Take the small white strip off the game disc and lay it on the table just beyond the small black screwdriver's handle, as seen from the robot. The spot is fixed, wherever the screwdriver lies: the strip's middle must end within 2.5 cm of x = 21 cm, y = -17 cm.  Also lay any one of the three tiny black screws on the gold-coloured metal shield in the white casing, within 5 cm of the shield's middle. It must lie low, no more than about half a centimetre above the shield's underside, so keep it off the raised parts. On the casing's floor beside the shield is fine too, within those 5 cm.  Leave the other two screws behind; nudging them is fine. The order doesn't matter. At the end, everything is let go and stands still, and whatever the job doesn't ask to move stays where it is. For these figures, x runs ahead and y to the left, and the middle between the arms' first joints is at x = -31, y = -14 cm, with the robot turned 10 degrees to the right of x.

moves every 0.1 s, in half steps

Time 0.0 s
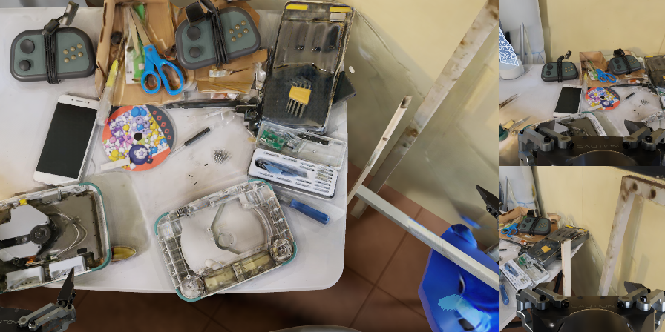C572 R587698316462557573589500546102e600668172 L433700285508556582600498491101e434629138

L503504509494506505460
L505510516491514508460
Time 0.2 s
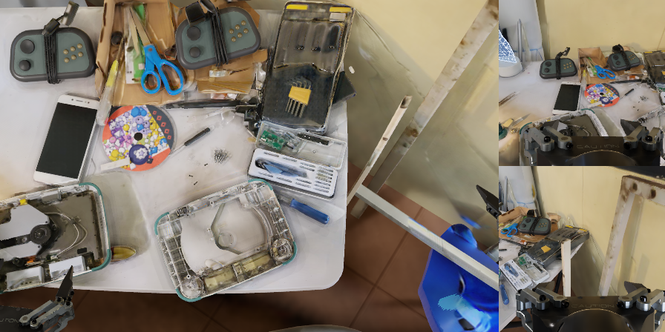C572 R587698316462557573589500546102e600668172 L433701286510559580599500488082e431629140

L509510532488522513460
L508518536483526516460
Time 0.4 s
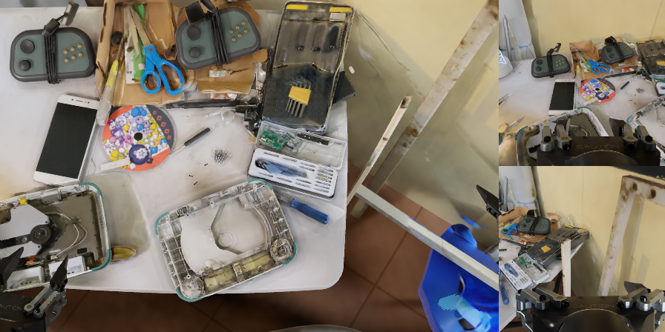C572 R587698316462557573589500546102e600668172 L435703289514564576598504479054e423629145

L511516545484528518470
L511522547482528518484e384474607
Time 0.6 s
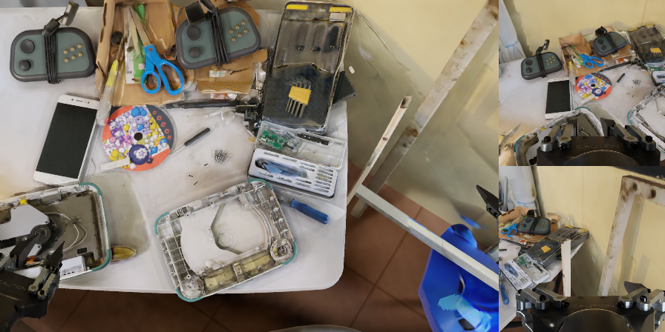C572 R587698316462557573589500546102e600668172 L436705293517569570595508469033e412628155

L514524550482528518495e384458626
L511526552482528518500
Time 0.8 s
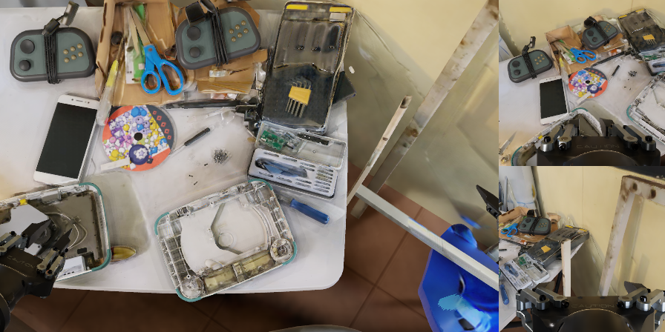C572 R587698316462557573589500546102e600668172 L438707298519575563590511459031e400624168

L512526550482528518500
L510526549482528518500
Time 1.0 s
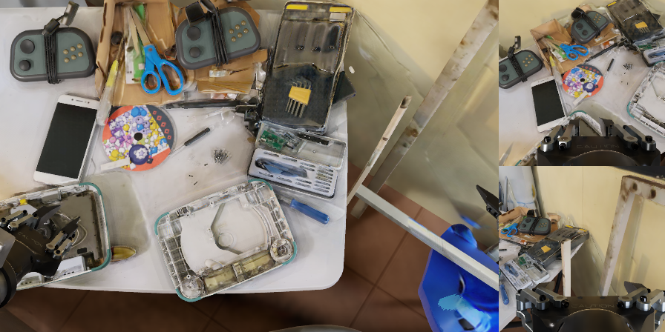C572 R587698316462557573589500546102e600668172 L440710303521580556585514449031e392619183

L510526549480526517500
L506528550480526517500
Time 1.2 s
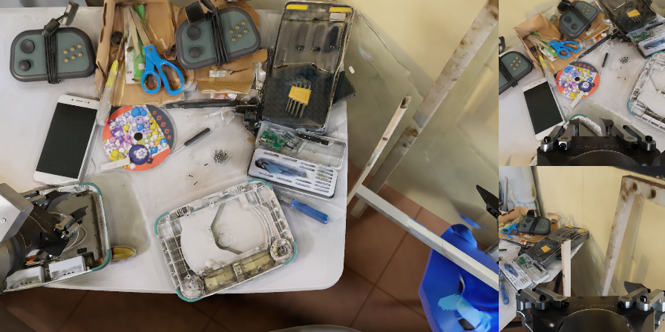C572 R587698316462557573589500546102e600668172 L441713308521585548578514440031e387612199

L505528552482528519500
L508528550482528518500
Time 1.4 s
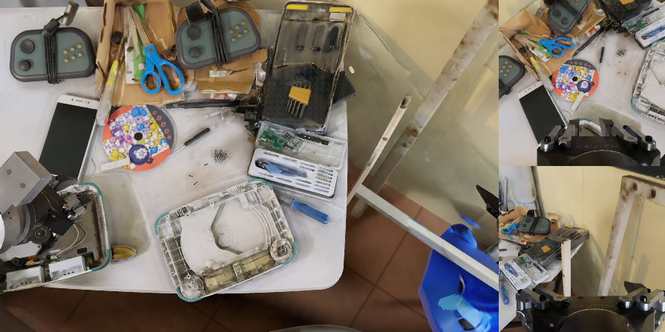C572 R587698316462557573589500546102e600668172 L442715313520589540571515431031e386605216

L508530549482528518500
L506530550482526518500
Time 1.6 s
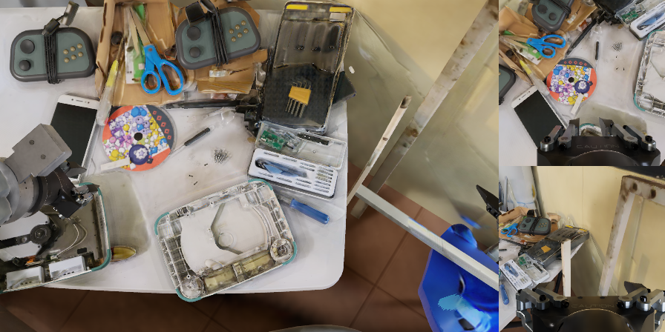C572 R587698316462557573589500546102e600668172 L444719318518593532562514423031e388600231

L506534548482526518500
L505538545482526518500e564448645
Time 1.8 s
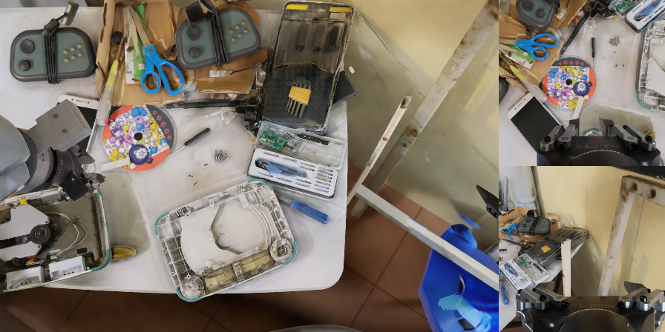C572 R587698316462557573589500546102e600668172 L445722322516596523553511416031e393596245

L503538539485524516500e572452633
L494532532487520517500
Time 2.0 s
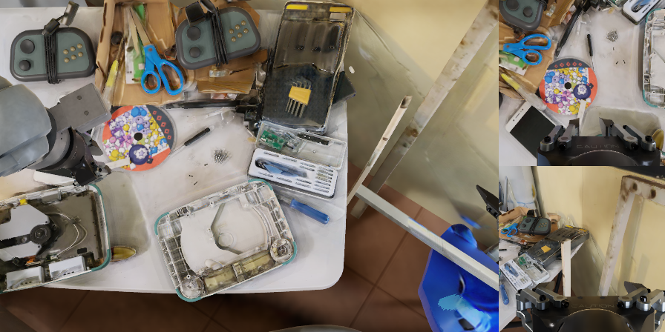C572 R587698316462557573589500546102e600668172 L446726326512598517545510411031e400591258

L495528524488514513500
L498518514494508506500
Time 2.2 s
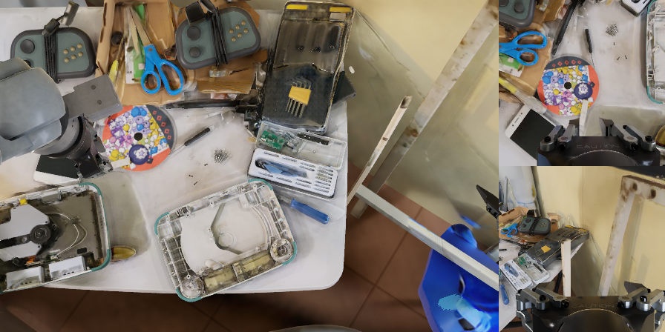C572 R587698316462557573589500546102e600668172 L446728328509599513541508409031e404591265

L497516510494510506500e540482546
L498518506491514508500e555476554
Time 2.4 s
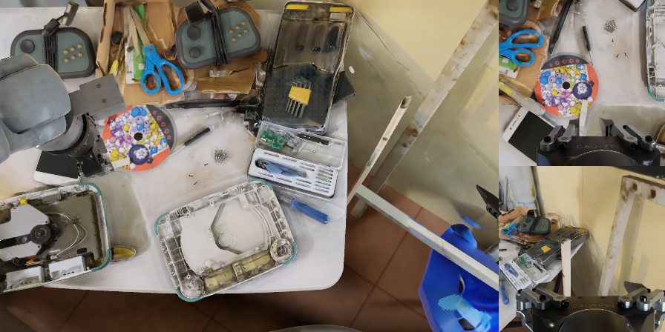C572 R587698316462557573589500546102e600668172 L446730328508599509536506407031e408589269

L496512511493512508500
L495512509493508508500
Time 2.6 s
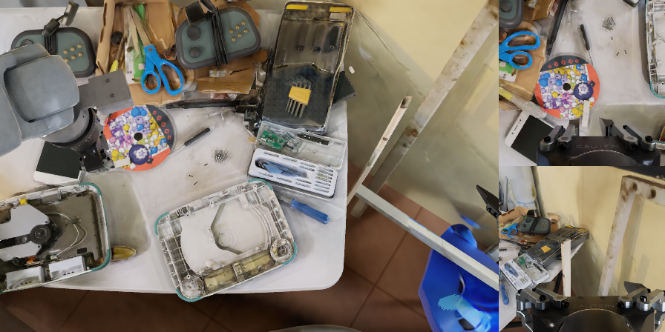C572 R587698316462557573589500546102e600668172 L446731329505600507533505406031e412588273

L498512506494508506500
L499512504494510506500e538492533
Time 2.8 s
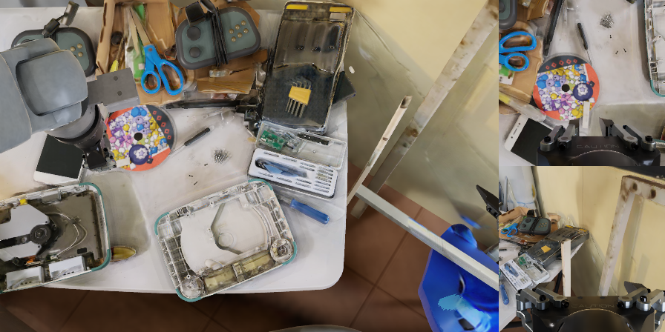C572 R587698316462557573589500546102e600668172 L446733329503600504529503404031e415588276

L496512505494510506500e544490534
L498510506492510506500
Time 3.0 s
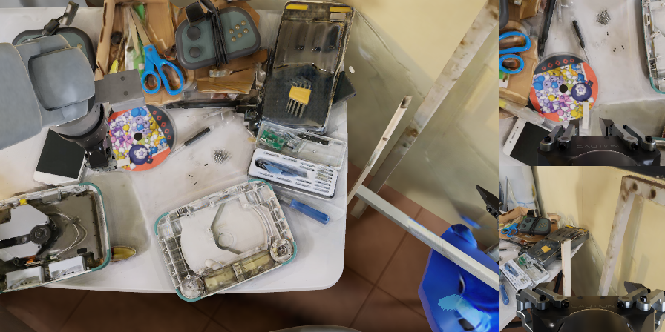C572 R587698316462557573589500546102e600668172 L447734330501600502526501403031e420587279

L496504505496506505500
L495504503
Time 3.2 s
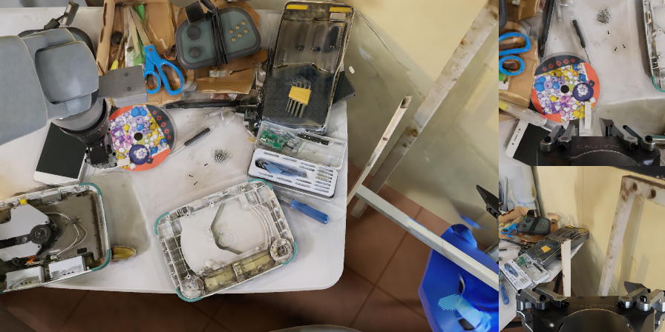C572 R587698316462557573589500546102e600668172 L446734330500600501524501403031e421587281

L496502499
hold
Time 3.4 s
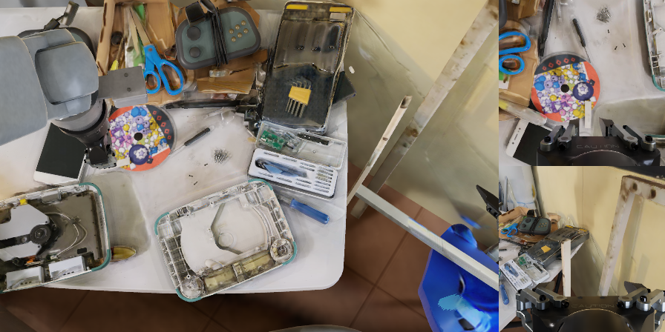C572 R587698316462557573589500546102e600668172 L446734330500600501524501403031e421587281

hold
L499514498
L498526499
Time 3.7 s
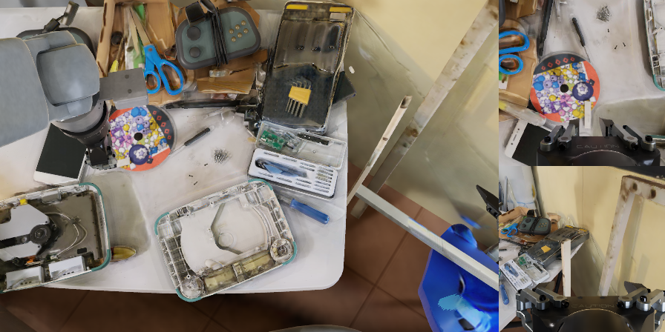C572 R587698316462557573589500546102e600668172 L446736330500600501524501403031e421588281

L498520499
L499514504500502500500
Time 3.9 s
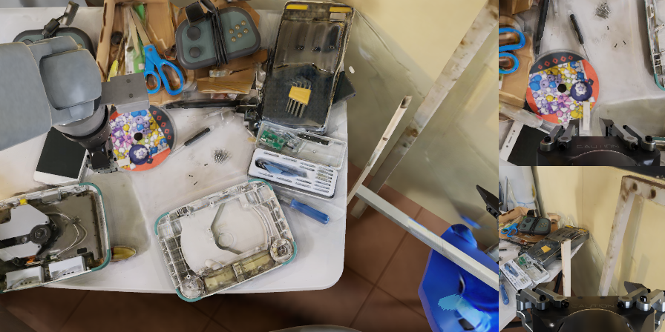C572 R587698316462557573589500546102e600668172 L446738330500600500524500403031e422590282

L499516504
L500520500e513506512
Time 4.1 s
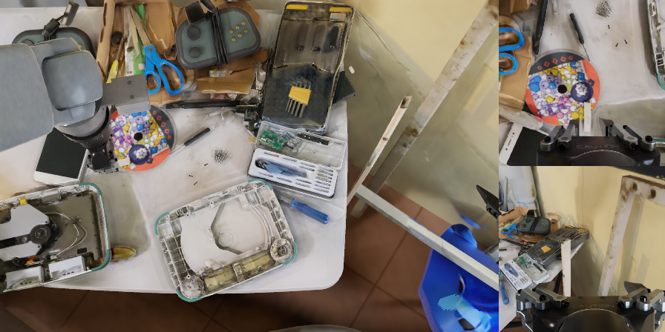C572 R587698316462557573589500546102e600668172 L446740330500600500523500403031e422591283

L499516502e515502511
L499512502
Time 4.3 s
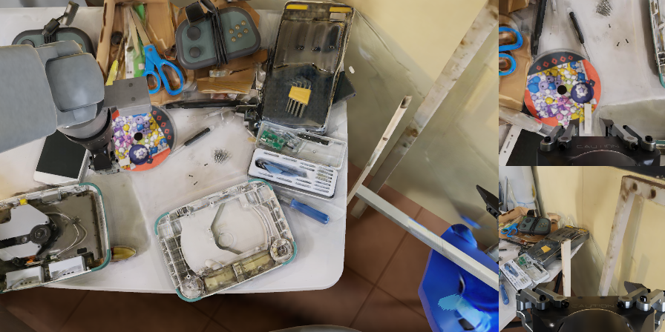C572 R587698316462557573589500546102e600668172 L446741330500600500523500403031e424591284

L498514501
L499510502
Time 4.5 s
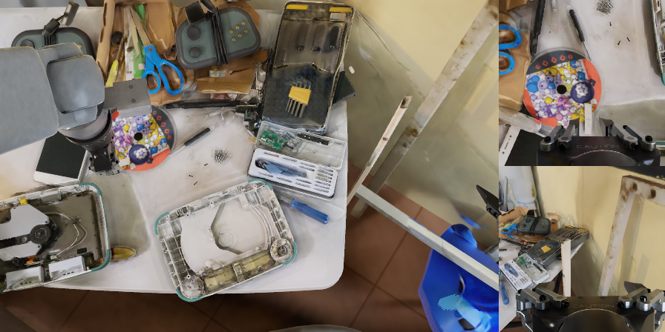C572 R587698316462557573589500546102e600668172 L446742330499600500523500403031e424592284

L499508502
L499508502
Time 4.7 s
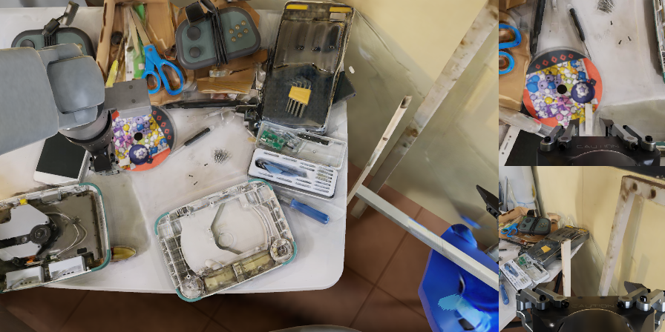C572 R587698316462557573589500546102e600668172 L446743330499600500523500403031e424593285

L500508500
hold
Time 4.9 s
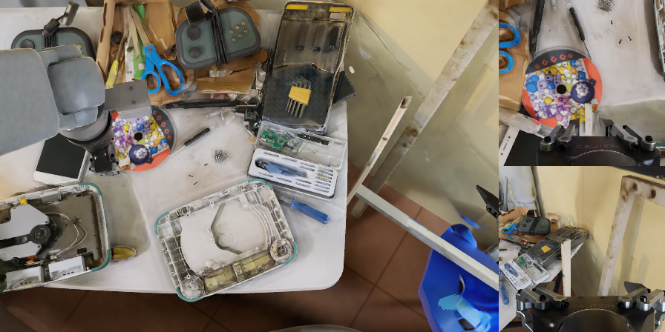C572 R587698316462557573589500546102e600668172 L446743330499600500523500403030e424593285

hold
hold
L502502501501502498479
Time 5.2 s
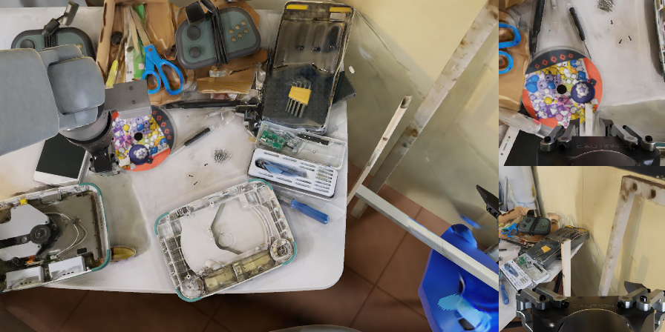C572 R587698316462557573589500546102e600668172 L446743330500600501523501403027e424593285

L502502501501502498479
L501502496500500500486
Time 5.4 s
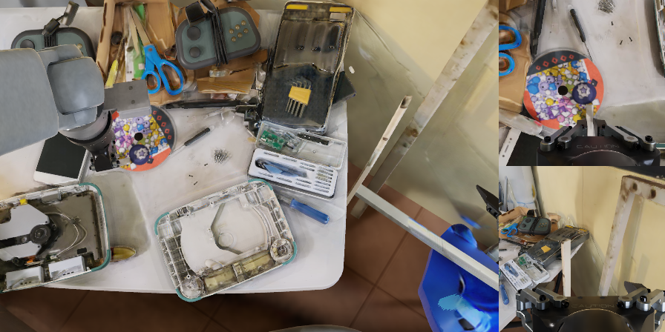C572 R587698316462557573589500546102e600668172 L446744331500600501522501402011e424593285

hold
hold
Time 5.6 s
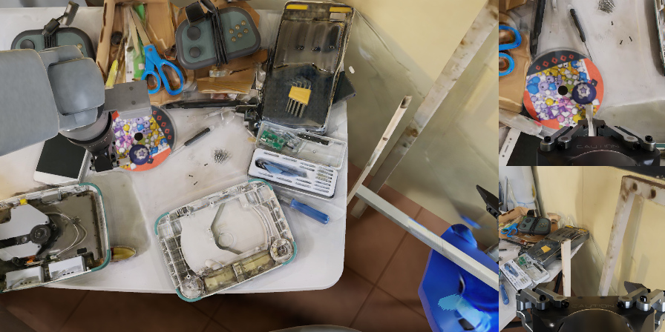C572 R587698316462557573589500546102e600668172 L446744331500600501522501402010e424593285

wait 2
L501486498
L501472498
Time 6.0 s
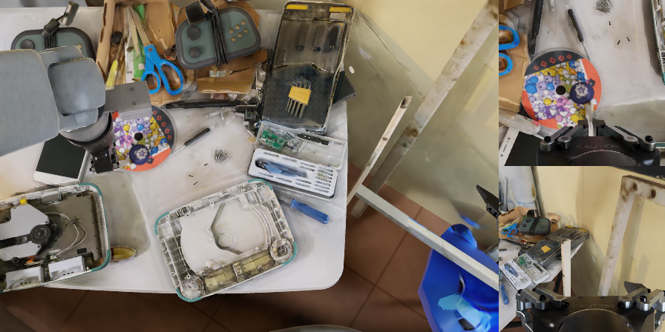C572 R587698316462557573589500546102e600668172 L446742330500600501522501402010e424592284

L513454512500502500500
L528446519500504500500
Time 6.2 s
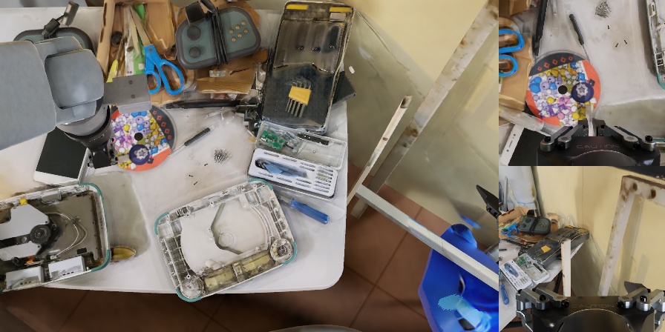C572 R587698316462557573589500546102e600668172 L447738331499600500522500402010e425589284

L551460532501506498500
L564478538
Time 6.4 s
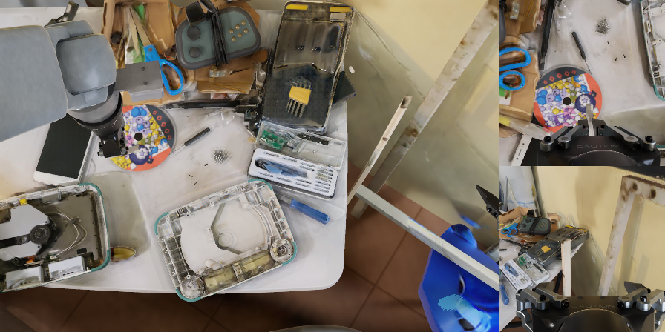C572 R587698316462557573589500546102e600668172 L453734334500600500520500402010e428587285

L565486541502504501500
L538490526
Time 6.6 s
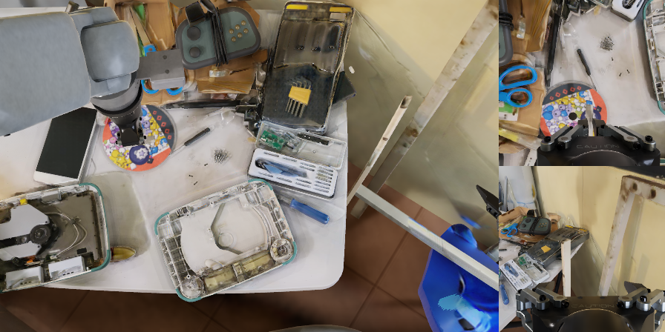C572 R587698316462557573589500546102e600668172 L458733337500600501518501402010e431587287

L538496526501504498500
L548500534
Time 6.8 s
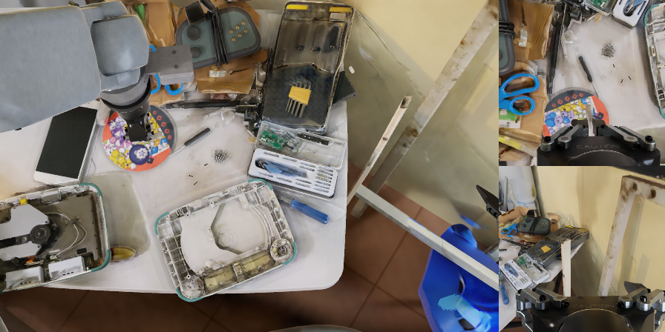C572 R587698316462557573589500546102e600668172 L462733339500600500517500402010e434588289

L568498544500504500500
L545496530
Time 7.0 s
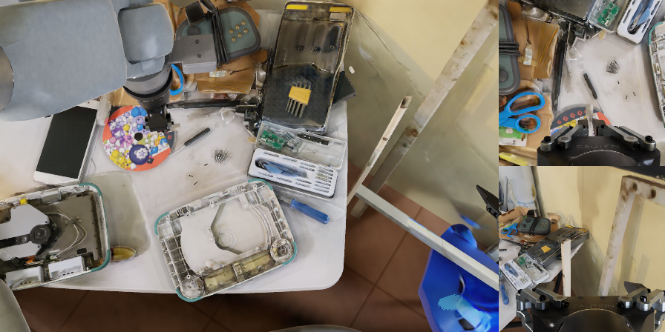C572 R587698316462557573589500546102e600668172 L468733342500600500516500401010e438590292

L543502532502502499500
L548508535502502501500
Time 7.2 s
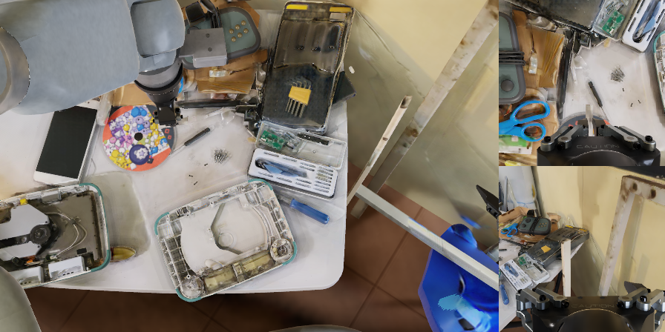C572 R587698316462557573589500546102e600668172 L472734345500600500515500401010e441591294

L560508535500504500500
L538502526e514524510
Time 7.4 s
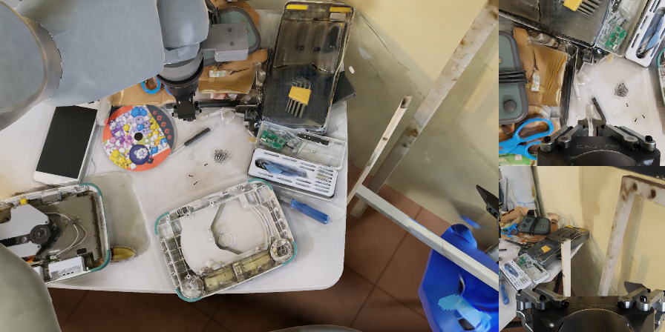C572 R587698316462557573589500546102e600668172 L478734348499600500514500401010e445594296

L521512521502502499500e500530506
L518522516
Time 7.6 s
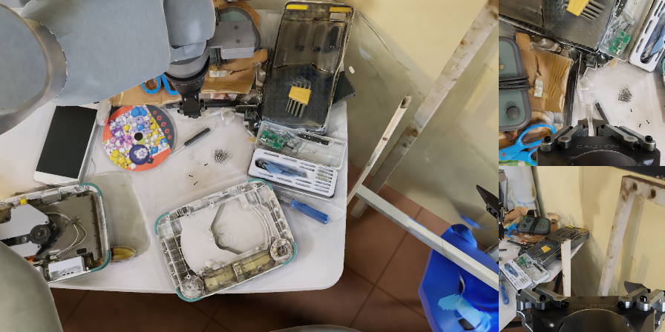C572 R587698316462557573589500546102e600668172 L479736349500600500513500401010e445597296

L519524514501502498500
L518518516501504498500
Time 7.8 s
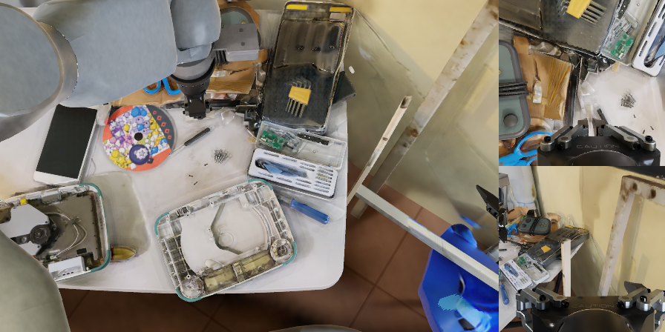C572 R587698316462557573589500546102e600668172 L481739350500600500512500401010e447599297

L510510514
L506508508
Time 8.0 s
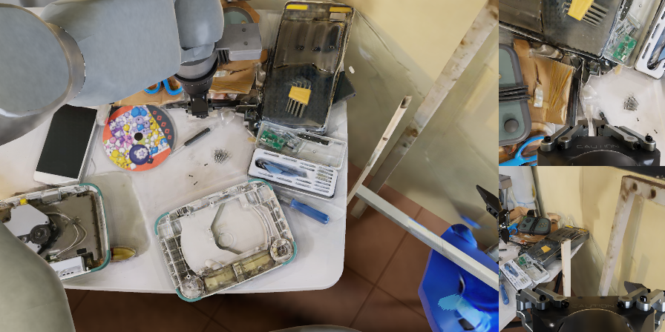C572 R587698316462557573589500546102e600668172 L482740351500600500512500401010e447601298

L503510505502502501500e488520498
L503512503e486524498
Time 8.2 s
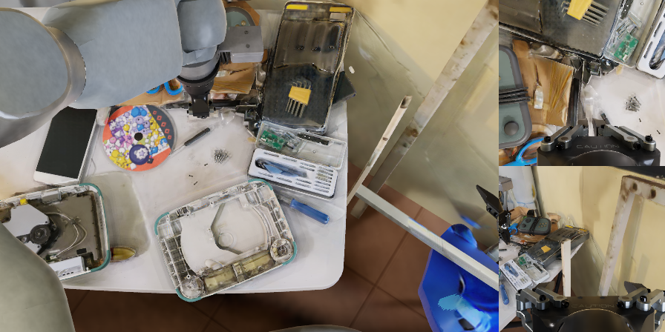C572 R587698316462557573589500546102e600668172 L482741351500600500511500401010e447602298

L504512501
L501506504
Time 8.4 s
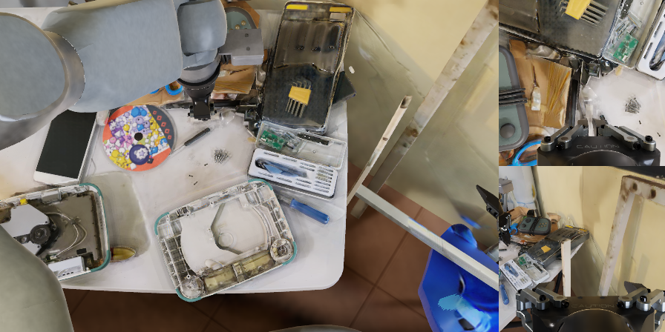C572 R587698316462557573589500546102e600668172 L482742350500600500511500401010e446604298

L500506506
L500506506
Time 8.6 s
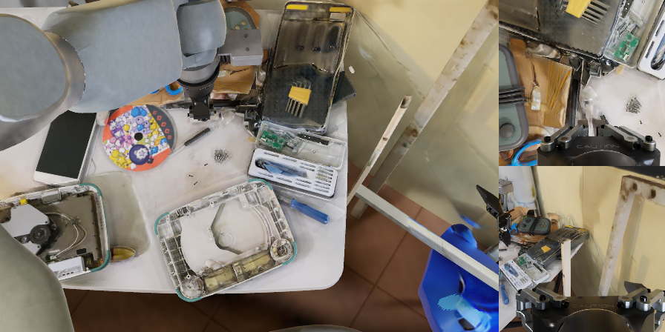C572 R587698316462557573589500546102e600668172 L482743351500600500511500401010e446605298

L501504504
L501500504
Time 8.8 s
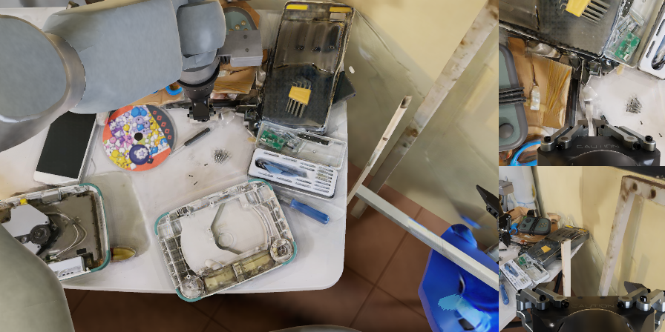C572 R587698316462557573589500546102e600668172 L482744351500600500511500401010e446605298

L503500505
L503500505
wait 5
L500500500500502500508
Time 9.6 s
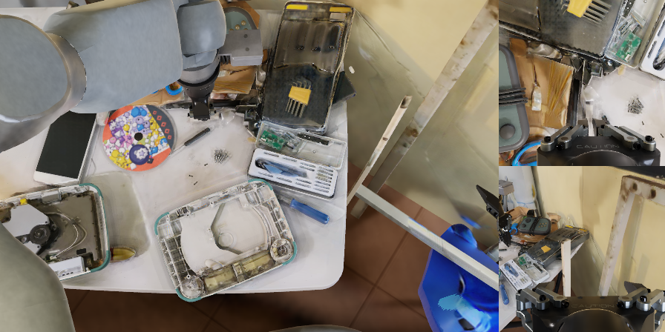C572 R587698316462557573589500546102e600668172 L482744351500600501511501401010e446605298

L500500500500502500508
L500500500500500500506
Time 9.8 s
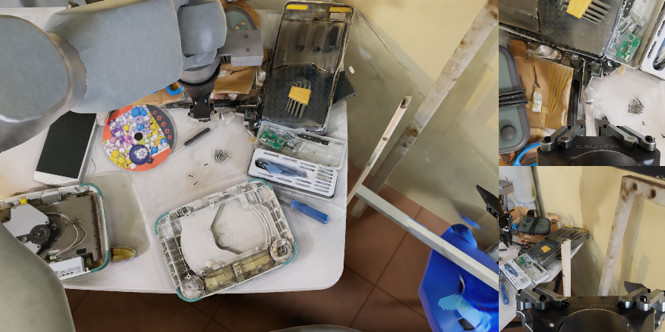C572 R587698316462557573589500546102e600668172 L482744351500600501510501401016e446605298

hold
hold
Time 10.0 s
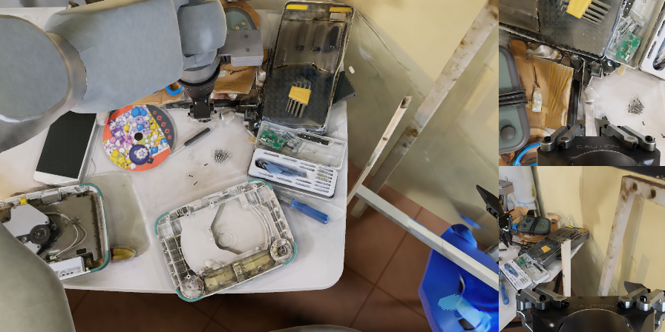C572 R587698316462557573589500546102e600668172 L482744351500600501510501401017e446605298

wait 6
L498488499
L498476499
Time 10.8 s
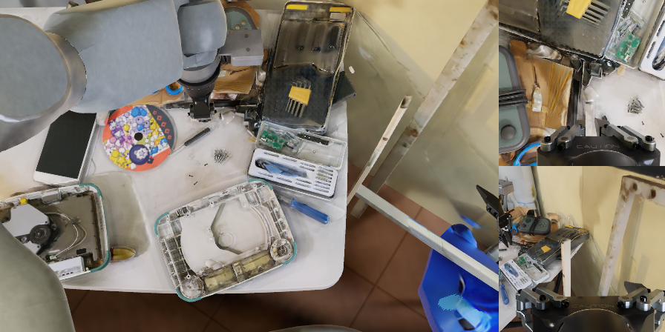C572 R587698316462557573589500546102e600668172 L482742351500600501510501401017e446604298

L498470499500510500500
L499474496500518500500
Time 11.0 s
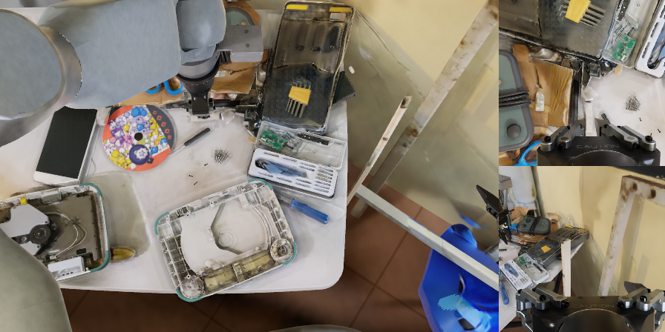C572 R587698316462557573589500546102e600668172 L482739351500600501506501400017e446601297

L498480480500526500500
L496482465498534499500e472480487
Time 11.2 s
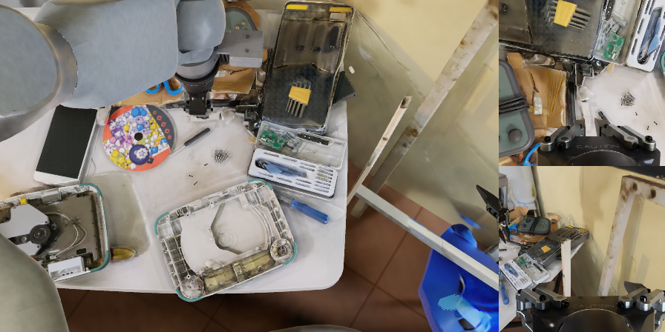C572 R587698316462557573589500546102e600668172 L482738349500600501495501400017e445599296

L492488450498536501500e461484484
L496490444500534500500
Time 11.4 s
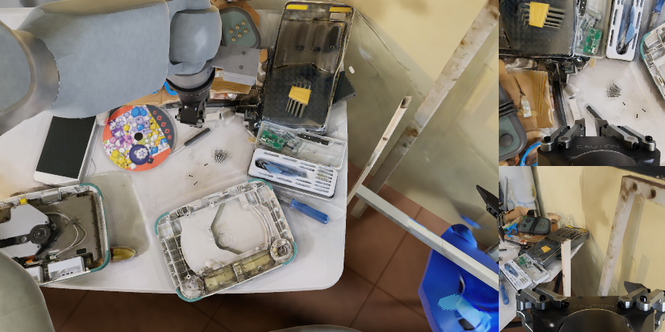C572 R587698316462557573589500546102e600668172 L481737345500600501482501402017e441597295

L502494440499534498500
L495498440498534499500
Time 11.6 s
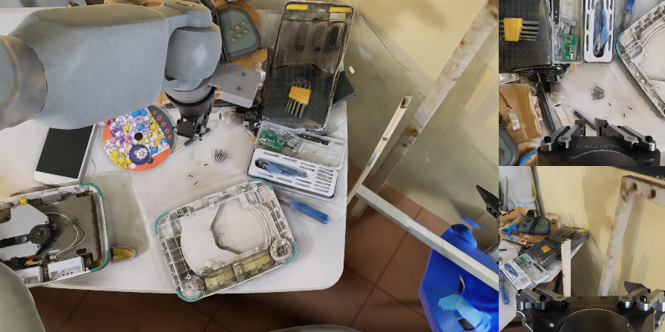C572 R587698316462557573589500546102e600668172 L481736339500600501470501405017e439595293

L491500439500536500500e467490484
L494500444500534500500e463496483
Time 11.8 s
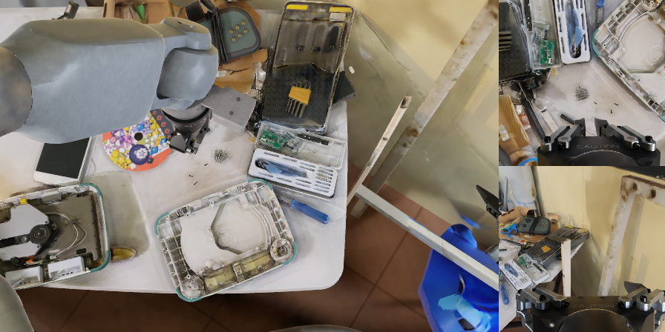C572 R587698316462557573589500546102e600668172 L479736334500600501458501409017e436594292

L500500460498518499500
L503500470498518499500
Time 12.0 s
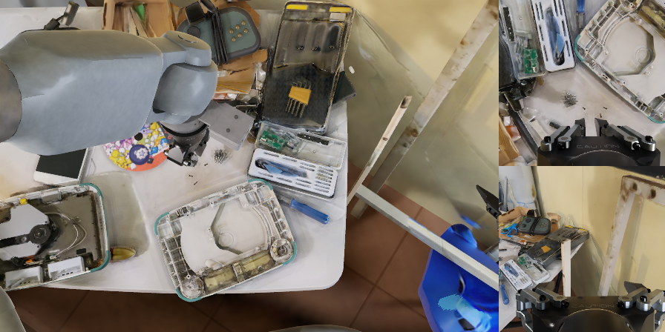C572 R587698316462557573589500546102e600668172 L480737330500600501452501412017e435593291

L497500474500522500500
L494502471500520500500e480502490
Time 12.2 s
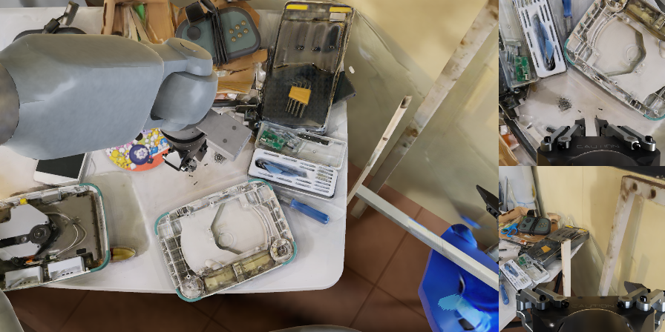C572 R587698316462557573589500546102e600668172 L479737328500600501445501417017e434593291

L496500478498514499500e476508490
L502504480499512498500
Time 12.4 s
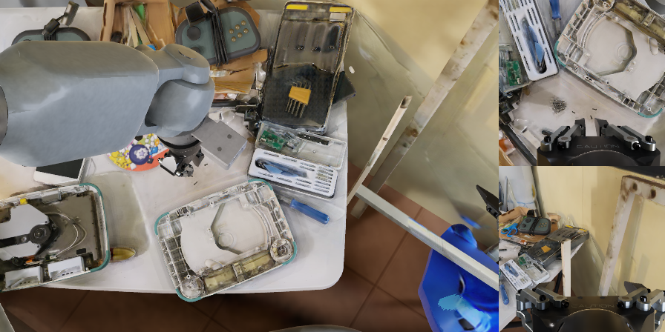C572 R587698316462557573589500546102e600668172 L479737326500600501441501419017e432593290

L503506484500516500500
L499506483500516500500
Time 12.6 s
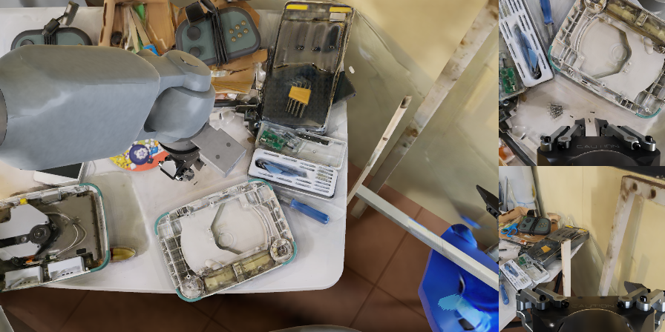C572 R587698316462557573589500546102e600668172 L479738324500600501437501423017e432593290

L498504487500516500500
L499502491500512500500e487508496
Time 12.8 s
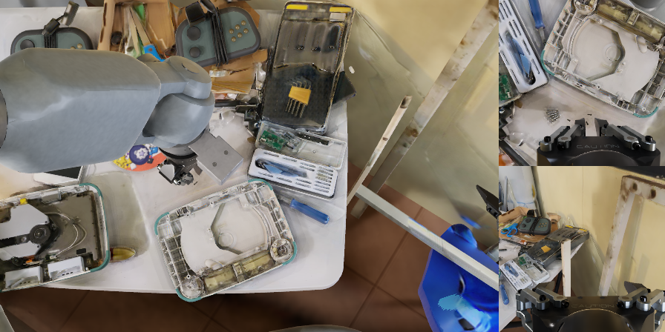C572 R587698316462557573589500546102e600668172 L479738323500600501432501426017e432594290

L499504496500514500500e489514496
L502510494498518499500
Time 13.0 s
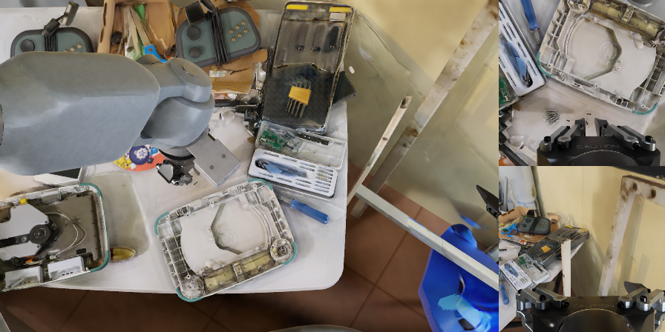C572 R587698316462557573589500546102e600668172 L479739323500600501428501430017e431595289

L503506497498512499500
hold
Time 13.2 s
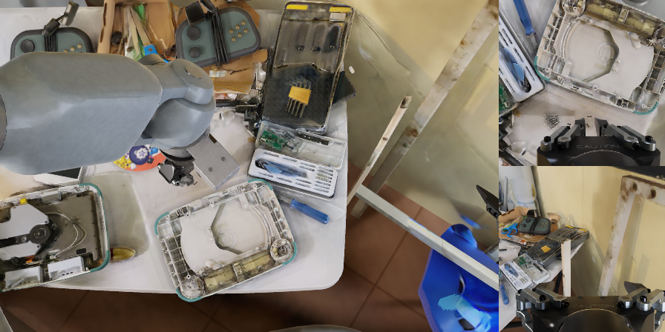C572 R587698316462557573589500546102e600668172 L479739323501600500426501432017e431595290

hold
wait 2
L499510498
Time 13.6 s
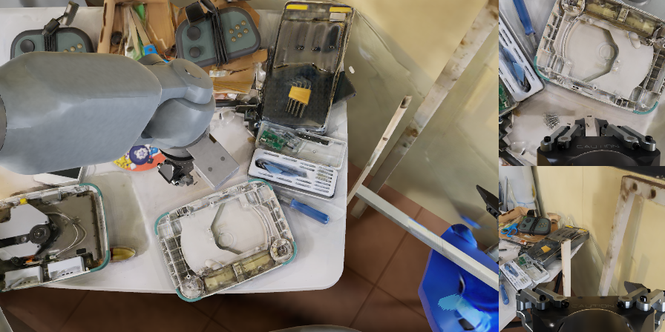C572 R587698316462557573589500546102e600668172 L479739323501600500426500433017e431595290

L499516498
L499518498
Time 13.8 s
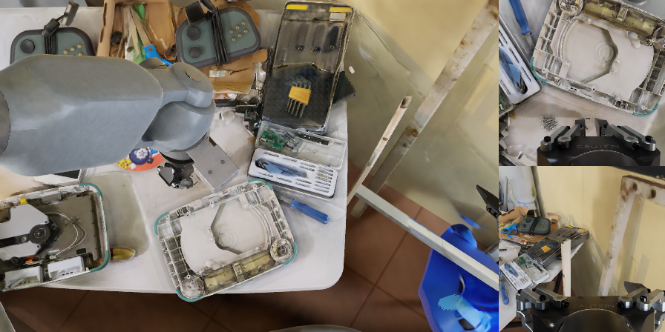C572 R587698316462557573589500546102e600668172 L479741322500600500426500433017e431596290

L500512500
L500510500e489520496
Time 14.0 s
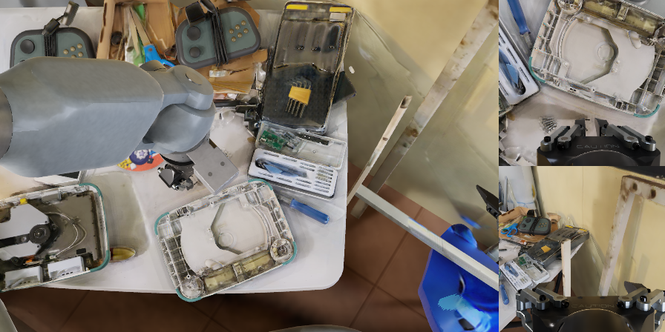C572 R587698316462557573589500546102e600668172 L479742322500600500426500433017e431598290

L501512502e487522496
L501508502
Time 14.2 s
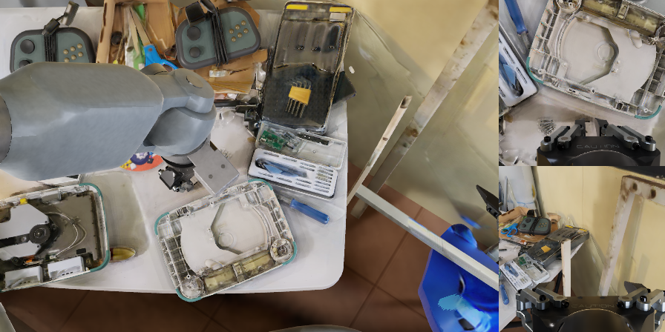C572 R587698316462557573589500546102e600668172 L479744322500600500426500433017e430600290

L501506504
L501506504
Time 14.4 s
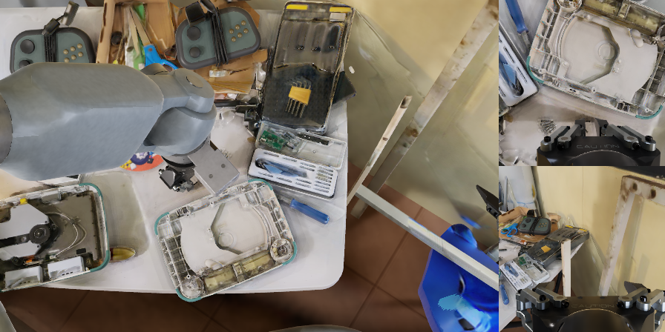C572 R587698316462557573589500546102e600668172 L479744322500600500426500433017e430600290

L499506502
L499506502
L499506502
L499504502
L499504502
L500506500
L500506500
L499504502
L499504502
L499506502
L500506500
L500504500
L500504500
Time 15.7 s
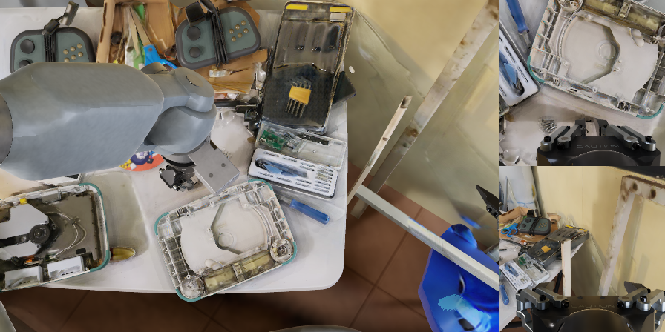C572 R587698316462557573589500546102e600668172 L479744322500600500426500433016e430600290

L499504502502498501491
L499502502502498501491
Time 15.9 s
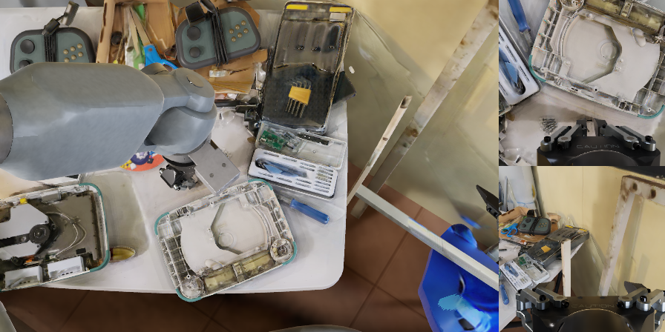C572 R587698316462557573589500546102e600668172 L479744323500600500426501433010e430600290

L499502498500500500495
hold
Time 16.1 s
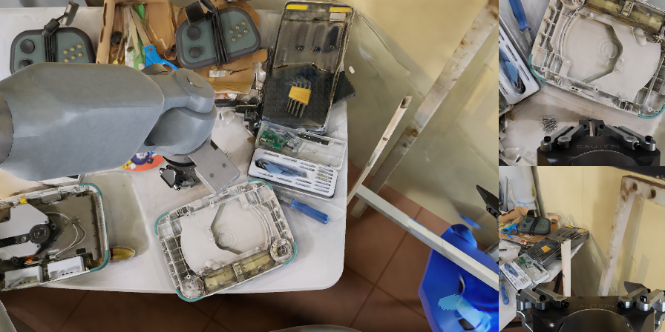C572 R587698316462557573589500546102e600668172 L479744323500600501426501433007e430600290

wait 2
L501490498
L501480498
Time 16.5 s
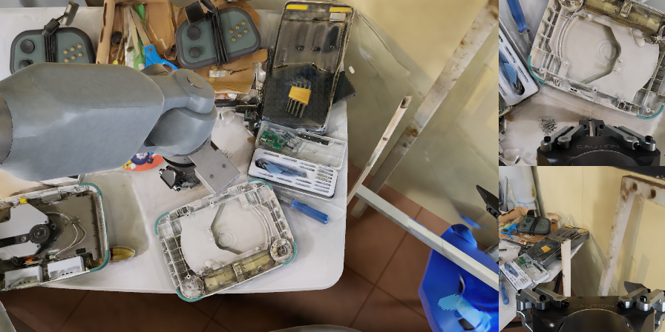C572 R587698316462557573589500546102e600668172 L479743322500600500426500433007e430600290

L502456499500502500500
L505440497501506498500
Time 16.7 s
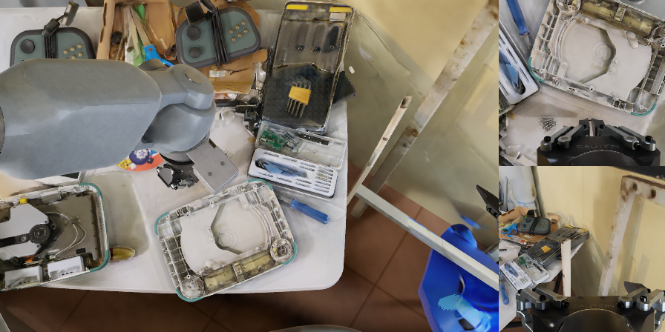C572 R587698316462557573589500546102e600668172 L479739322500600500425500434007e429596289

L521430479501508498500
L534430458500506500500
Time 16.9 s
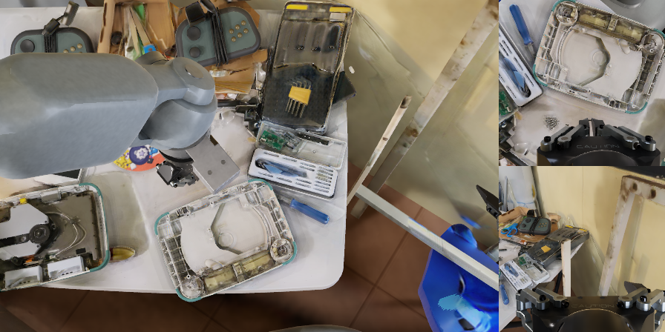C572 R587698316462557573589500546102e600668172 L480732319500600500424500436007e428591287

L547454443501506498500e491476487
L546478439501506498500e494496494
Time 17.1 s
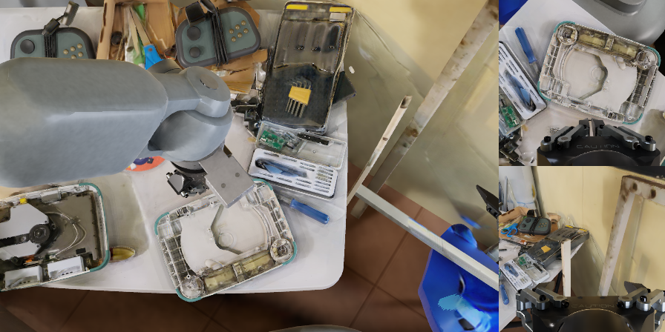C572 R587698316462557573589500546102e600668172 L485728314500600501422501437007e428589286

L542490438498506499500
L545494441500506500500
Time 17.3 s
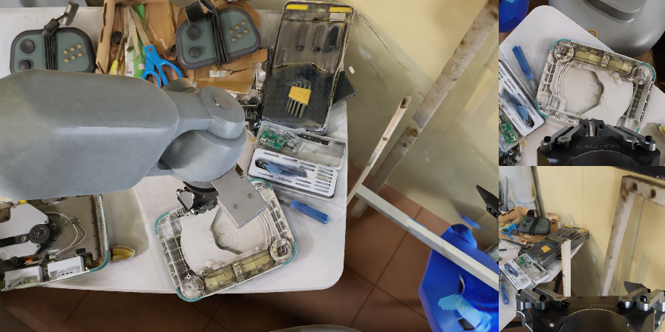C572 R587698316462557573589500546102e600668172 L488727308500600500421500438007e428589286

L546496439500506500500
L545498441499506498500
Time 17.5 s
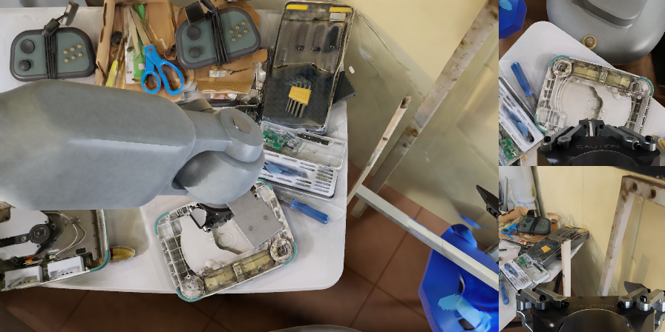C572 R587698316462557573589500546102e600668172 L493727302500600500420500440007e430589287

L530498463
L523500472500504500500
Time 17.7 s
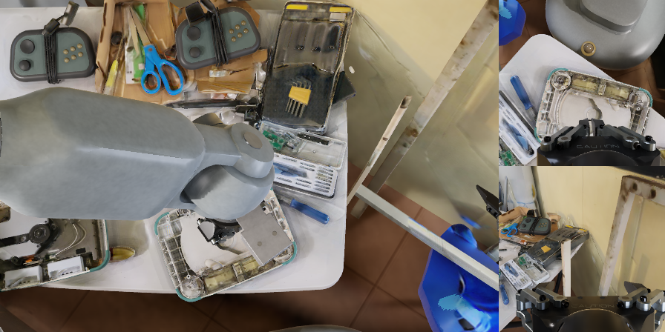C572 R587698316462557573589500546102e600668172 L495727299500600500420500441007e431590288

L523502472e502520507
L526502468501504498500e498522506
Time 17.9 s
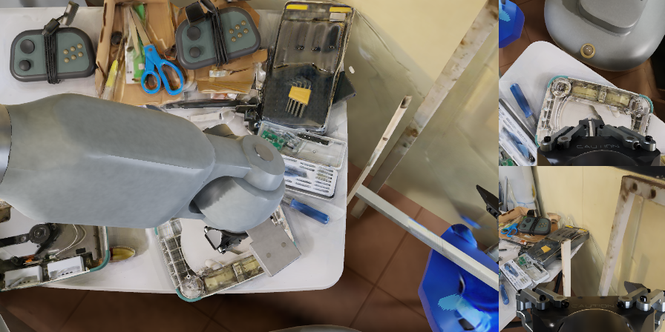C572 R587698316462557573589500546102e600668172 L497728295500600500419500442007e431592289

L520502477
L515500484501502498500
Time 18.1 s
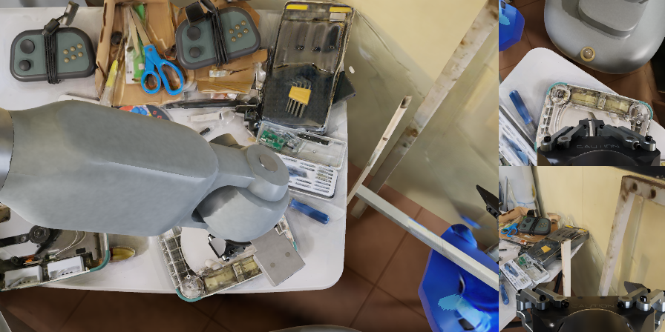C572 R587698316462557573589500546102e600668172 L499728293500600500418500442007e431593289

L511500491
L510502495
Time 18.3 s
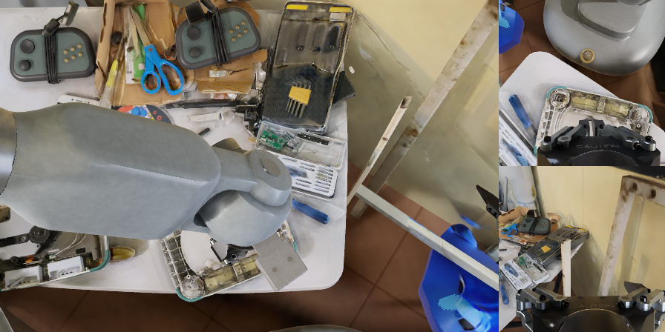C572 R587698316462557573589500546102e600668172 L499728292500600500418500442007e432593290

L510506495500502500500
L511508493
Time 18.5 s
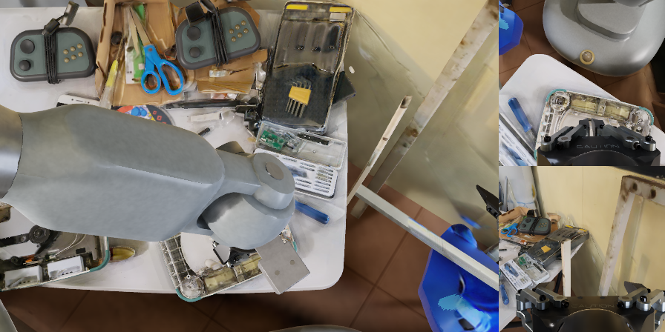C572 R587698316462557573589500546102e600668172 L500729291500600499418500443007e433594290

L507508496e497520503
L507508498502502499500e495520503
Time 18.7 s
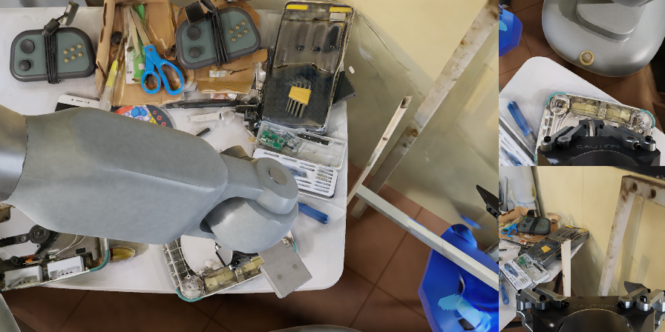C572 R587698316462557573589500546102e600668172 L501730291500600500417500444007e433596291

L507504498
L504500499
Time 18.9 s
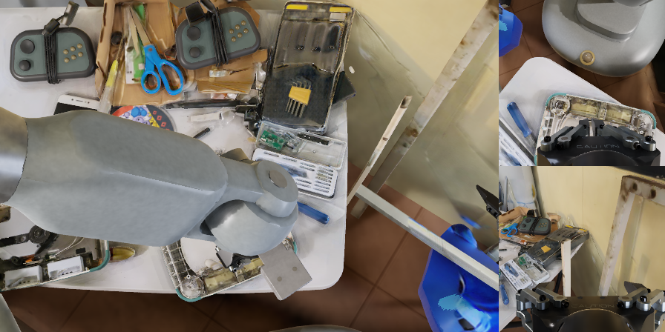C572 R587698316462557573589500546102e600668172 L501731290500600500417500444007e432597291

hold
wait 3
L505512497
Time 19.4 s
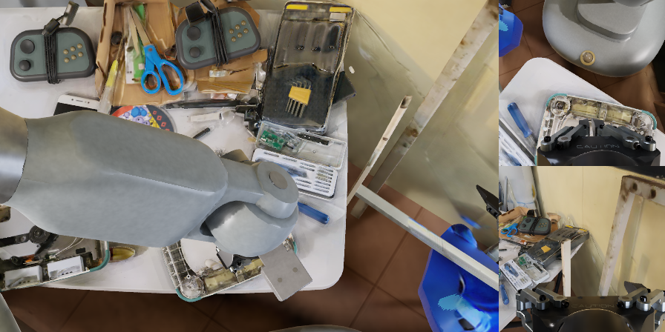C572 R587698316462557573589500546102e600668172 L501731290501600501417501444007e433597291

L507524492
L504518493
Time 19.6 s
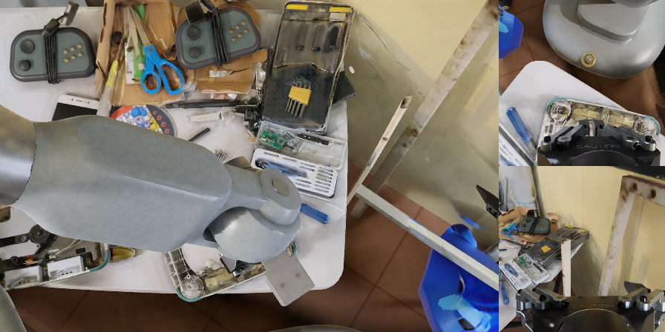C572 R587698316462557573589500546102e600668172 L502733289501600500417501444007e433599292

L501516498
L499520502
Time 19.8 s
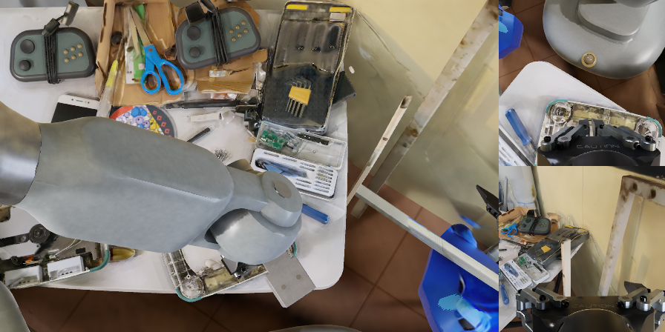C572 R587698316462557573589500546102e600668172 L503735289501600500417501444007e434600292

L498522499
L498516501e494526500
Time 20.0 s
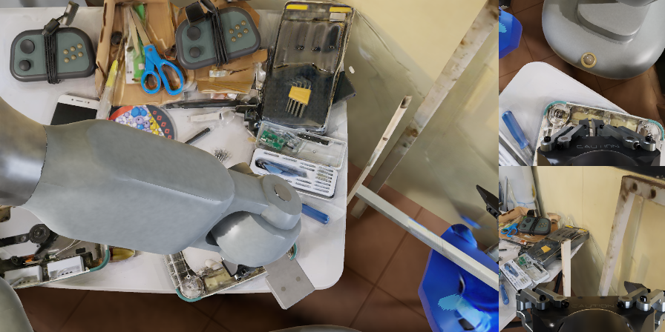C572 R587698316462557573589500546102e600668172 L503737289501600500417501444007e434602293

L498510501e490522497
L498508501
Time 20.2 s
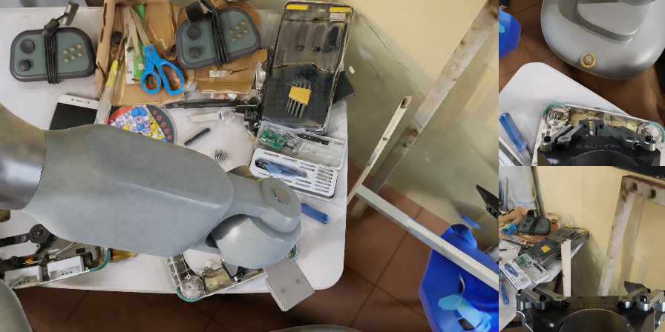C572 R587698316462557573589500546102e600668172 L503738288501600500417501445007e433605292

L499510504
L499510504
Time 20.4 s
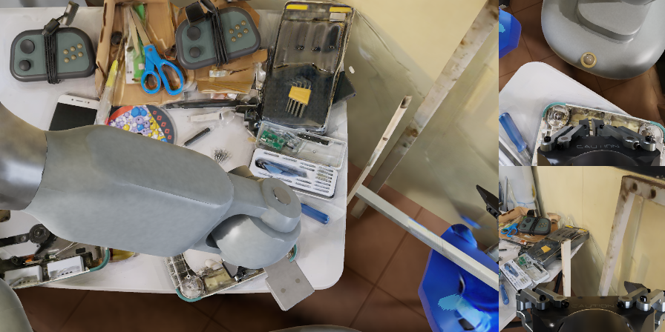C572 R587698316462557573589500546102e600668172 L503738288501600500417501444007e433605292

L497510503
L497512503
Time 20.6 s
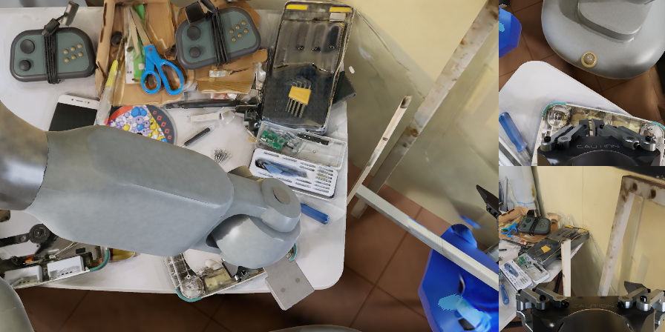C572 R587698316462557573589500546102e600668172 L503739289501600500417501444007e433606293

L498508501e494516498
Le494514498
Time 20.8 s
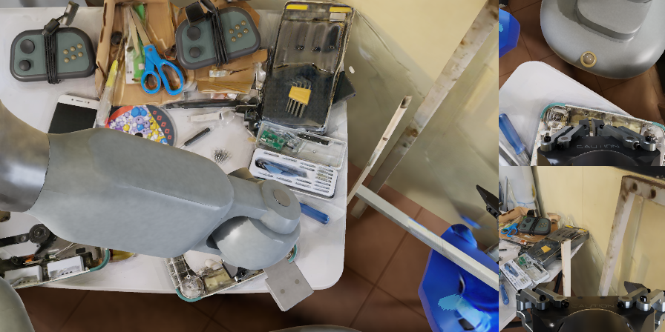C572 R587698316462557573589500546102e600668172 L503740288501600500417501445007e433607293

hold
hold
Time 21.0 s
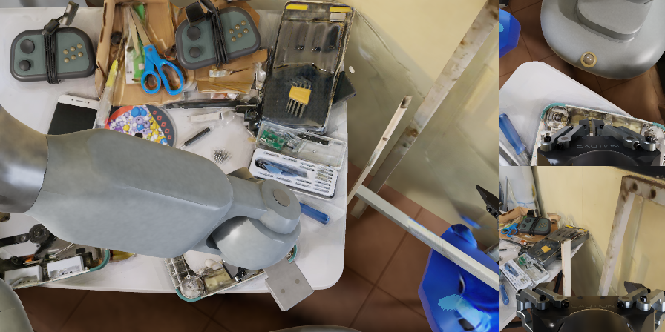C572 R587698316462557573589500546102e600668172 L503740289501600500417501444007e433608292

hold
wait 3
L500500500500500500509
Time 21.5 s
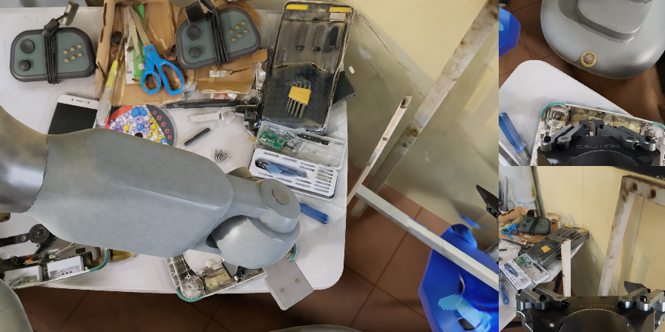C572 R587698316462557573589500546102e600668172 L502740289501600500417501444008e433608292

L500500500500500500509
L500500500500500500507
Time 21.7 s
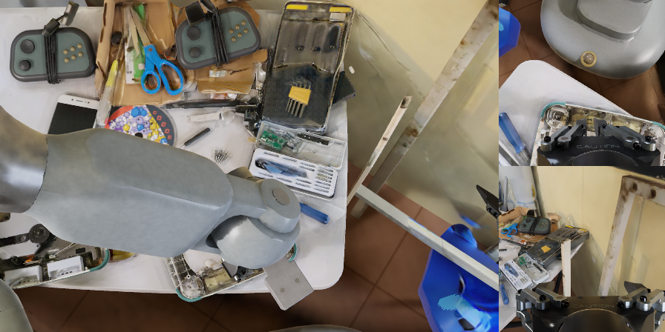C572 R587698316462557573589500546102e600668172 L502740289501600500417501444014e433608292

hold
hold
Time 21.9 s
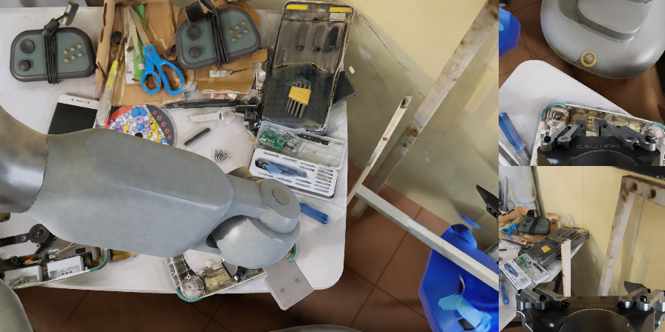C572 R587698316462557573589500546102e600668172 L502740289501600500417501444015e432608292

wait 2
L500490500
L500480500
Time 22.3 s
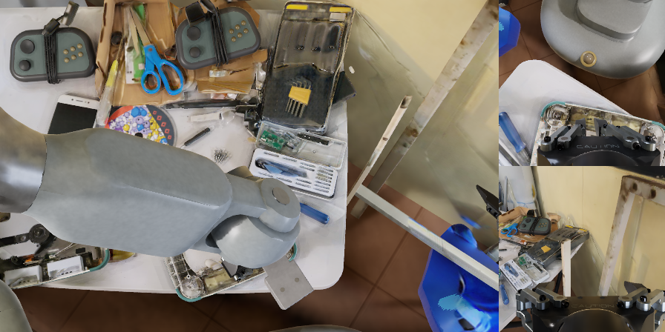C572 R587698316462557573589500546102e600668172 L502739289501600501417501444015e432607292

L500462500
L501450498
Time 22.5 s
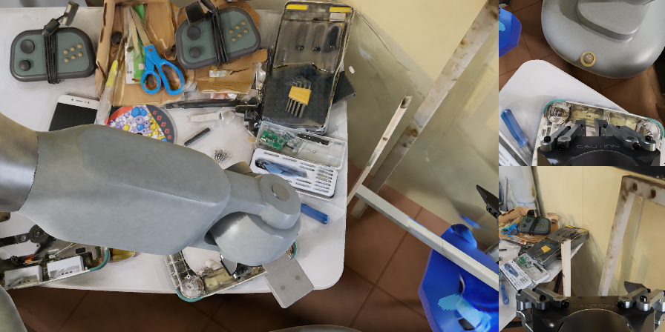C572 R587698316462557573589500546102e600668172 L502735289501600501417501444015e431604291

L502442499
L503438497
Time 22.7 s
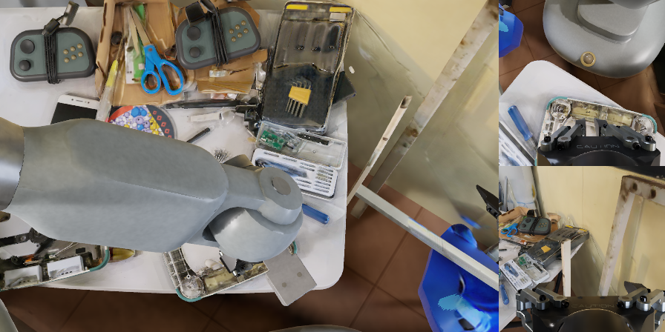C572 R587698316462557573589500546102e600668172 L502729289500600501417501444015e430600290

L503450497
L503462497
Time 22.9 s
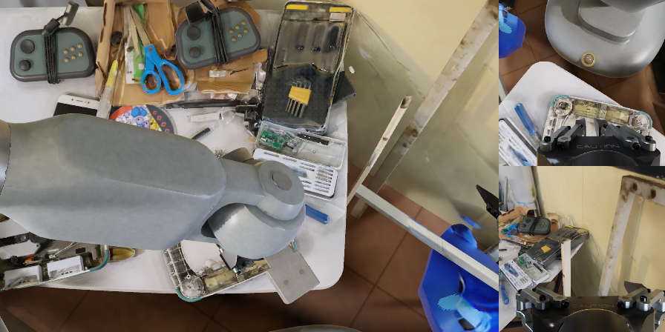C572 R587698316462557573589500546102e600668172 L502724289501600501417501444015e429597289

L501480496
L501492498
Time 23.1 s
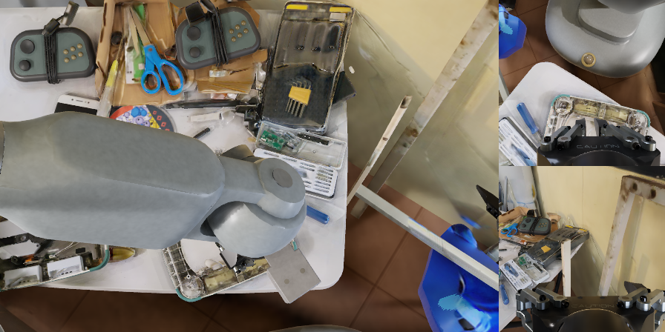C572 R587698316462557573589500546102e600668172 L503723289501600501417501444015e429596288

hold
hold
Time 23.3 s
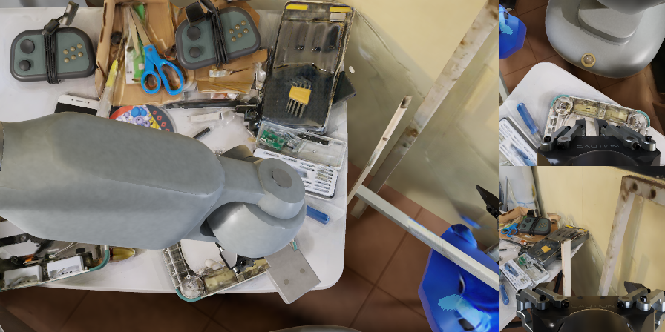C572 R587698316462557573589500546102e600668172 L502723289501600501417501444015e428596288

hold
hold
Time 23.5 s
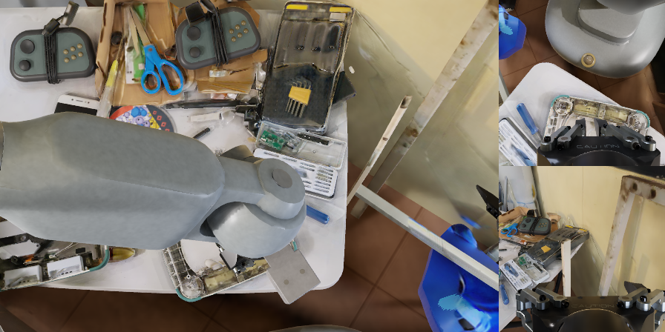C572 R587698316462557573589500546102e600668172 L503723289501600501417501444015e428596288

hold
hold
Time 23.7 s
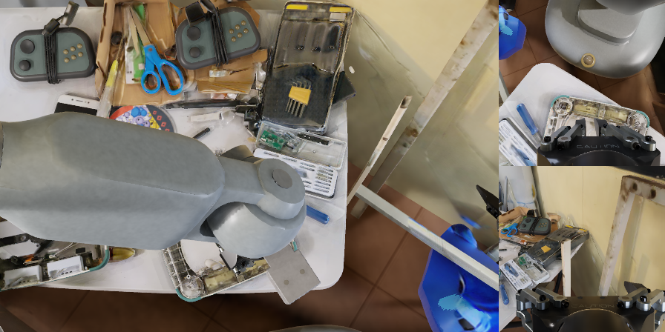C572 R587698316462557573589500546102e600668172 L503723289501600501417501444015e428596288

hold
hold
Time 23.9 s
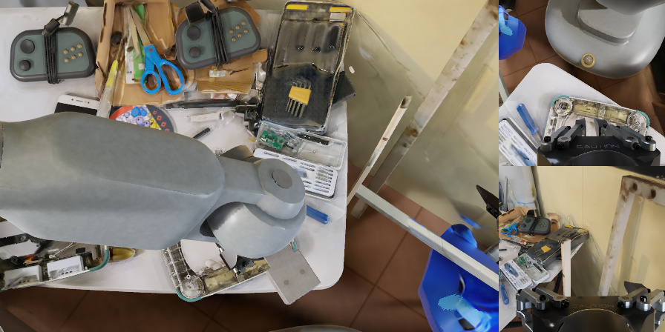C572 R587698316462557573589500546102e600668172 L503723289501600501417501444015e428595288

hold
hold
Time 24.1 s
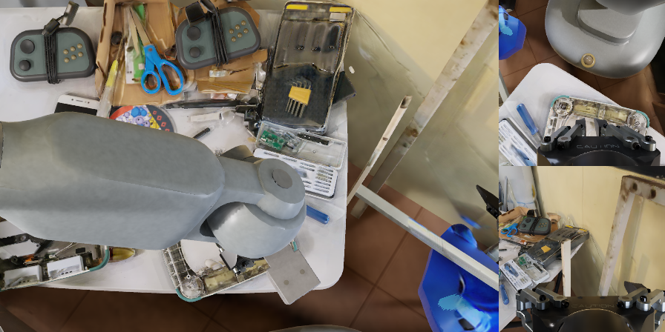C572 R587698316462557573589500546102e600668172 L503723289501600501417501444015e428595288

hold
hold
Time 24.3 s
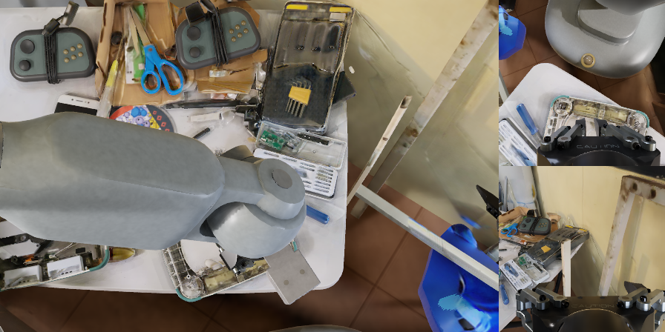C572 R587698316462557573589500546102e600668172 L503723289501600501417501444015e428595288

done
